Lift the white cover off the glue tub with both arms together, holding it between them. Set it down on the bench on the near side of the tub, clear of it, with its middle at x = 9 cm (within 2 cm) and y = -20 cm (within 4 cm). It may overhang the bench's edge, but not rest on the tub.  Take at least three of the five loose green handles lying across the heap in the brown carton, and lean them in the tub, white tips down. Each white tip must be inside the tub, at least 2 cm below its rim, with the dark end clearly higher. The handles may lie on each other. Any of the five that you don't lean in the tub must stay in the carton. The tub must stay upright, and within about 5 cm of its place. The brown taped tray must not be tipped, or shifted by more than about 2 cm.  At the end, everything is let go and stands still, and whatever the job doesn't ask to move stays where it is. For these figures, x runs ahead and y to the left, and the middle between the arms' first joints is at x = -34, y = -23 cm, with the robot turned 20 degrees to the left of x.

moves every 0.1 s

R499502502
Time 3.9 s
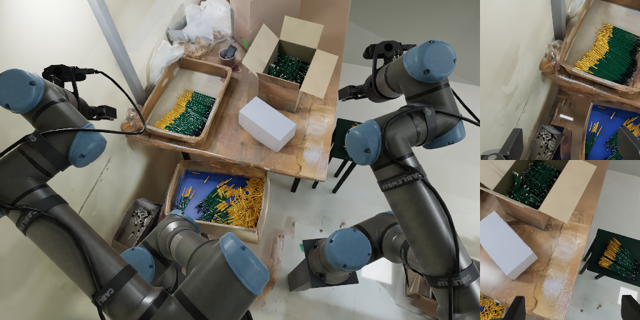C562 R584669387497587549600499507088 L399668370493588547600502509088

R495510508500503501500
R489521516499507502500
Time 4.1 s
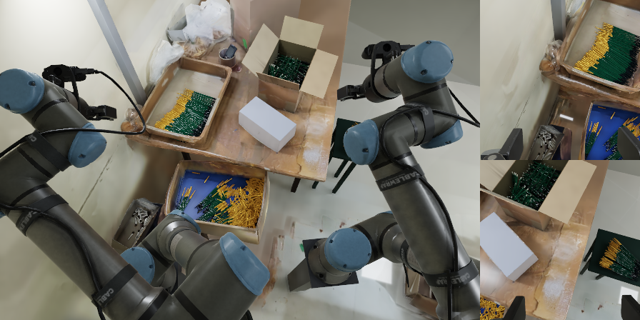C562 R583669387497587549600500506088 L399668370493588547600502509088

R482532524499510502500
R477542528499513503500
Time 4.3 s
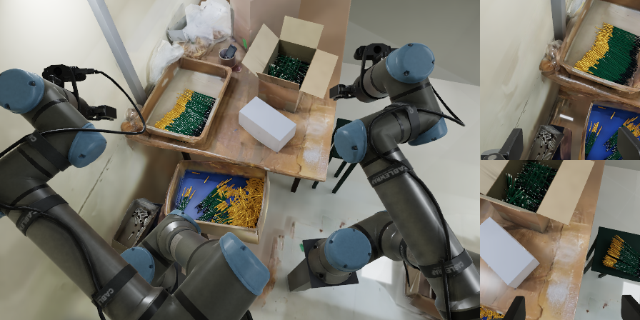C562 R580677393500588548600502497088 L399668370493588547600502509088

R473551530499515504500
R471559530499517504500
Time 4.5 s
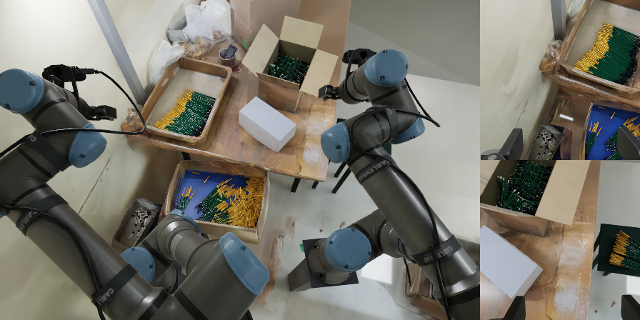C562 R575686399502588548599505487088 L399668370493588547600502509088

R469564527500518504500
R468568523501520505500
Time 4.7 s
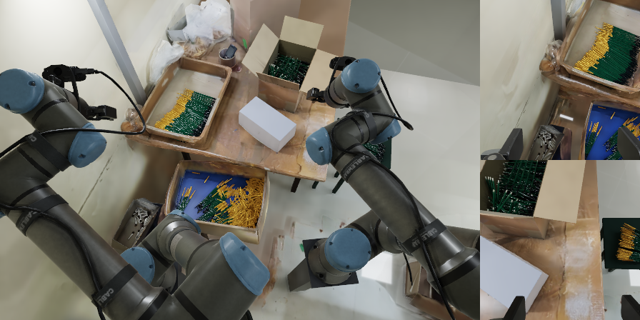C562 R571695403505588547598506479088 L399668370493588547600502509088

R468570517502520505500
R470570511503520505500
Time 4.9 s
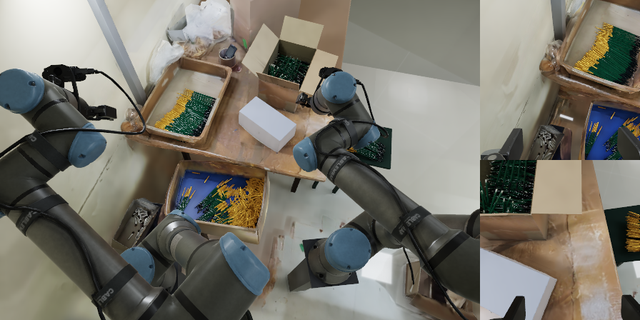C562 R564711407509587548592511463088 L399668370493588547600502509088

R474567505504519505500
R478563500504519506500
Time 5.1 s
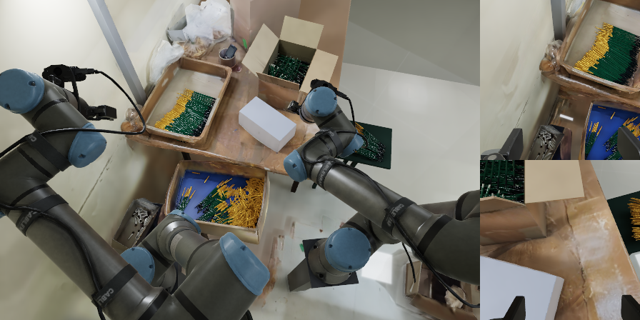C562 R560721408511587549588514455088 L399668370493588547600502509088

R483557496504517505500
R487550494504515505500
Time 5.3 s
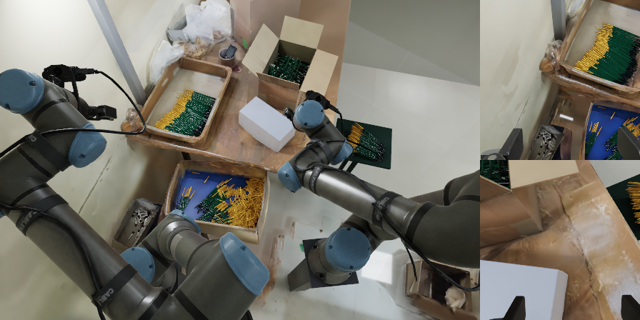C562 R556734407514585550581519444088 L399668370493588547600502509088

R491542493504513504500
R493534493504511504500
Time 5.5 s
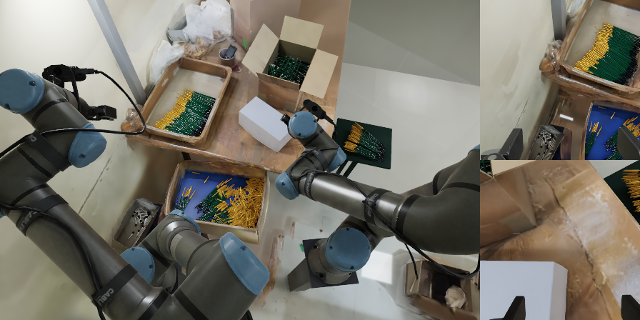C562 R554742406516585551575523438088 L399668370493588547600502509088

R495525493503508503500
R498514496502505502500
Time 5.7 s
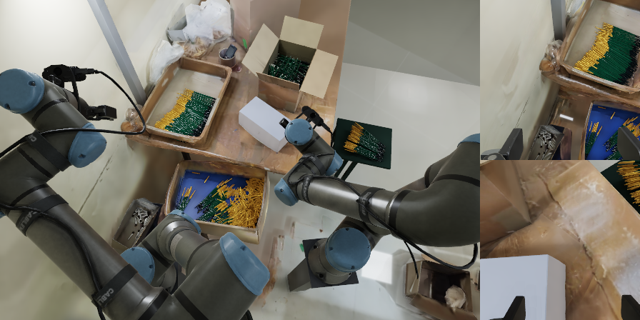C562 R553745405517584552572525435088 L399668370493588547600502509088

R499506498
hold
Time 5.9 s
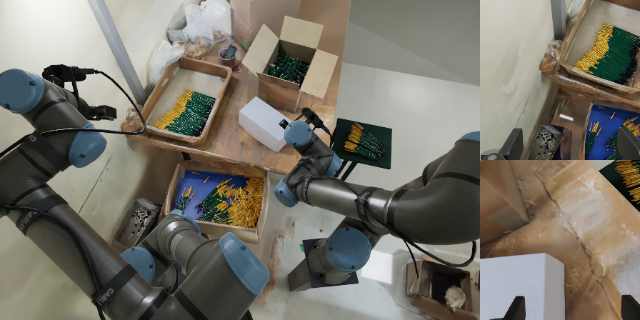C562 R553747405518584552571526434088 L399668370493588547600502509088

hold
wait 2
L500500504
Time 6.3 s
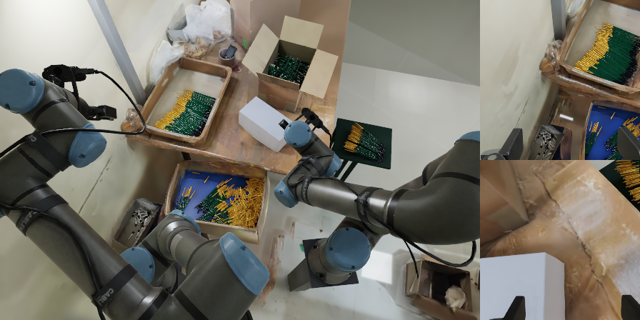C562 R553747405518584552571526434088 L399668370493588547600502509088

L500502516500503499500
L501504533501507498500
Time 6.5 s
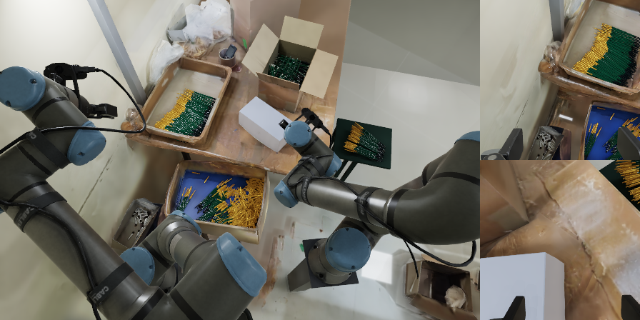C562 R553747405518584552571526434088 L399668373495588548600502507088

L504508552501511496500
L512514569501514495500
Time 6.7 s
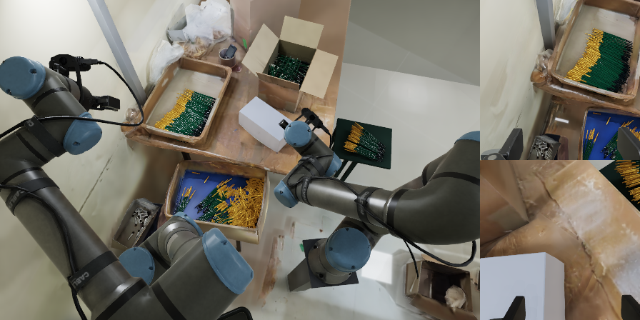C562 R553747405518584552571526434088 L401670383501588548600499500088

L522523584501517494500
L536533595501519494500
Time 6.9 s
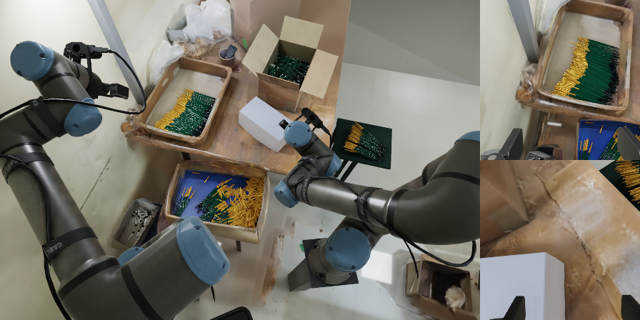C562 R553747405518584552571526434088 L406675399509587548599495489088

L552545601500520493500
L571557602499521493500
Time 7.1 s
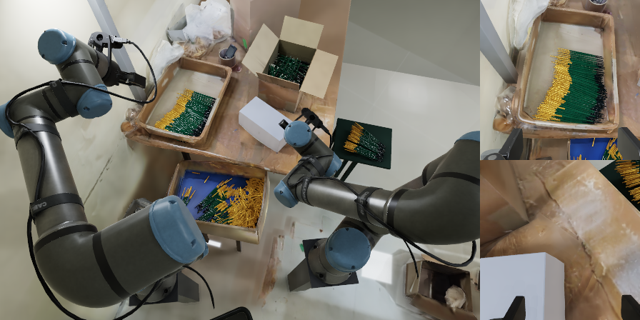C562 R553747405518584552571526434088 L413680412517587547598492479088

L589569597499521493500
L605578587498521493500
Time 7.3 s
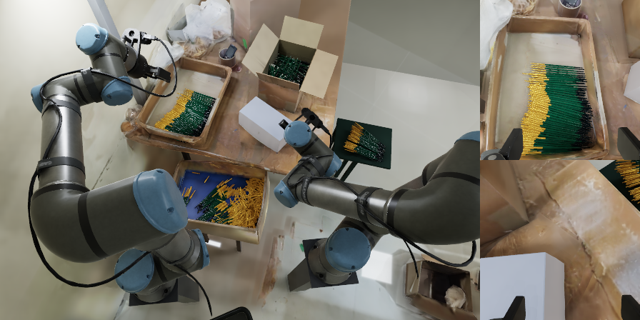C562 R553747405518584552571526434088 L434696434529586542592487463088

L571552552499513495500
L576556541498513495500
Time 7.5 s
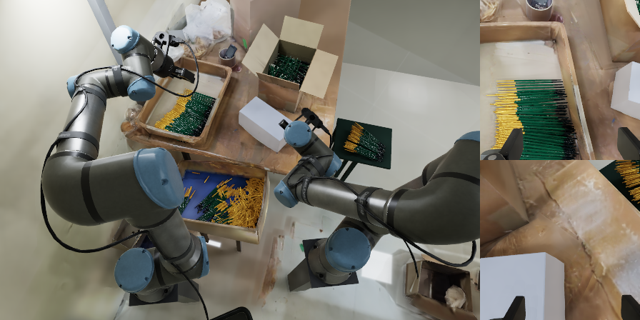C562 R553747405518584552571526434088 L449707443535586538588483455088

L588565536498514495500
L579559530498513496500
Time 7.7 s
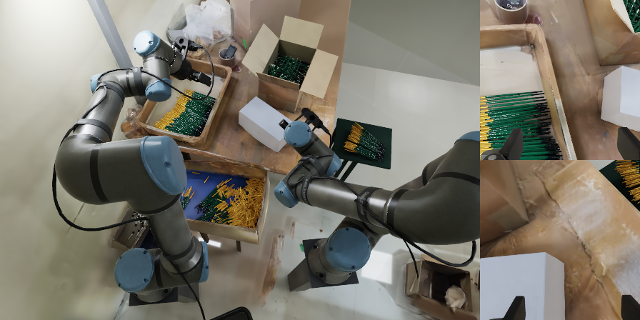C562 R553747405518584552571526434088 L466720449542585532583480447088

L574554519498511497500
L577556512498511497500
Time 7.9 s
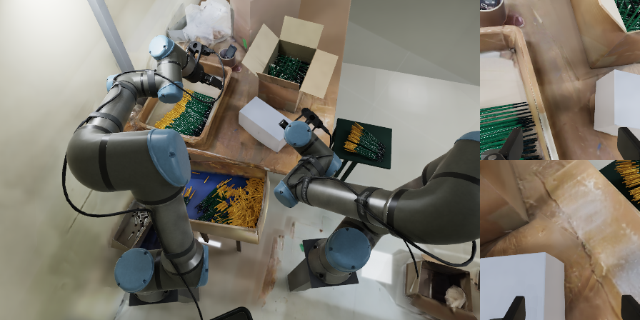C562 R553747405518584552571526434088 L478728451545585529579478443088

L596571510497513496500
L572554502498510497500
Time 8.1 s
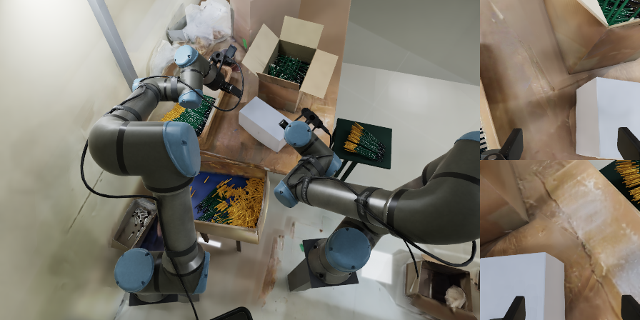C562 R553747405518584552571526434088 L495741452549584524573475437088

L545534500499506498500
L520515499
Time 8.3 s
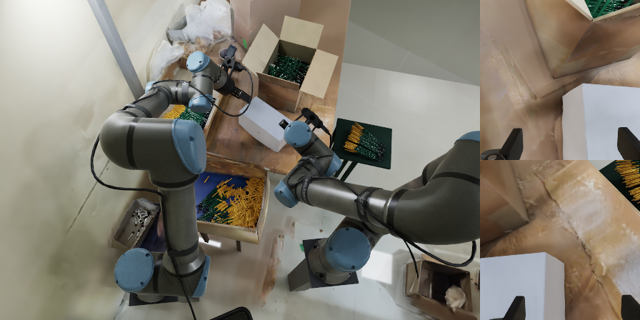C562 R553747405518584552571526434088 L502747452550584521571474434088

L505503501
hold
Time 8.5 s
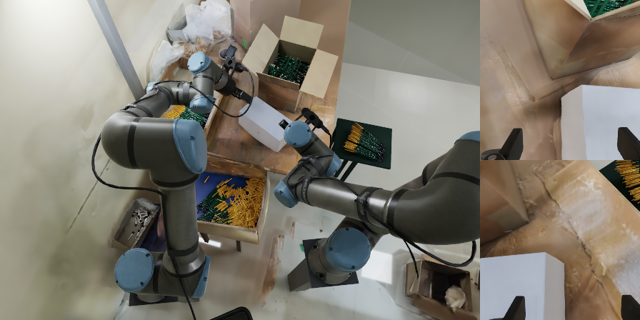C562 R553747405518584552571526434088 L503747452551584521571474434088

hold
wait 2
R500502502498499502477 L500503501500500500477
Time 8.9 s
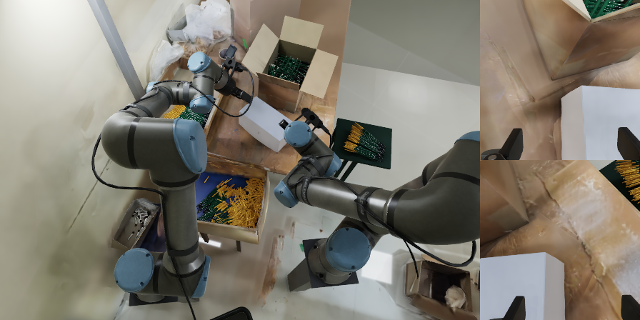C562 R553747405517584552571526434087 L503747452551584521571474434087

R500505503495498504477 L500505503500500500477
R500506504493498505460 L499506504500500500460
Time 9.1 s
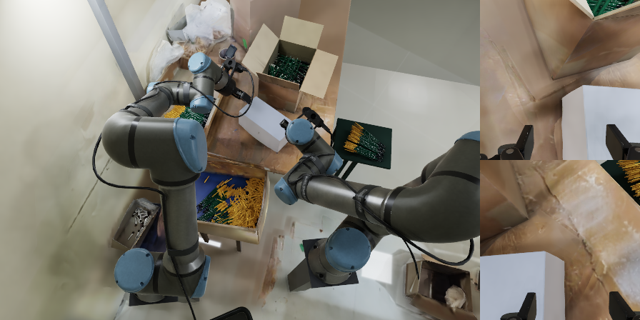C562 R553748405514586549571526434067 L503748452551584521571474434067

R499506504493498506471 L499506505500500500472
R499506504494498505460 L499506504500500500460
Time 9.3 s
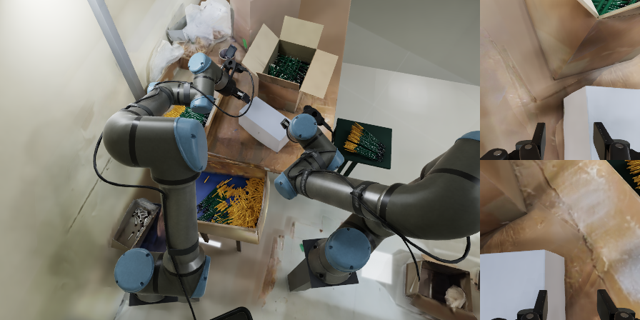C562 R553749406512588546571525434050 L503749453551584521571474434049

R499506504494498505470 L499506505500500500472
R498507504496499504473 L499508503500500500471
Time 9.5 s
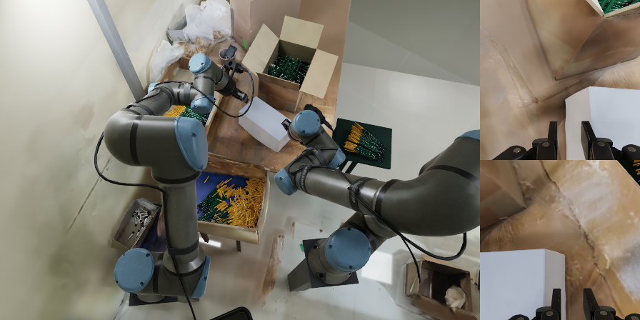C562 R553750406507590542571525434021 L503750453551584521571474434023

R498509504498499503488 L500510502501500500487
R498511503500499501489 L500512500501500500488
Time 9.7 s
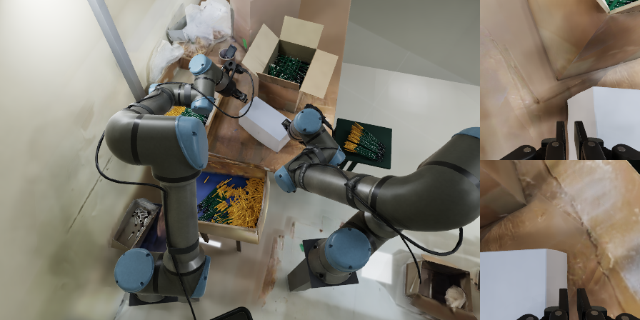C562 R552752407505591542571526434012 L503752454551584521571474434012

R499513501 L501514498
R499513501500500500492 L502514498499500500492
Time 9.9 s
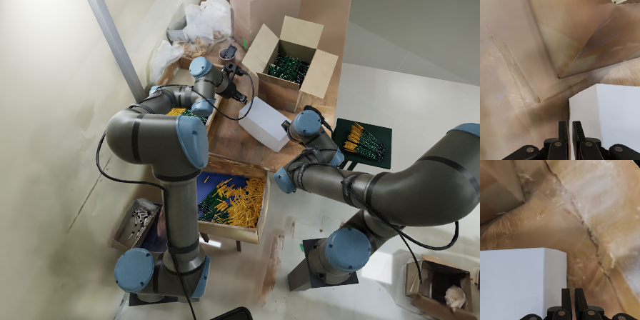C562 R552754407505591542571526435007 L503754454551583522571474434008

R499513502 L502514498
R498512503500500500493 L503513498500500500493
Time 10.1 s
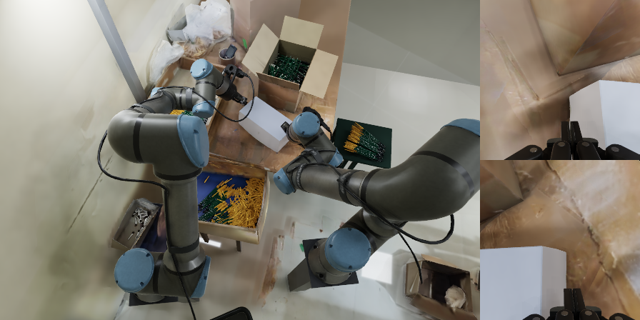C562 R552757408505591542571526435003 L504757453551584521571474434004

R497511503 L503511497
R495507504 L505508495
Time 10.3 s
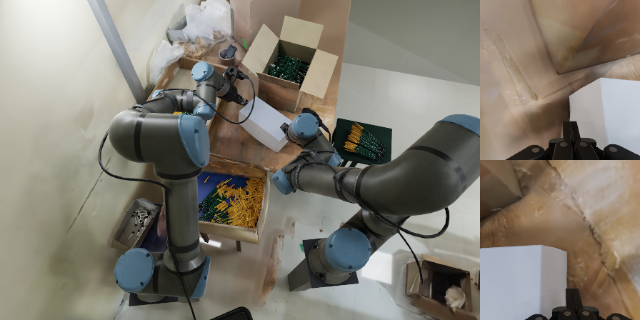C562 R551758408505591542571526435000 L504758453551583521571474434001

R494503505 L505504494
R494500506 L506503493
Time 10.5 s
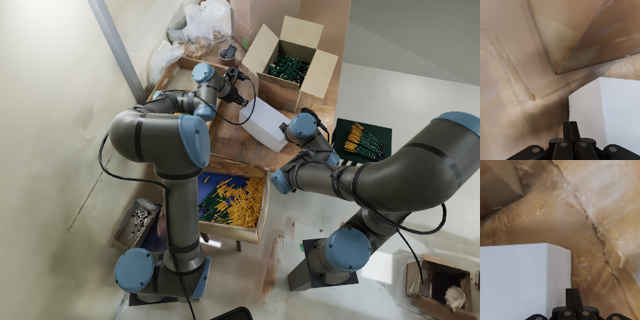C562 R550759409505591542571526435000 L505758453551583522571474434001

R494499505 L506502493
R495497504 L504501495
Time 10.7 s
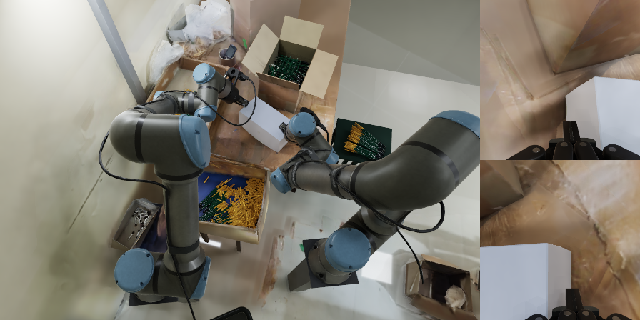C562 R550760410506591541571525434000 L505758452551583522571475434000

R495495503 L504499495
R496489502 L504493495
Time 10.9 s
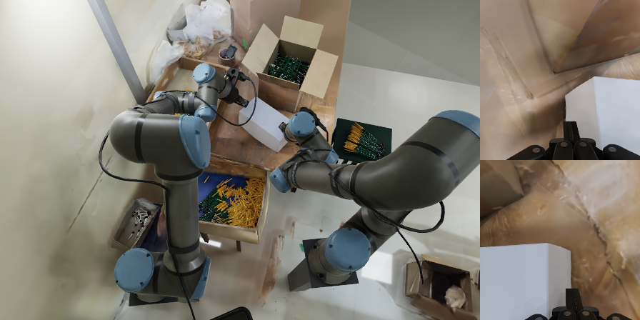C562 R550759410506591541571525434000 L505758452550584522571475434000

R496483502 L504488496
R496480503 L504484497
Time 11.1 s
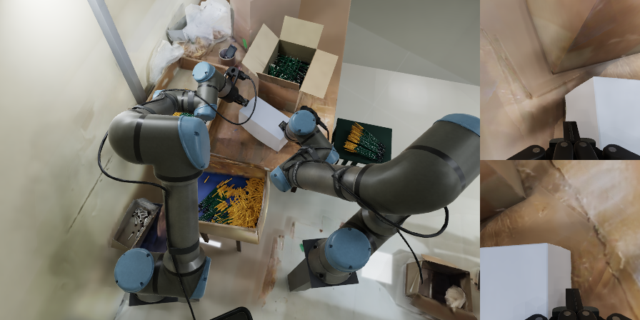C562 R550757410506591541571525434000 L505756451550584522571474435000

R495480503 L504483497
R496480503 L504483497
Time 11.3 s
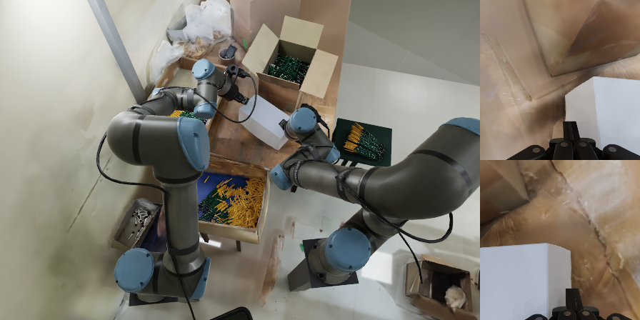C562 R550755410506591541571525434000 L505754451550584522571474435000

R496480503 L504483497
R496480503 L504483497
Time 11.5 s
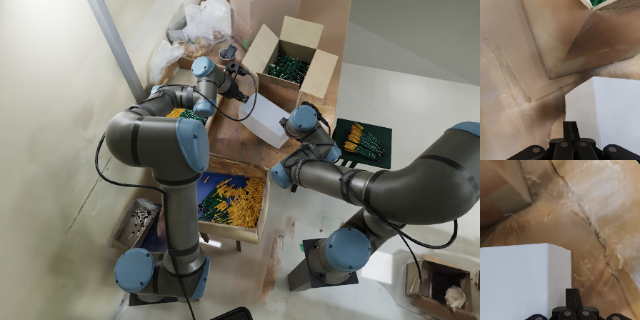C562 R550751410506591541571525434000 L505750451550584522571474435000

R496480503 L504483497
R496479502 L505483497
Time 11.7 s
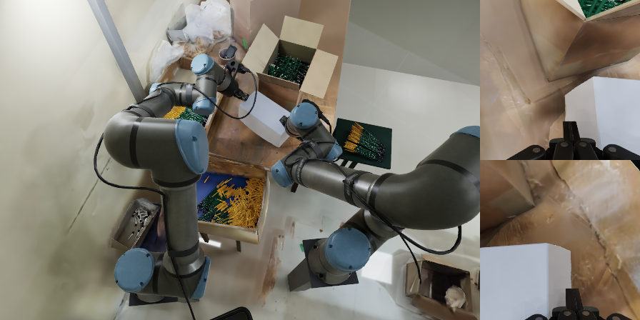C562 R550748410506591541571525434000 L505747451550584522571474435000

R496480503 L505483498
R496479502 L505483497
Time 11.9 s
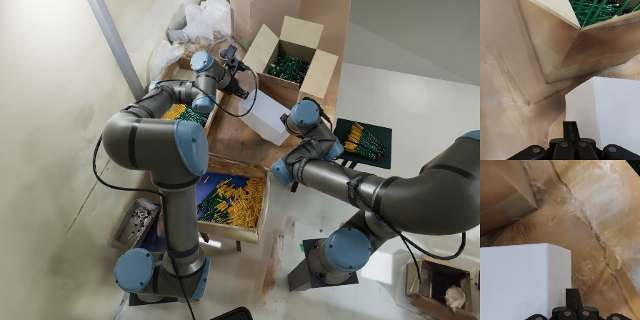C562 R550745410506591541571525434000 L505745452550584522571474435000

R496480503 L504483497
R496485502 L504488497
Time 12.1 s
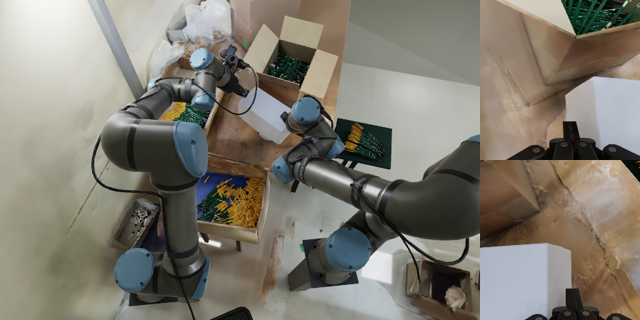C562 R550742410506591541571525434000 L505742451550584522571474435000

R496492503 L505494497
R496496502 L505499497
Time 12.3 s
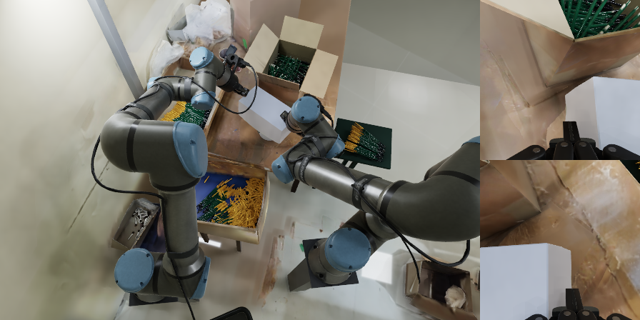C562 R550742410506591541571525434000 L505741452550584522571474435000

R496496502 L505499497
R496496502 L505499497
R497496502 L505499497
R497496502 L505499497
R497496502 L505499497
R497496502 L505499497
R497496502 L505499497
R497496502 L505499497
R497496502 L505499497
R497496502 L505499497
R497496499500499501500 L503499491499499500500
R497496496500497501500 L502499485499498500500
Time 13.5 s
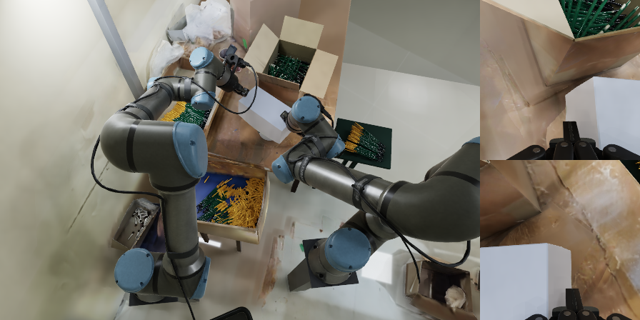C562 R550742409506591541572525435000 L505741451550584522572475435000

R497497494501497501500 L502499482500497500500
R497497493501496501500 L503499482500498499500
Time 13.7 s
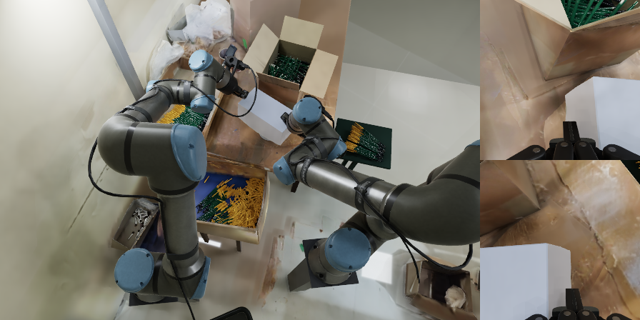C562 R550742408506591541573524436000 L504741448549584524574475437000

R496497493501496501500 L502499482500497499500
R496496494501496501500 L502500482
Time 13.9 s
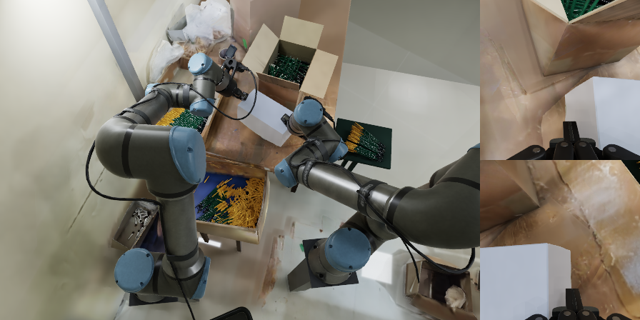C562 R550742406505591541574524438000 L503741446549584525575475438000

R496497494501496502500 L502500482500497499500
R496496494501496502500 L503499481500497500500
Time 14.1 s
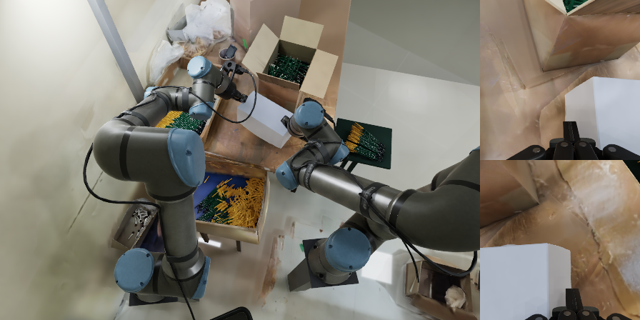C562 R550742405504591541575524439000 L503741444548584525575475439000

R495496494501496502500 L503499482499497500500
R496495494501496501500 L503499481499497499500
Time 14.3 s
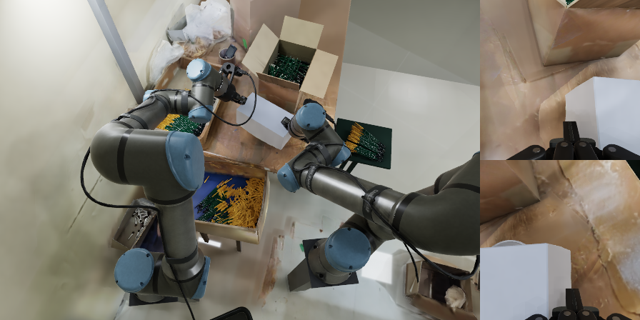C562 R550742403503591541577525441000 L502741441547584527578475442000

R496496493501496501500 L504500480499497499500
R496496494501496501500 L504500481
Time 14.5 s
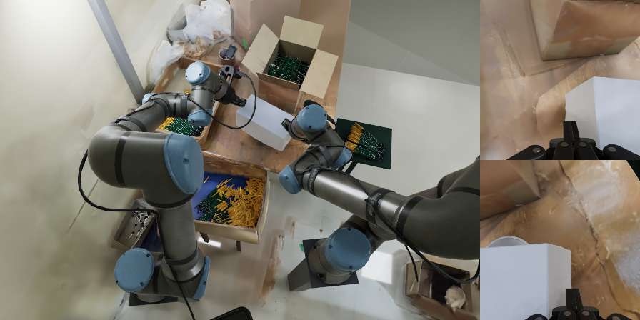C562 R550742402502591542578524443000 L501741438547584528579475444000

R496497494500496501500 L504500481500498499500
R496496493500496502500 L504499481500498499500
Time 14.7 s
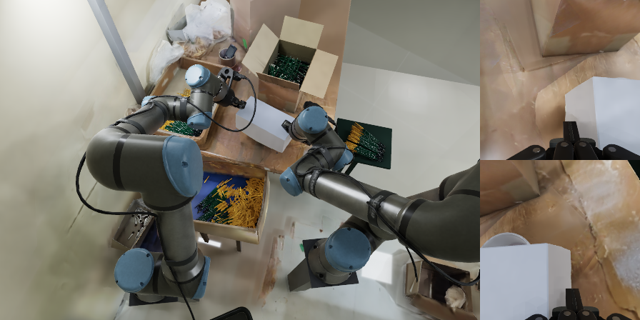C562 R550742401501591541580524444000 L500741436546584529580475445000

R495496493500496502500 L504499481500497499500
R496497493501496501500 L505499481500497500500
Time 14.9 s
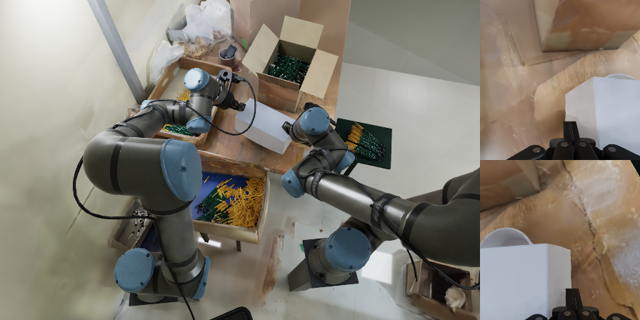C562 R550742399500591541581524446000 L499741433546584530581475447000

R496497493501496501500 L505499480500497499500
R496496493501496501500 L505499481
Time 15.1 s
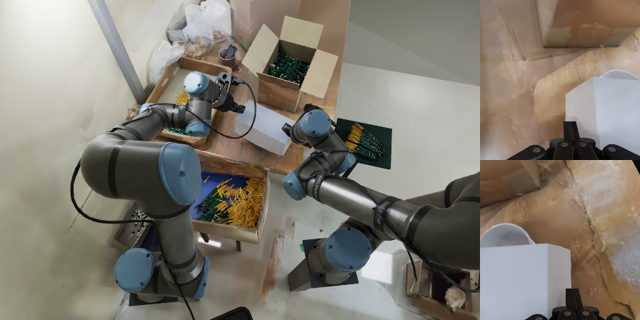C562 R550742397499591541582524448000 L499741430545584531582475449000

R496496494501496502500 L505500481499498499500
R495496493501496502500 L504500481499497500500
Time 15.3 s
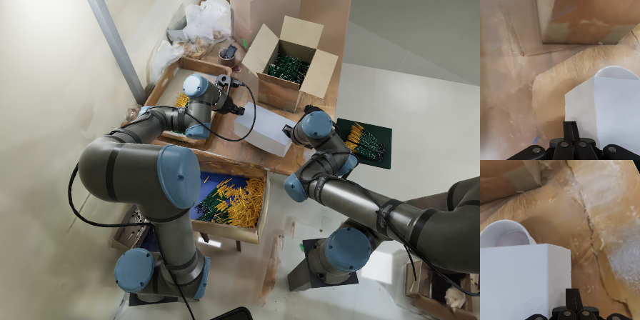C562 R550742396498591541583524450000 L498741428544584532583475451000

R495497494501496502500 L504500481499497500500
R495496493500496501500 L505499481500497499500
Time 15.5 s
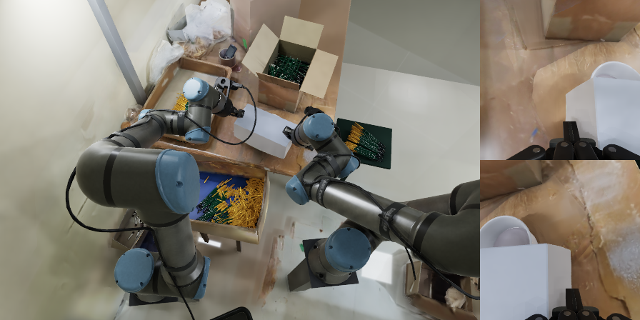C562 R550742395497591541584525451000 L497741425543584533585475453000

R495496493500496501500 L505500480500498499500
R495496493500496501500 L505499481500497499500
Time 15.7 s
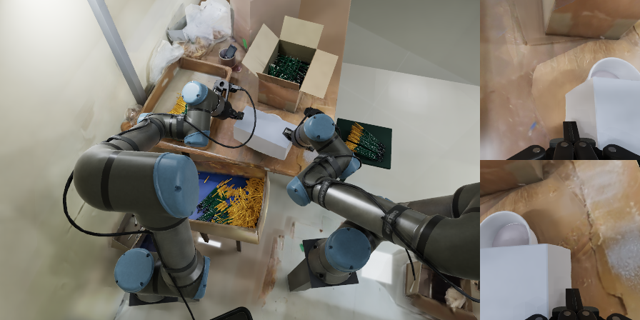C562 R550742394497591541585524453000 L497741423543584534585475454000

R496497493501496502500 L505499481500498499500
R496498492501496501500 L506499480500497499500
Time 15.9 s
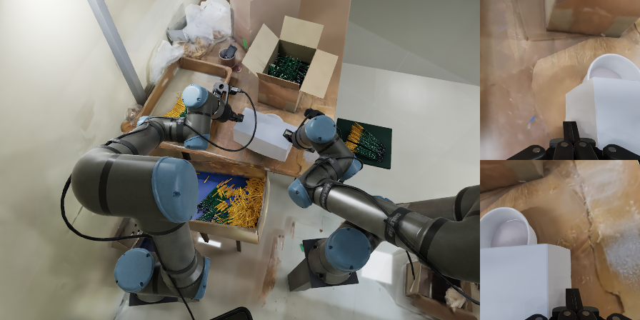C562 R550742392495591541586524455000 L496741420542584535586475456000

R495497493501496502500 L505499481
R495497493500496501500 L504499482500497499500
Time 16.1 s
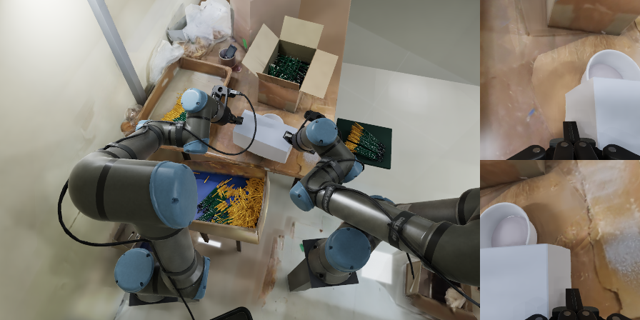C562 R550742390495591541587525457000 L495741417541584536587475458000

R496496493500496502500 L505500481499498499500
R496496493500496501500 L505500482499497499500
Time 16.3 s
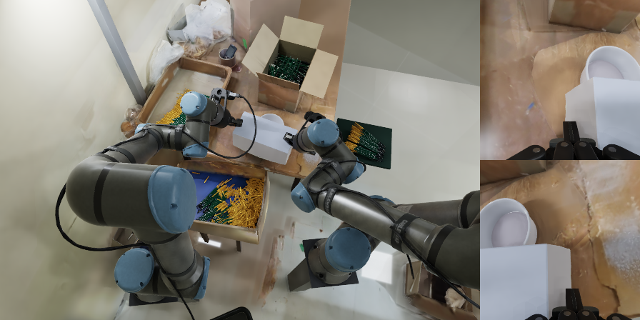C562 R550742389494591541588525459000 L495741415541584536588475460000

R496497493501496501500 L504499482500498499500
R496497492500496501500 L504500481500497499500
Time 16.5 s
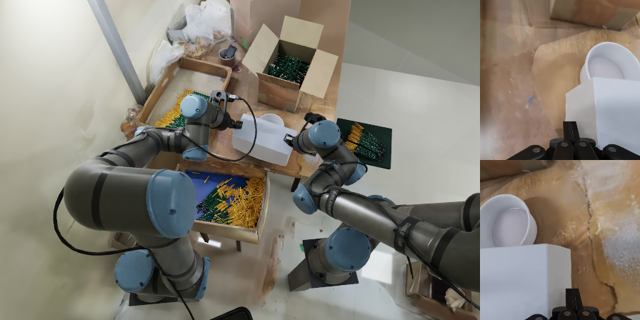C562 R550742387493591541589524461000 L494741412540584537589475462000

R496497493501496502500 L504499482
R496497493500496502500 L503500483500497500500
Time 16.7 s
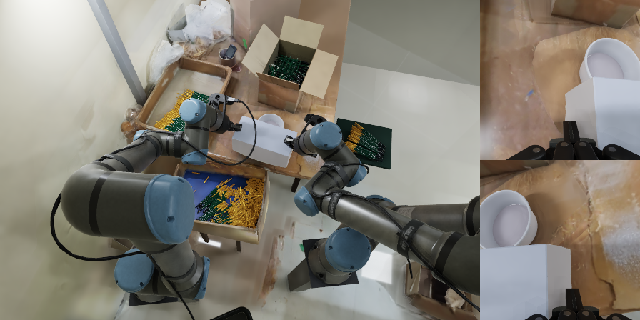C562 R550742386492591540589525463000 L494741410539584538590474464000

R496498492501496501500 L503500482500497500500
R495498492500496501500 L502500483
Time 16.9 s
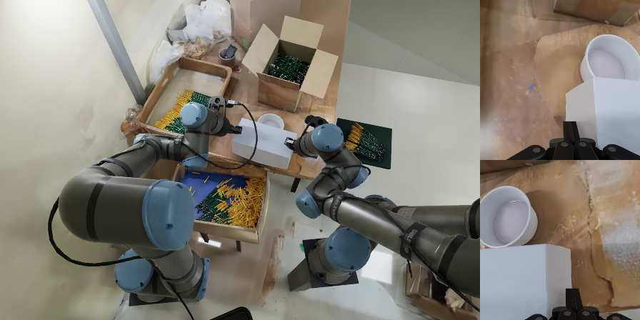C562 R550742385491591540590525465000 L493741407538584539591475466000

R496502493500496501500 L503504485500498499500
R497506494500496501500 L503508486
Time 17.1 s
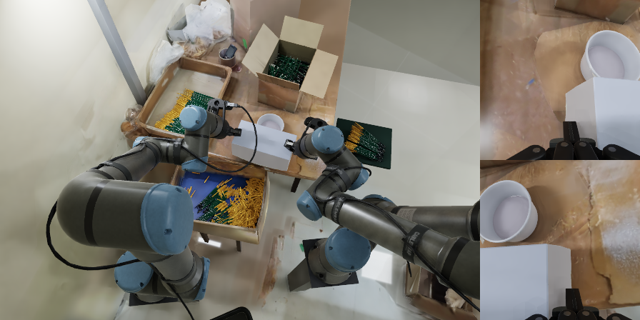C562 R550743383490591540591524467000 L493742405537584540591475468000

R497505496 L504507489
R496507498 L504509493500500499500
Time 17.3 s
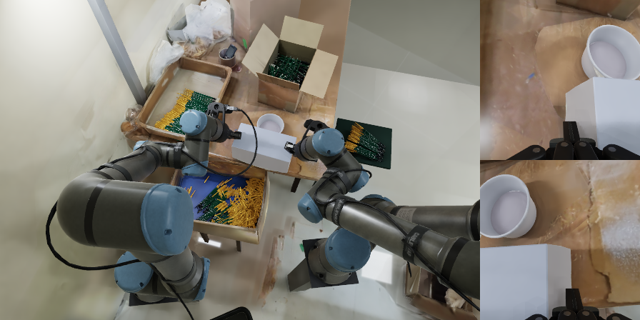C562 R550744382490591540591524468000 L493744403537584540591475468000

R496509500 L504511496
R496508500 L504511496
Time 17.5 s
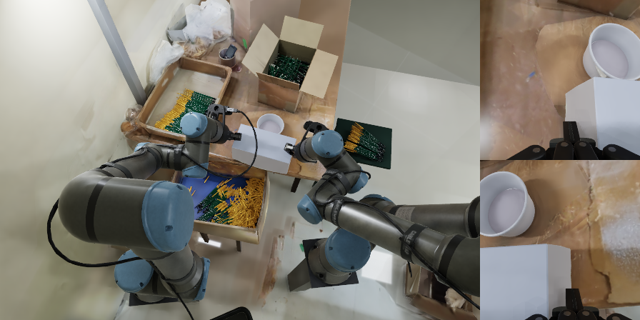C562 R550747382490591540592524468000 L493746403537584541592475469000

R496508501 L504511496
R496509501 L504513497
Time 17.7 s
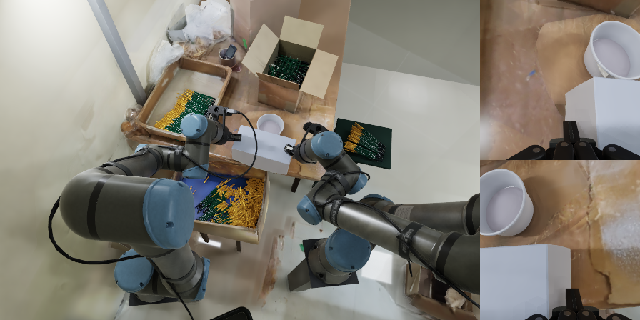C562 R550748382490591540592524468000 L493747403537584541592475469000

R496514501 L504517497
R496513501 L504517497
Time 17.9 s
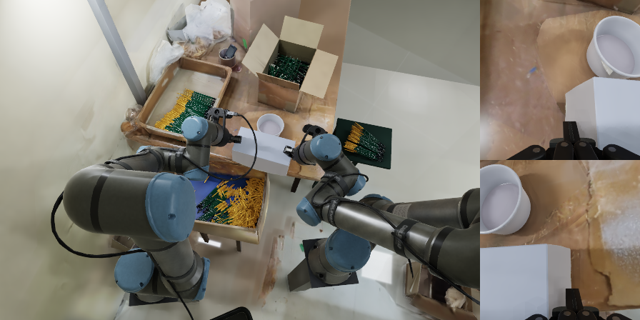C562 R550751382490591540592524468000 L493750403537584541592475469000

R496508501 L504511497
R496507501 L504511497
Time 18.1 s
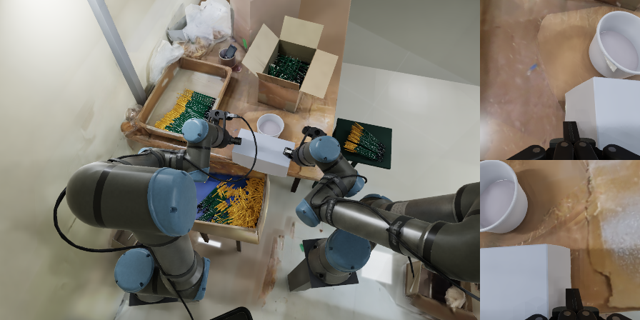C562 R550753382490591540592524468000 L493752403537584541592475469000

R496509501 L504513497
R496507501 L504511497
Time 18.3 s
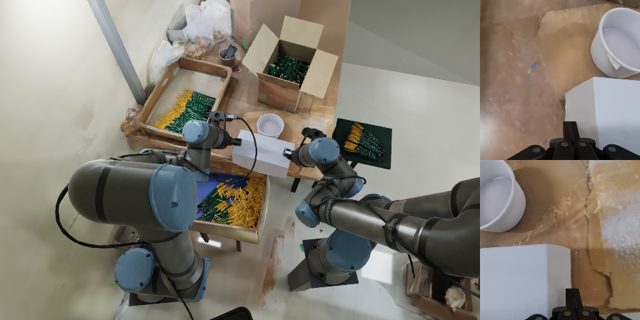C562 R550756382490591540592524468000 L493755403537584541592475469000

R496506501 L504509497
R496505501 L504509498
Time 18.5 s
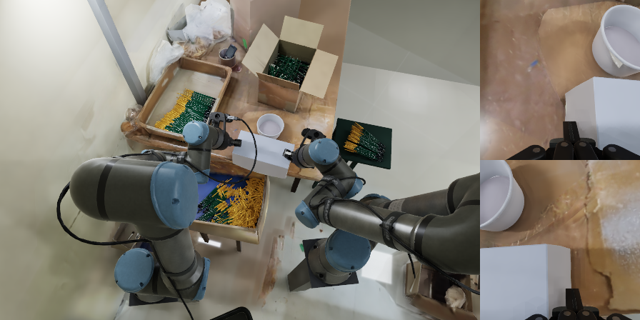C562 R550757382490591540592524468000 L493756403537584541592475469000

R496507501 L504510498
R496505501 L504509497
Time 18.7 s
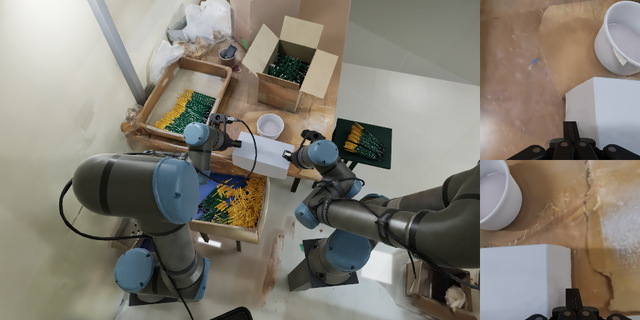C562 R550759382490591540592524468000 L493758403537584541592475469000

R498503500 L502505497
R501501500 L499505498
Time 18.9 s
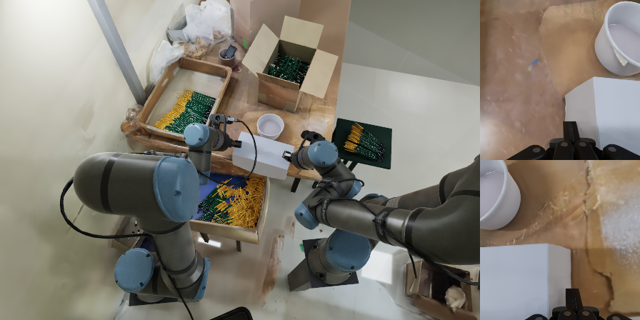C562 R550760382489591540591525468000 L493758403537583541591475468000

R505499498 L495504498
R508498498 L492503500
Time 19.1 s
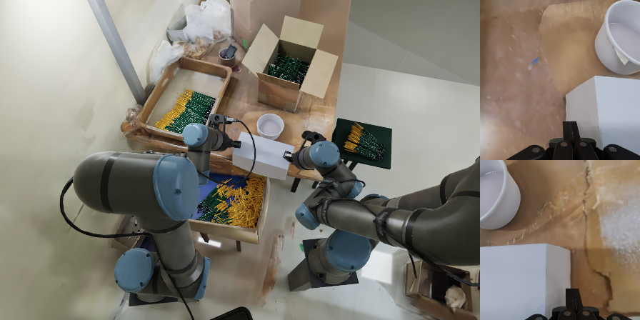C562 R551759382489591540591525468000 L492759403538583541591474468001

R510495497 L489499501
R510493497 L489495501
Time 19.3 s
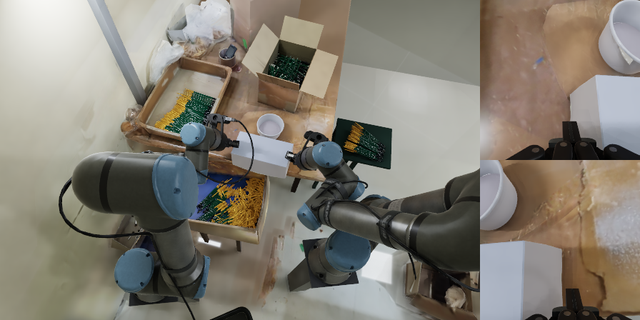C562 R552759381489591540591525468000 L491759403538583540591474468001

R507488498 L492489501
R505486499 L495485501
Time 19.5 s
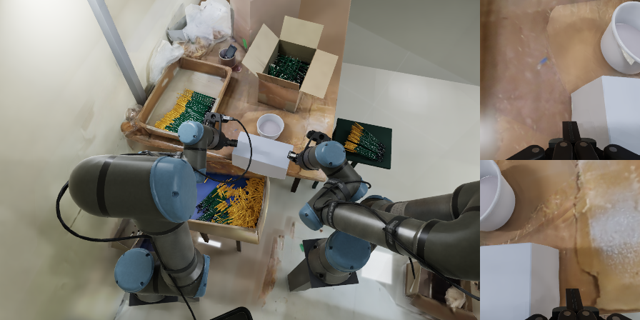C562 R554757381489591540591525468000 L489757404538584540591474468001

R503483500 L496483502
R503484499 L496483502
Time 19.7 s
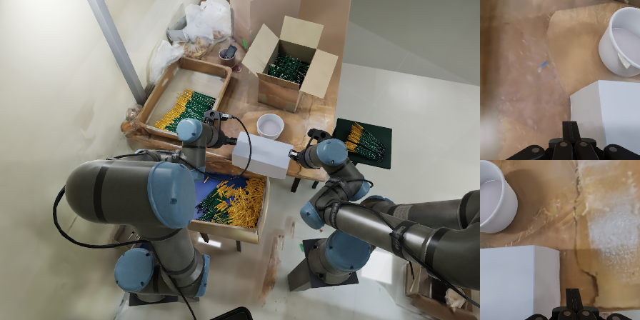C562 R555754380489591540591525468000 L488754404538584540591474468001

R502484500500500501526 L497484501500500500526
R501486500500500501526 L498485501500500500526
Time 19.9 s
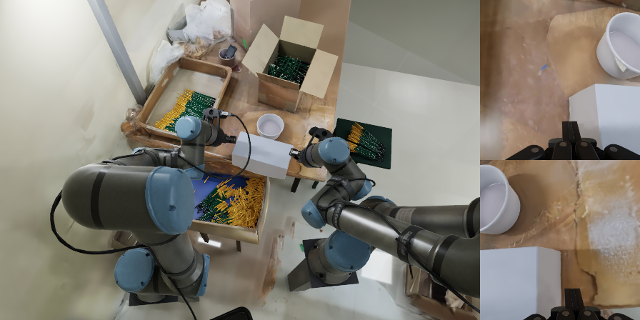C562 R555751380488591540591526468008 L488751404538584539591474468009

R501487500500500500540 L498486501500500500540
R501487500500500500535 L498486501501500500535
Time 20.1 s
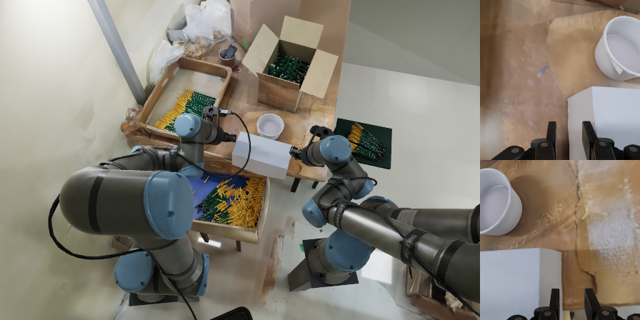C562 R555749380488591540591526468032 L488749404538584539591474468034

R500491500500500500523 L498490501501500500523
R500495500500500500511 L499495501500500500510
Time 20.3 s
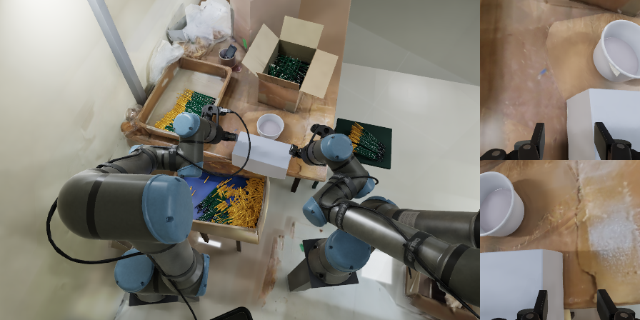C562 R555747380488591540591526468050 L488747404538584540591474468051

hold
hold
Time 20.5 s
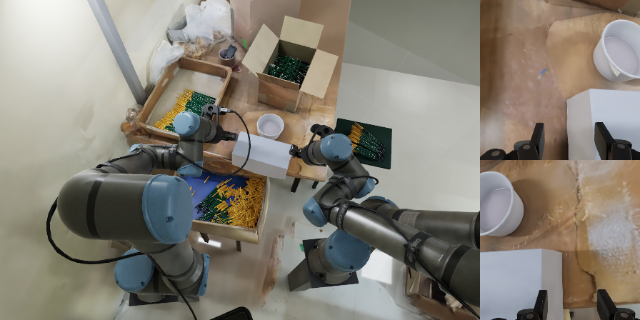C562 R555747380489591540591525468050 L488747404538584539591474468051

hold
hold
L494493501
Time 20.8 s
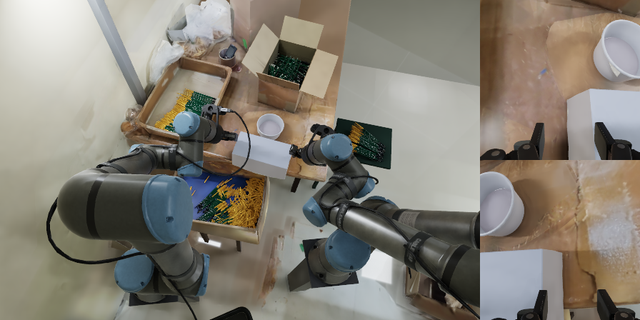C562 R555747380489591540591525468050 L488747404538584539591474468051

L481479500
L464461498
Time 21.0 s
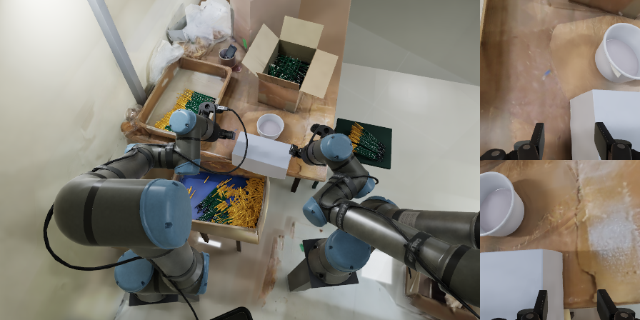C562 R555747380489591540591525468050 L485745404538584539591474468051

L453447493
L452444488
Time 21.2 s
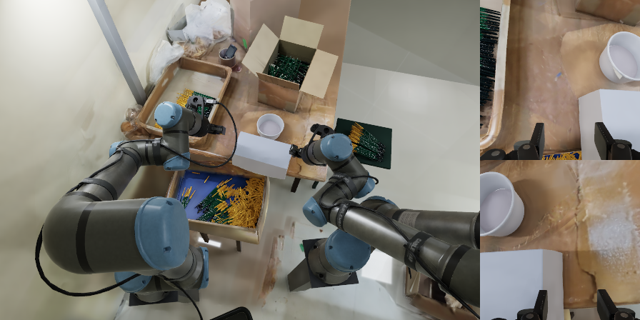C562 R555747380489591540591525468050 L475733403538584539591474468051

L460451485
L474467488
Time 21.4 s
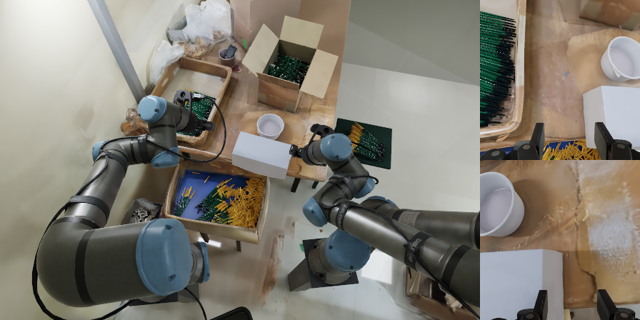C562 R555747380489591540591525468050 L467724401538584539591474468051

L488484494
L497496498
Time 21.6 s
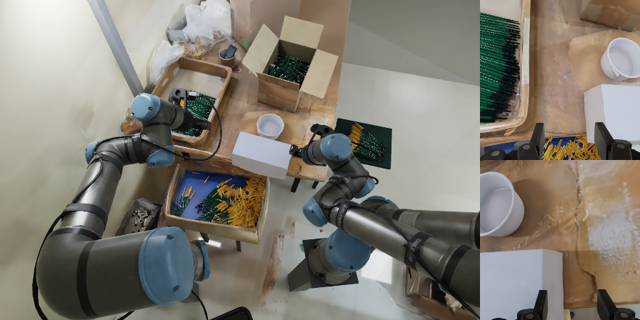C562 R555747380489591540591525468050 L466722400538584539591474468051

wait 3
R499498503
R496489512501500499500
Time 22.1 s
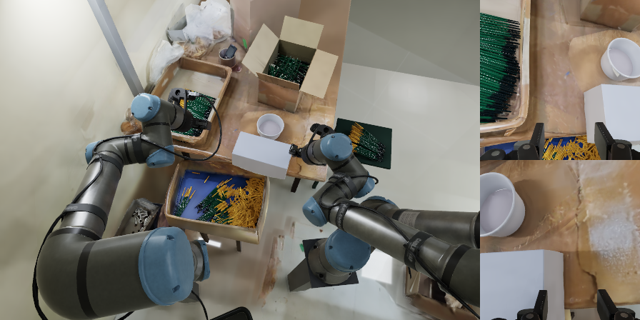C562 R555746381488591540591526468050 L466722400538584539591474468051

R493478525501501498500
R490466538501502497500
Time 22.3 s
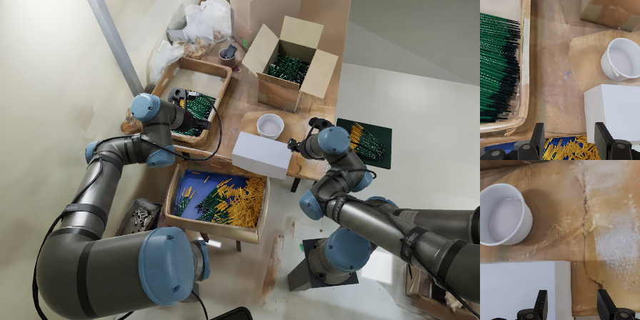C562 R553742386490591541592525468050 L466722400538584539591474468051

R489458548501502496500
R489451556502502495500
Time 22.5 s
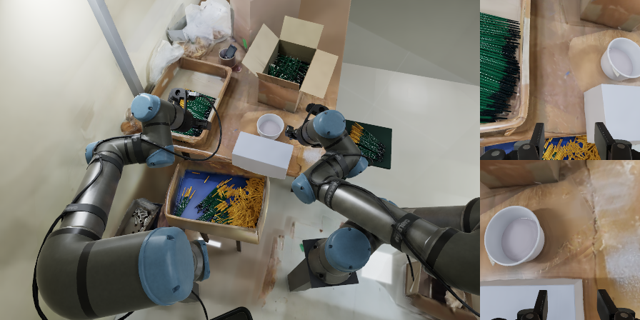C562 R551733395493591542592522467050 L466722400538584539591474468051

R491448561502502494500
R494446565502503493500
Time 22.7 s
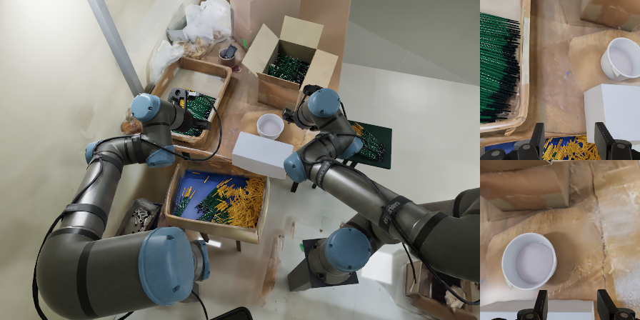C562 R550726404496590543592520466050 L466722400538584539591474468051

R497447566501503493500
R500449564501503494500
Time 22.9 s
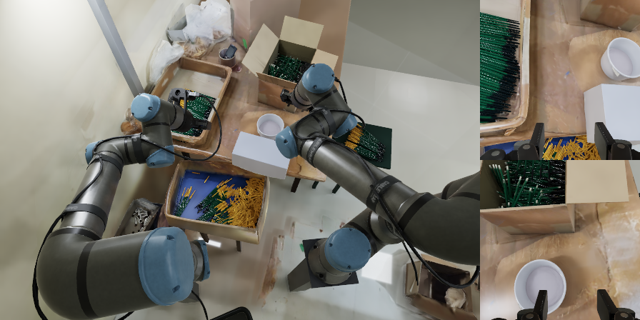C562 R550713419502590543592516464050 L466722400538584539591474468051

R503454560500502494500
R506460553500502495500
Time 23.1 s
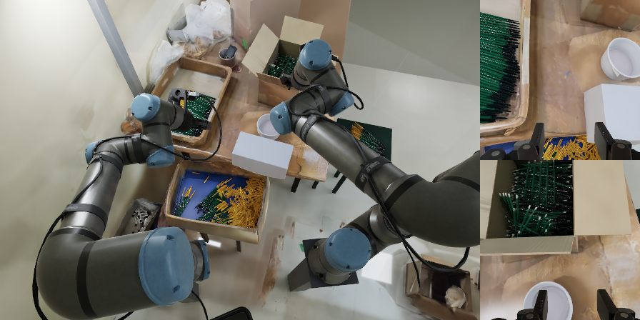C562 R551705430505590543592512463050 L466722400538584539591474468051

R508468545500502495500
R507477533500501497500
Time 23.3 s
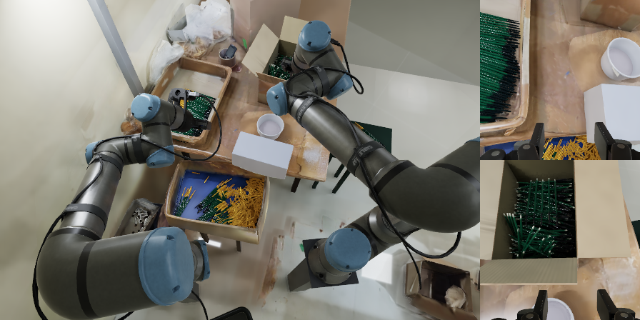C562 R552699438508590543592510462050 L466722400538584539591474468051

R505486520500501497500
R503495509
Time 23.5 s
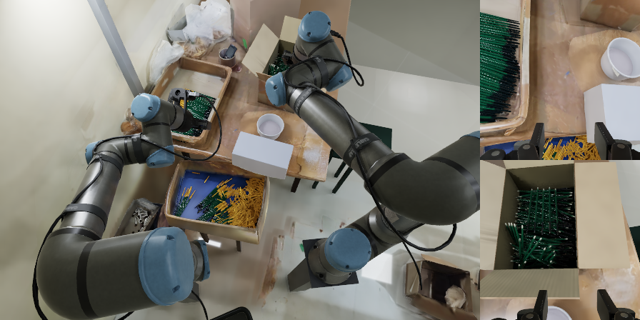C562 R553697441509590543592509462050 L466722400538584539591474468051

R502500502
hold
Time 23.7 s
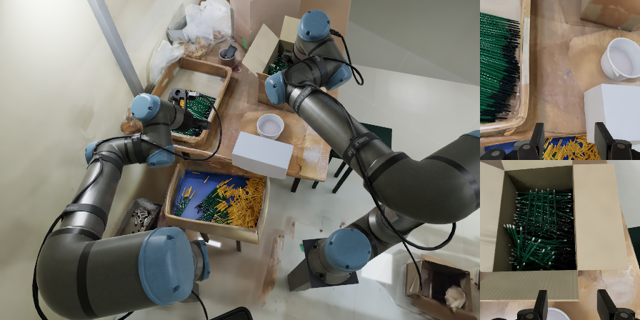C562 R553696441510590543592508461050 L466722400538584539591474468051

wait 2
R499502505
R497507516498499500500
R494515533495499500500
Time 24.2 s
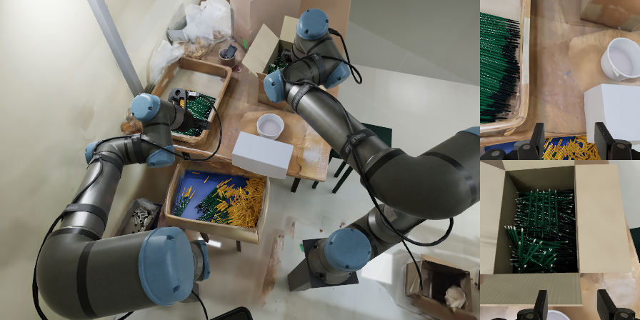C562 R553698445510590542592508462050 L466722400538584539591474468051

R493526549492499499500
R494537560490499499500
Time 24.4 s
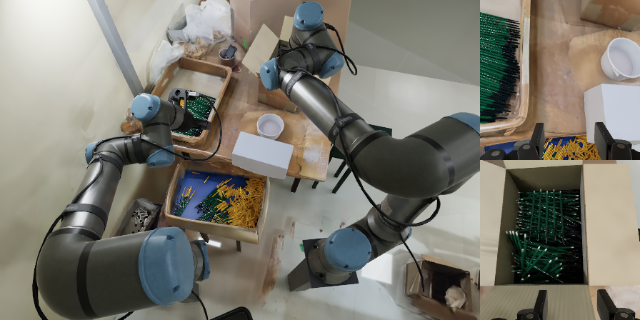C562 R552703454510592537592506462050 L466722400538584539591474468051

R498548567489498499500
R502558569488498500500
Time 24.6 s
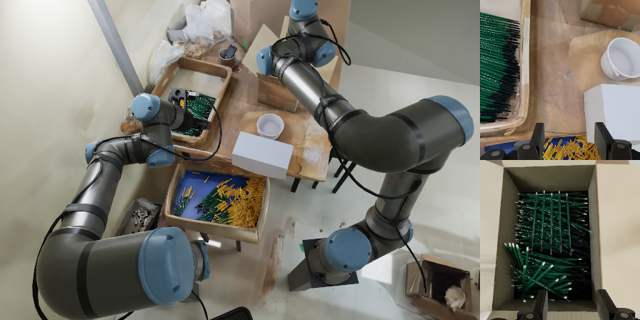C562 R552712467509595531593503463050 L466722400538584539591474468051

R506565566489499501500
R509567559490499501500
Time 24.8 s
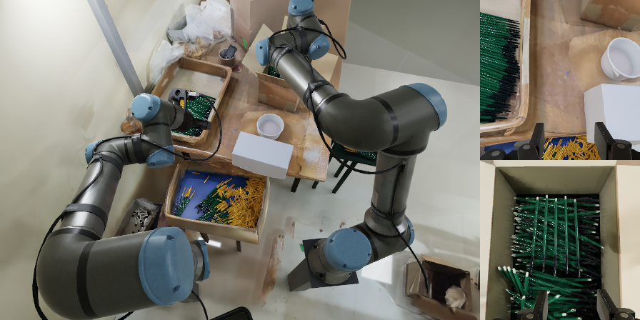C562 R553723479508597524593501463050 L466722400538584539591474468051

R512563548491499501500
R511552536492499501500
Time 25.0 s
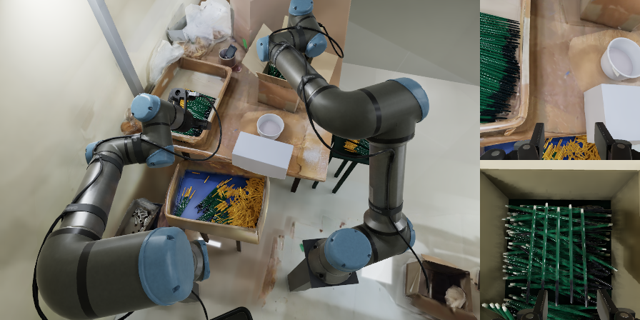C562 R555734487507598519593500464050 L466722400538584539591474468051

R509534522495500501500
R504516510
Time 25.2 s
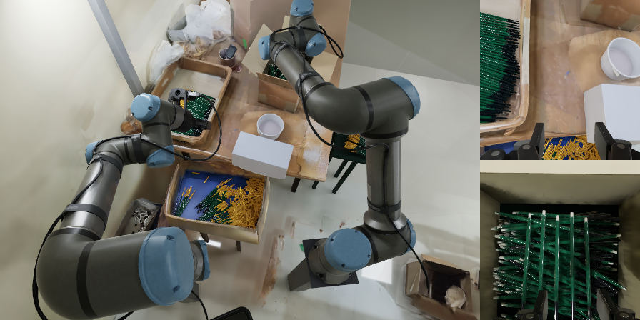C562 R557740491507598516593500464050 L466722400538584539591474468051

R502505502
hold
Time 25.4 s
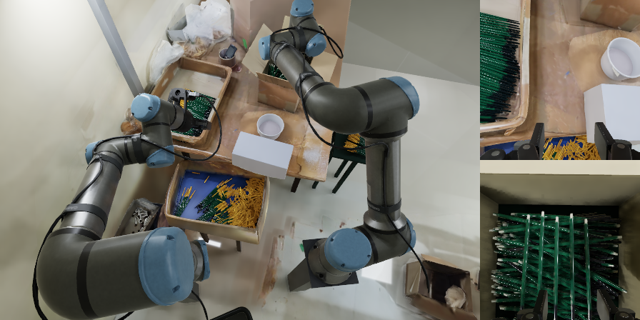C562 R557740491507598516593500464050 L466722400538584539591474468051

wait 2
R502507499
R503513498
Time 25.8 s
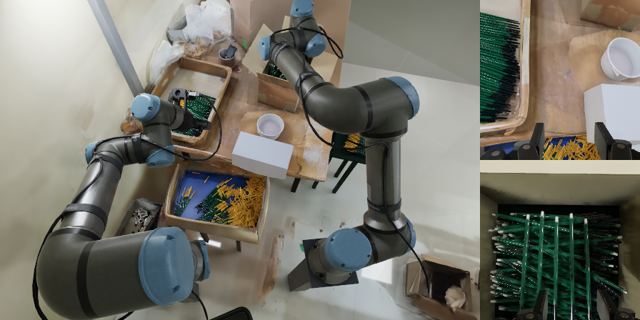C562 R557742491507598516593500464050 L466722400538584539591474468051

R502511499
R501510500
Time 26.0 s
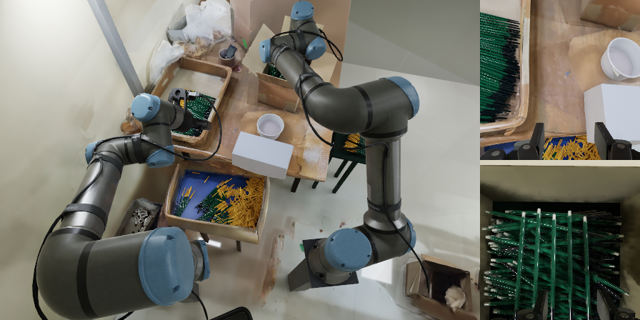C562 R558744491507598516593500464050 L466722400538584539591474468051

R500511500
R500513500
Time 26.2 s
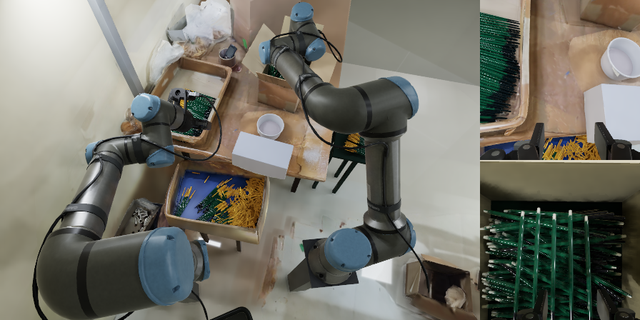C562 R558745491507598516593500464050 L466722400538584539591474468051

R500513499
R500510500
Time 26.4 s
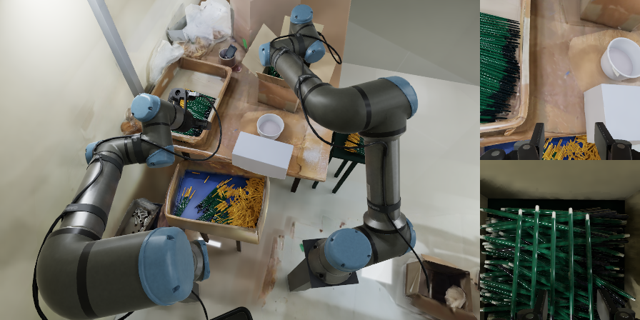C562 R558747491507598516593500464050 L466722400538584539591474468051

R500509500
R500506500
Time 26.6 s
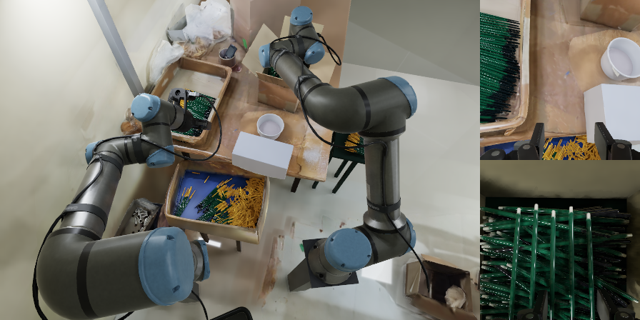C562 R558749491507598516593500464050 L466722400538584539591474468051

R500504500
R501503499
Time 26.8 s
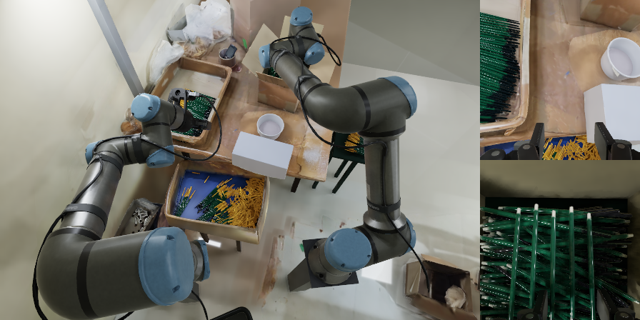C562 R558749491506598516593500464050 L466722400538584539591474468051

R501503499
R501503499500501500460
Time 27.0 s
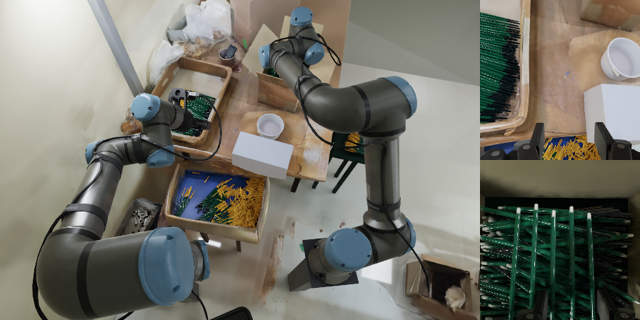C562 R558749491506598516593500464050 L466722400538584539591474468051

R501502499500501500460
R501502499499501500460
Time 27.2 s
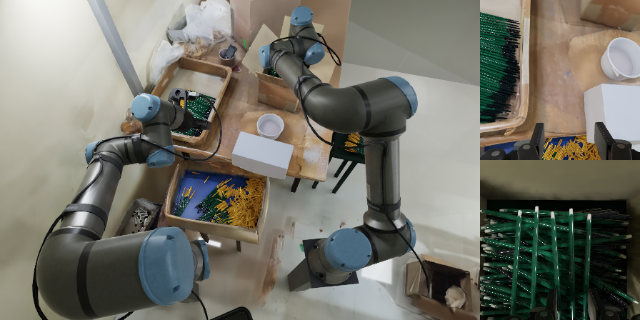C562 R558748491506598517593500464024 L466722400538584539591474468051

R501502497499500500468
R501503498499500500483
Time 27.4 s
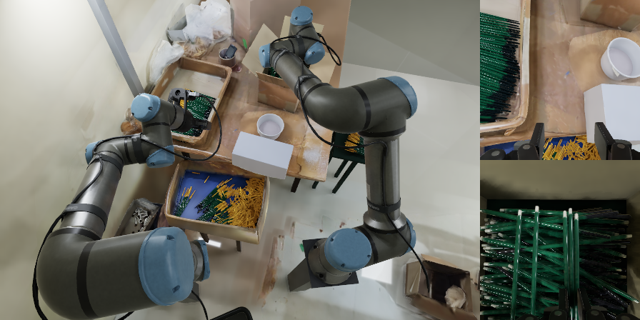C562 R558748491506598517593500463012 L466722400538584539591474468051

R501502498499500500488
R501502498499500500488
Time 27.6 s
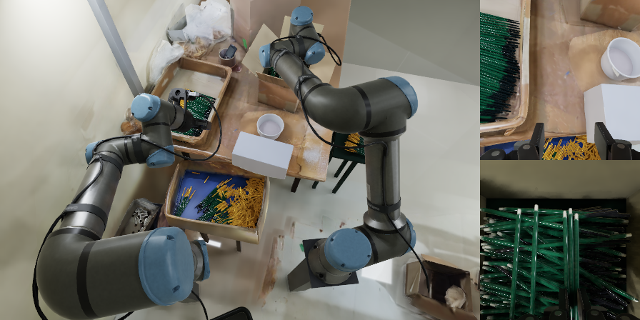C562 R558748491506598517593500464012 L466722400538584539591474468051

R501502499499500500488
R501502499
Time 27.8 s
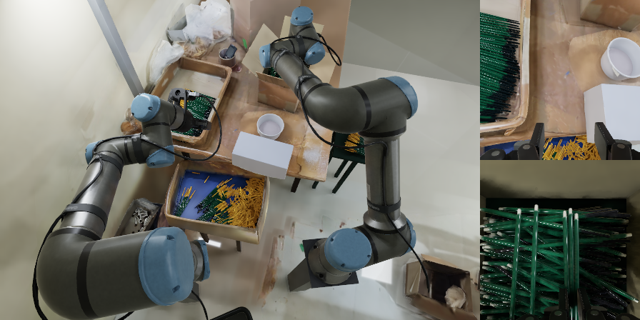C562 R558748491506598516593500464012 L466722400538584539591474468051

R501502499
R501502499
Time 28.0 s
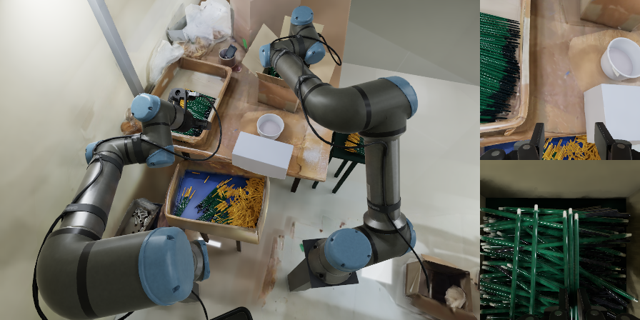C562 R558748491506598516593500464012 L466722400538584539591474468051

R501502499
R500498499
R500493499
R500488499
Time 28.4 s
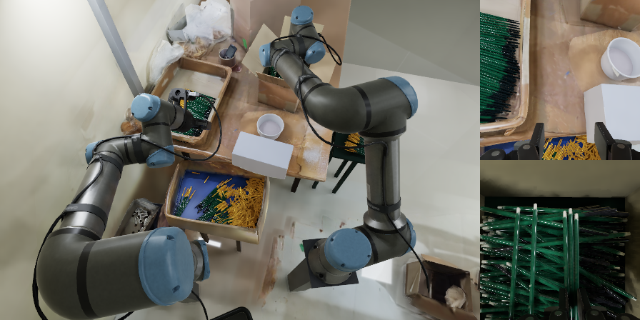C562 R558748490506599515593500464012 L466722400538584539591474468051

R500483500
R500480501
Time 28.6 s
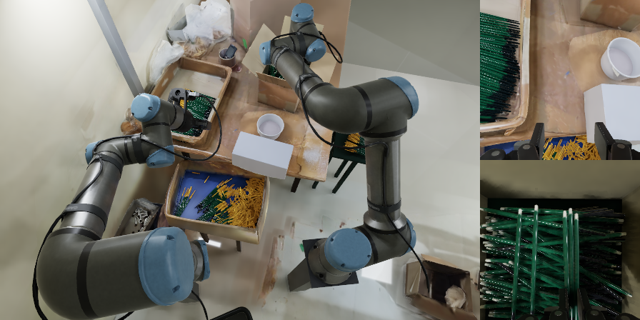C562 R558745490506599515593500464012 L466722400538584539591474468051

R500479501
R500485501
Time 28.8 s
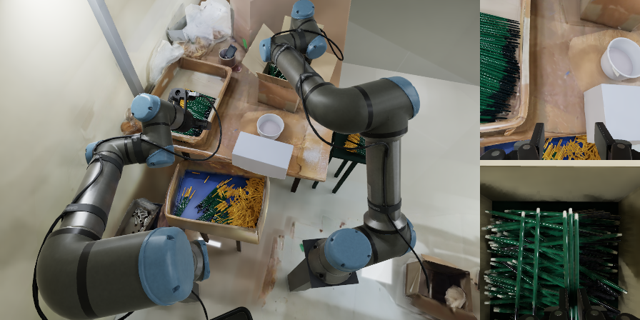C562 R558743490506599515593500464012 L466722400538584539591474468051

R500485501
R500484500
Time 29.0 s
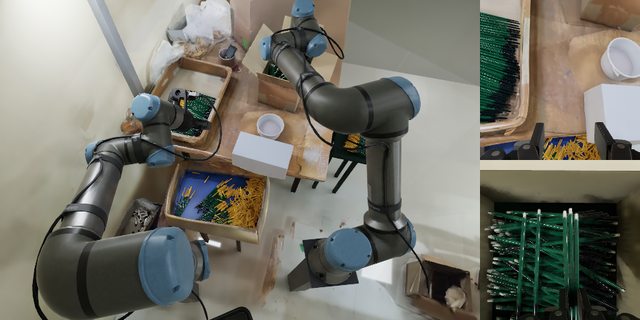C562 R558740490506599515593500464012 L466722400538584539591474468051

R500485500
R500491500
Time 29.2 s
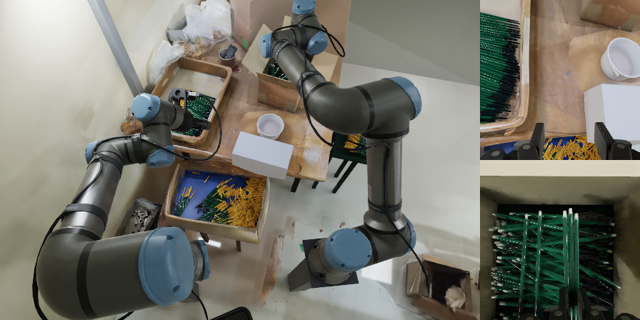C562 R558738490506599515593500464012 L466722400538584539591474468051

R500496501
R500496501
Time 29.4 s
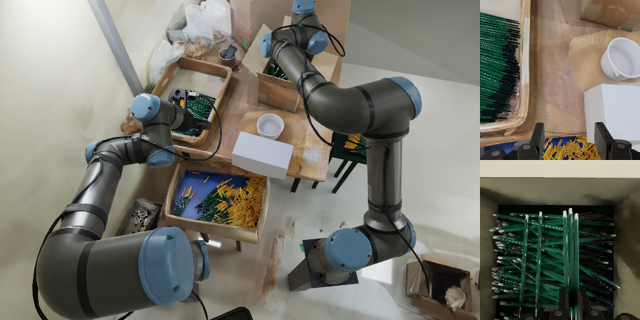C562 R558738490506599516593500464012 L466722400538584539591474468051

R500497501
hold
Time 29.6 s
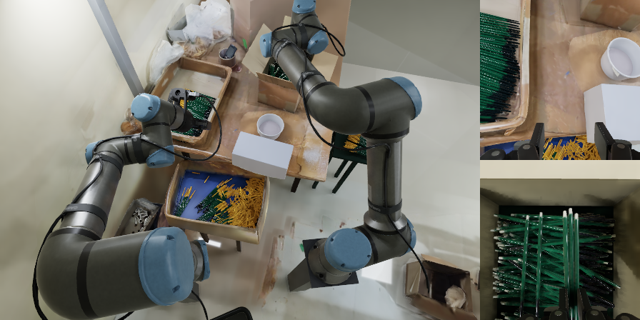C562 R558737490506599516593500464012 L466722400538584539591474468051

hold
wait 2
R497495495500498499490
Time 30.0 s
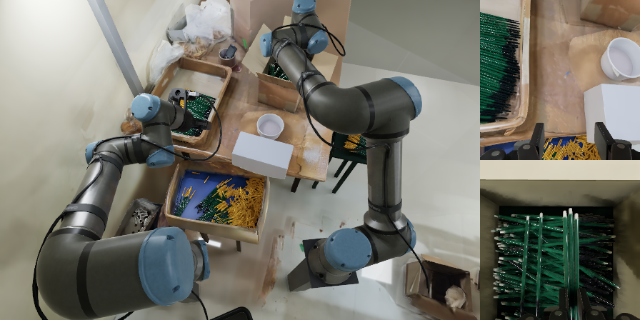C562 R558737490506599516593500464012 L466722400538584539591474468051

R488480483498491497490
R476460464496482495490
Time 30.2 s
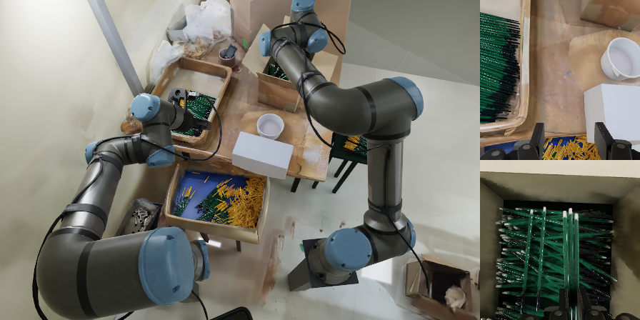C562 R556733487507599515595498470012 L466722400538584539591474468051

R467441445493473493490
R465429428492466492490
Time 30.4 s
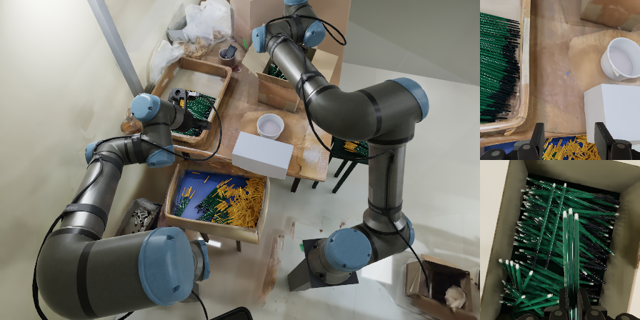C562 R549721476509599511599492488012 L466722400538584539591474468051

R468422415490462491490
R475422407490460491490
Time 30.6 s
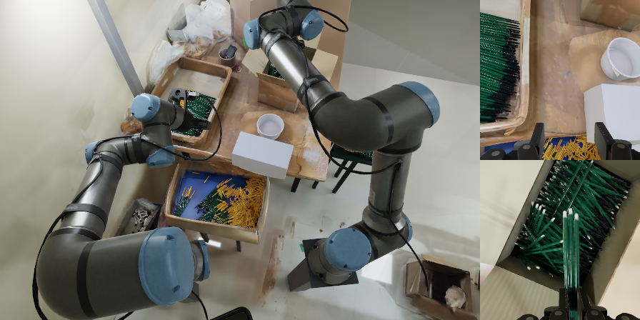C562 R543707461512599508598487513012 L466722400538584539591474468051

R484426405489460491490
R493434409490462492490
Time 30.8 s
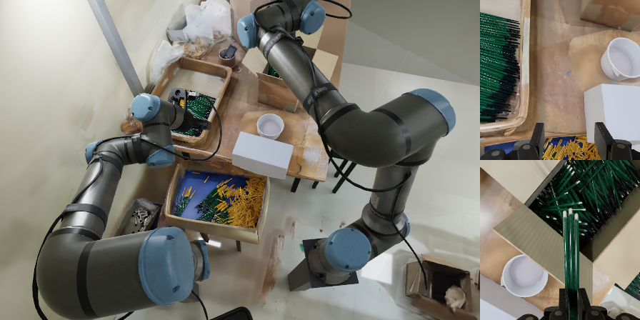C562 R540693443516599504591484538012 L466722400538584539591474468051

R500445419491467493490
R504459437493475494490
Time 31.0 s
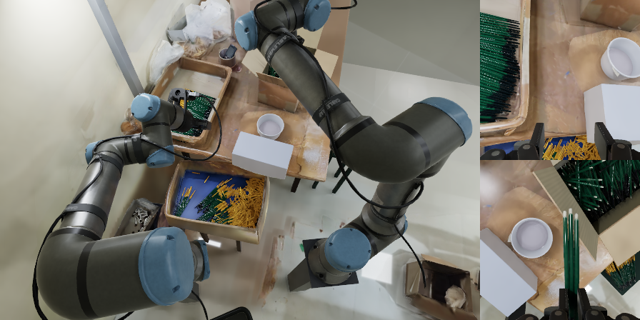C562 R539683429519598502581483557012 L466722400538584539591474468051

R504476460495484496490
R502491483498493498490
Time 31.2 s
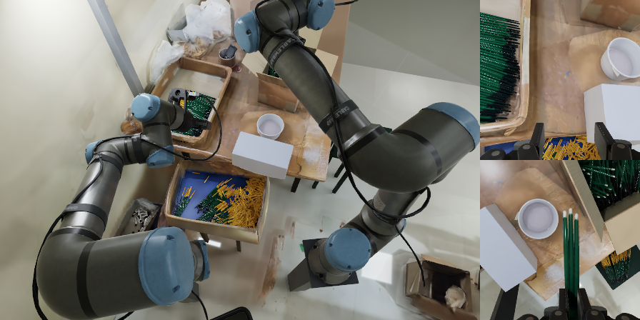C562 R540679422521598501575483564012 L466722400538584539591474468051

R500499496
hold
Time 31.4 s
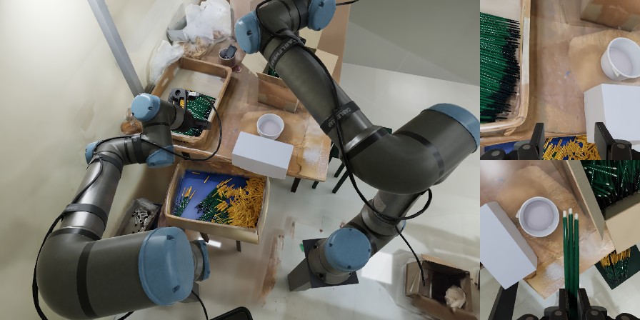C562 R540679422521598501574483565012 L466722400538584539591474468051

hold
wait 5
R498508502499498500490
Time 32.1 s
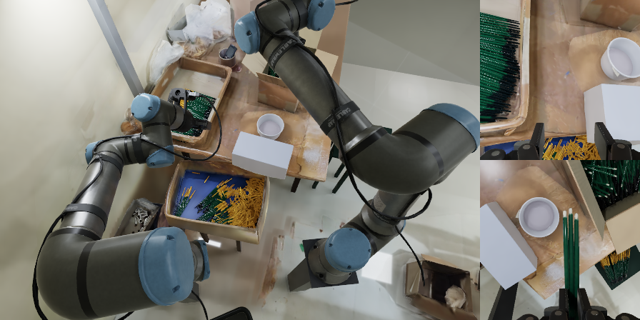C562 R540679422521598501574483565012 L466722400538584539591474468051

R494529506498495499490
R490558511497489497490
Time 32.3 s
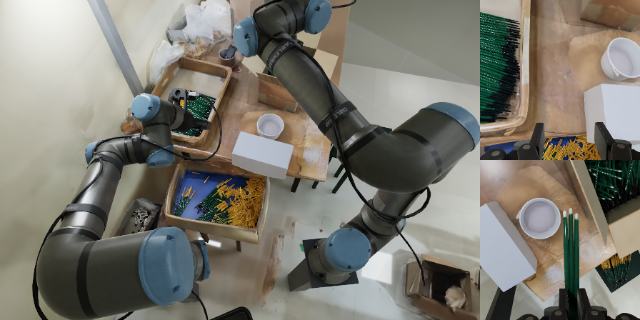C562 R538685423522598501571483568012 L466722400538584539591474468051

R489585512496484496490
R492602509496481496490
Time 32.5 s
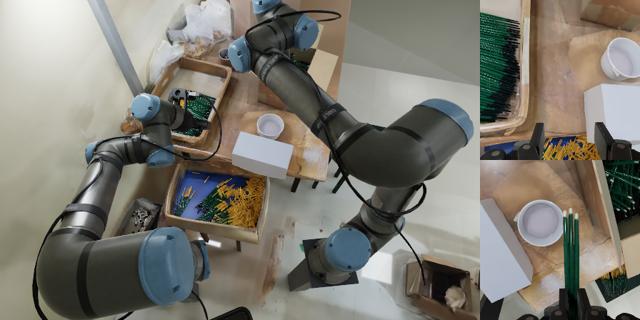C562 R537701426524597501563484576012 L466722400538584539591474468051

R498609501495480496490
R504606494495480495490
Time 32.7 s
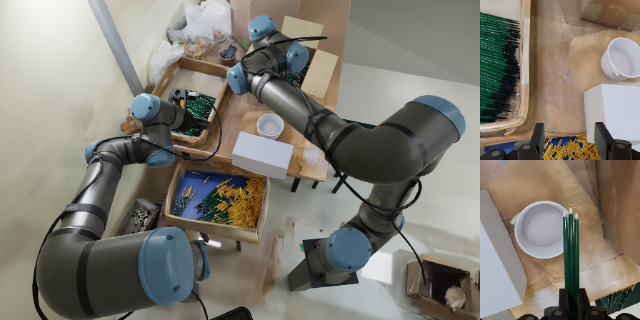C562 R536722426527596501553485584012 L466722400538584539591474468051

R508594488494481495490
R510574486495485496490
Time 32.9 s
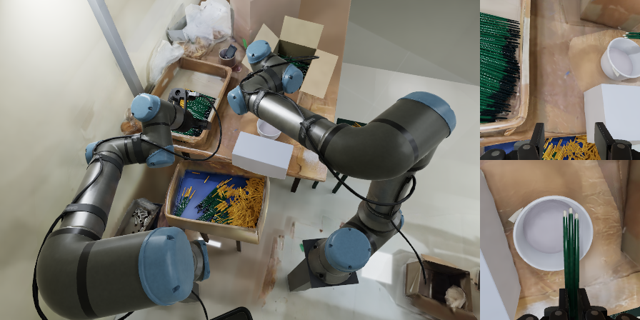C562 R538738423529596501542486590012 L466722400538584539591474468051

R508546489497491498490
R504520495499496499490
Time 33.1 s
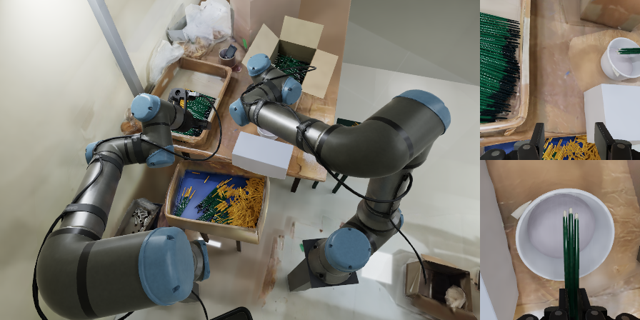C562 R539746421530595501537488592012 L466722400538584539591474468051

R501505499
hold
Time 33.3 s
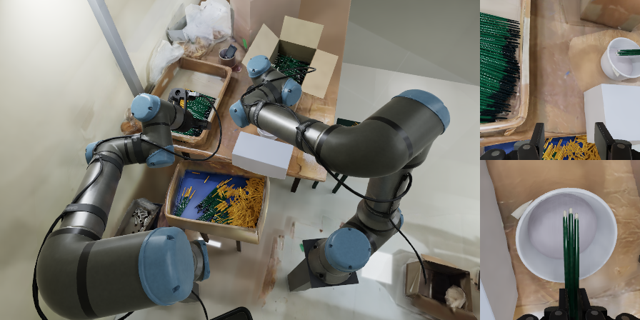C562 R539747421531595501537487592012 L466722400538584539591474468051

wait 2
R500505500
R501510500
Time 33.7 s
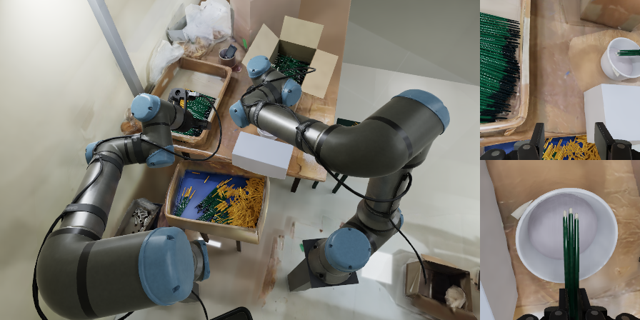C562 R539747421531595501537488592012 L466722400538584539591474468051

R501509500
R501508500
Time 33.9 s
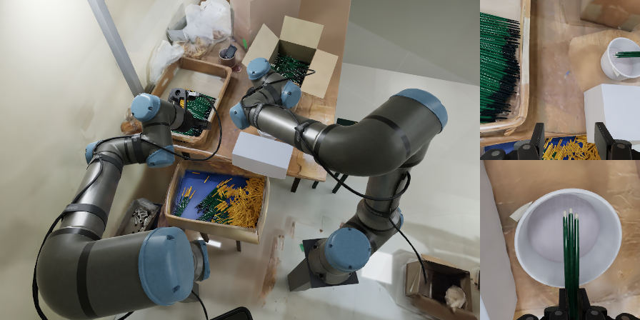C562 R539749421531595501536488592012 L466722400538584539591474468051

R500508500
R500508500
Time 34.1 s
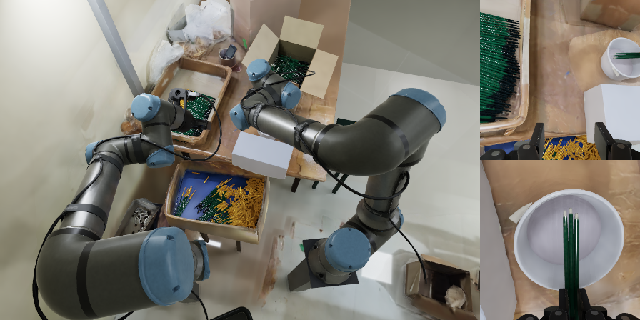C562 R539751421531595501536488592012 L466722400538584539591474468051

R500507500
R501508500
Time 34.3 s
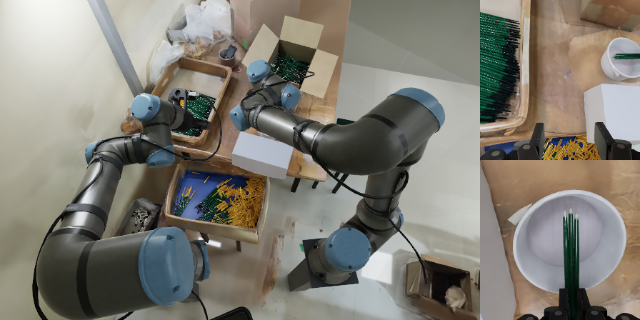C562 R539752421531595501536488592012 L466722400538584539591474468051

R501508500
R500507500
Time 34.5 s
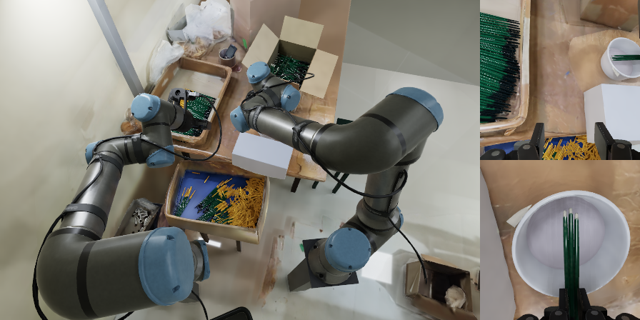C562 R539753421531595501536488592012 L466722400538584539591474468051

R500506500
R500506500
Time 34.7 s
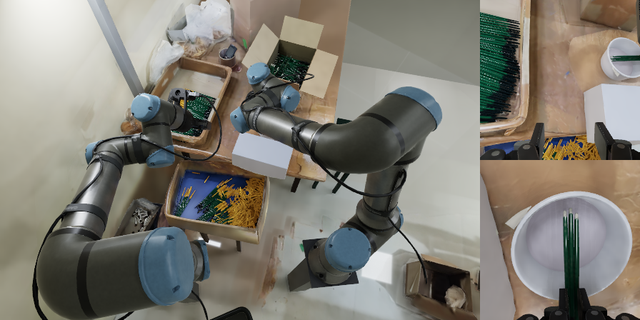C562 R539755421531595501536488592012 L466722400538584539591474468051

R500505500
R500504500
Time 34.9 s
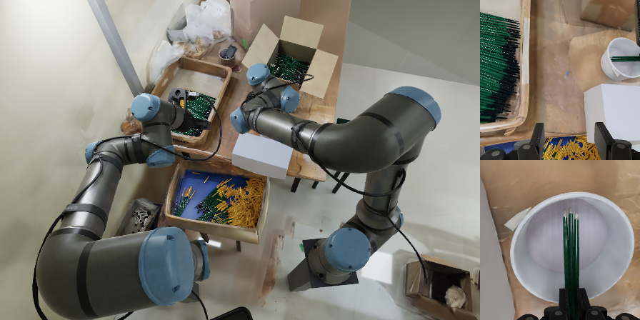C562 R539755421531595501536488592012 L466722400538584539591474468051

R501503500500500500517
R500502500500500500517
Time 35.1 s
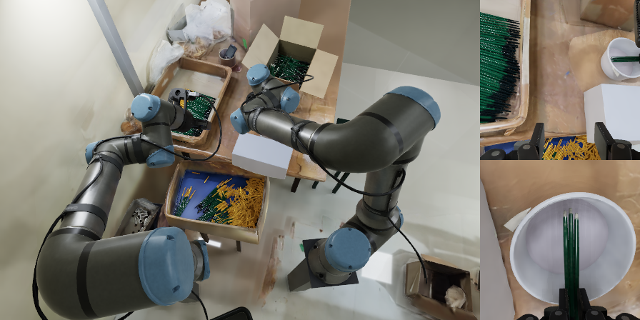C562 R539756421531595501536488592017 L466722400538584539591474468051

R500501500500500500517
R500500500500500500507
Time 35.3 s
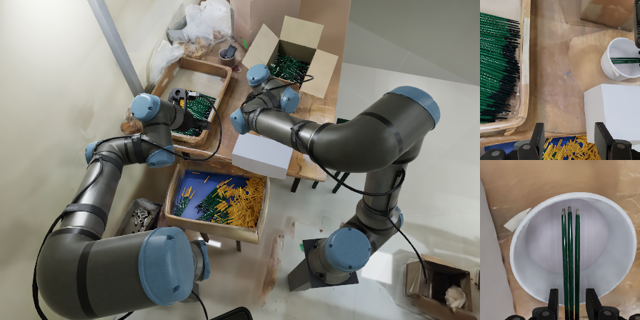C562 R539756421531595501536488592029 L466722400538584539591474468051

R500499500
R500498500
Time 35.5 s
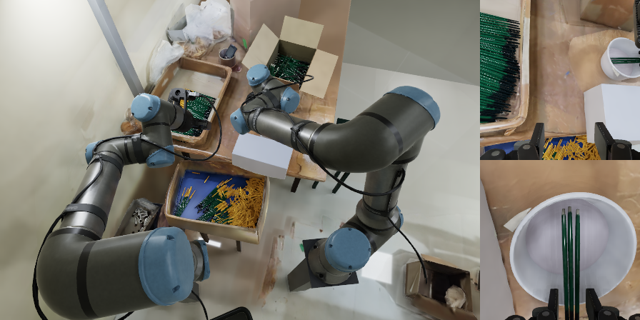C562 R539756421531595501536488592029 L466722400538584539591474468051

R500496500
R500493500
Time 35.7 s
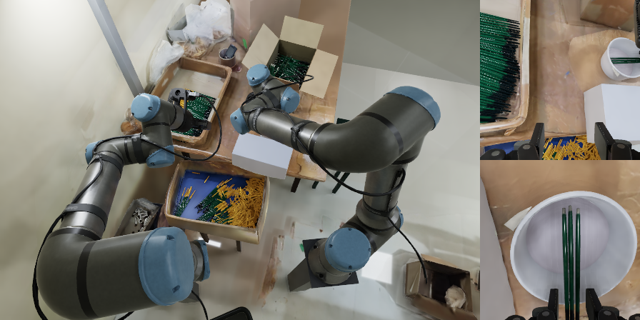C562 R540756421531595501536488592029 L466722400538584539591474468051

R500489501
R500486501
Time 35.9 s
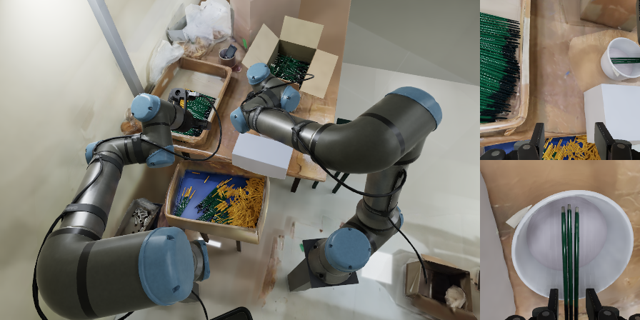C562 R539754421531595501536488592029 L466722400538584539591474468051

R500490501
R500495501
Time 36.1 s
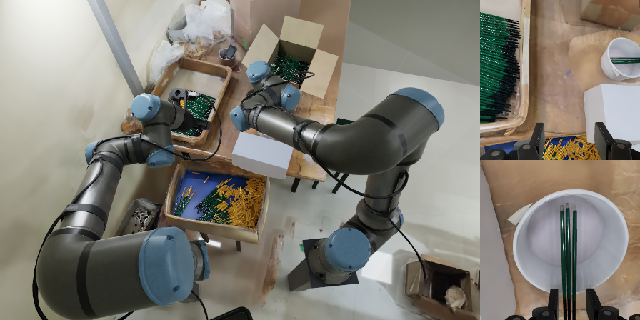C562 R539752421531595501536488592029 L466722400538584539591474468051

hold
hold
R498490501
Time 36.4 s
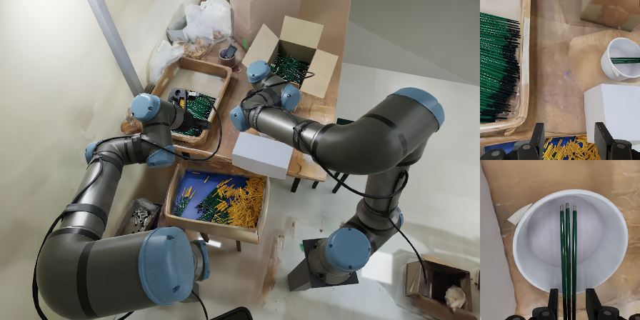C562 R539752421531595501536488592029 L466722400538584539591474468051

R493468501
R489441499
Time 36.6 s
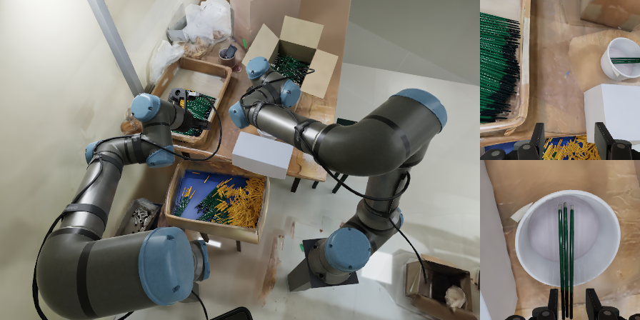C562 R538745421531595501536488592029 L466722400538584539591474468051

R487424495
R490425491
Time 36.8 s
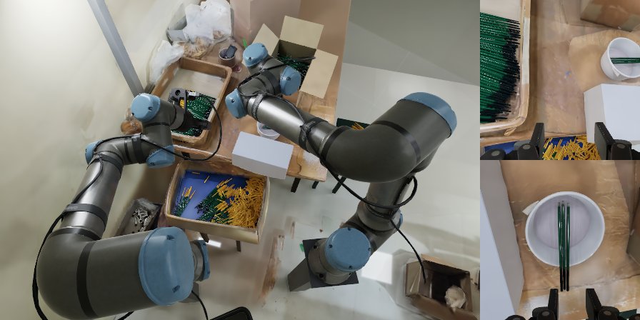C562 R536731421531595501536488592029 L466722400538584539591474468051

R494445492
R498474495
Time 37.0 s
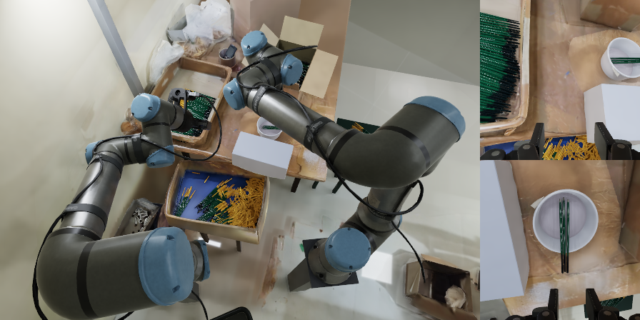C562 R535722419531595501536487592029 L466722400538584539591474468051

R499493498
R499500499
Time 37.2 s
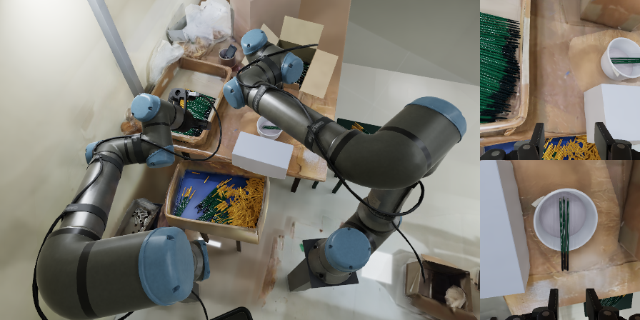C562 R535721419531595501536487592029 L466722400538584539591474468051

hold
hold
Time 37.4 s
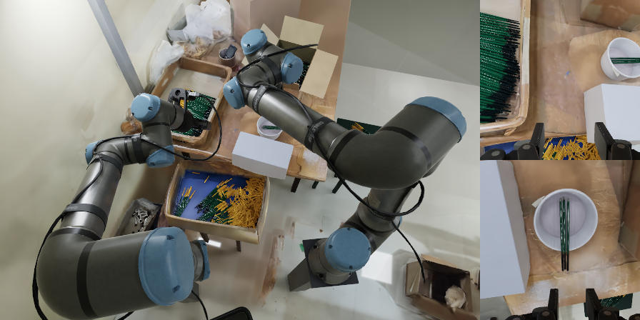C562 R535721419531595501536487592029 L466722400538584539591474468051

hold
hold
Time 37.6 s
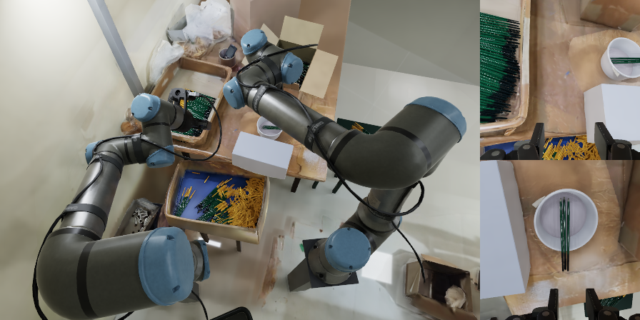C562 R535721419531595501536488592029 L466722400538584539591474468051

hold
hold
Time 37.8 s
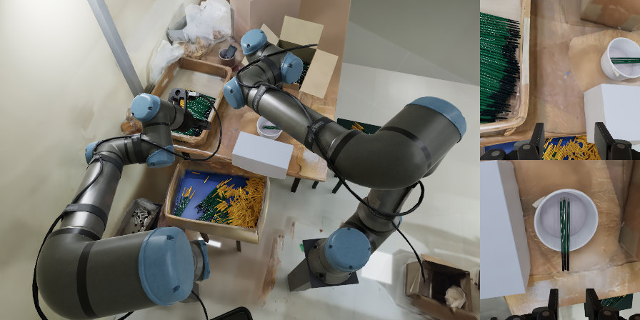C562 R535721419531595501536488592029 L466722400538584539591474468051

hold
hold
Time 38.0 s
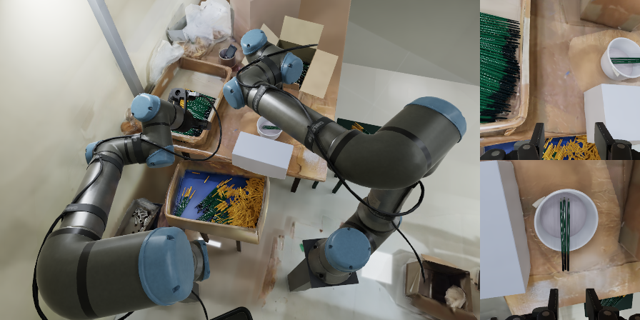C562 R535721419531595501536488592029 L466722400538584539591474468051

hold
hold
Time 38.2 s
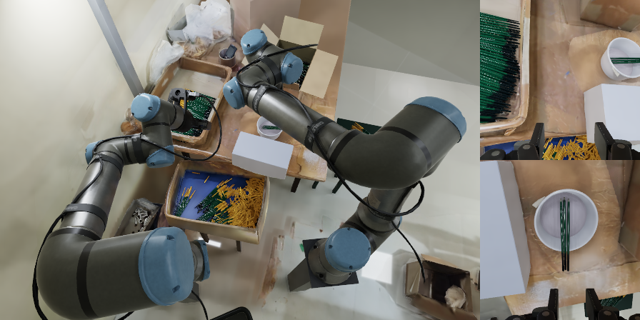C562 R535721419531595501536488592029 L466722400538584539591474468051

done
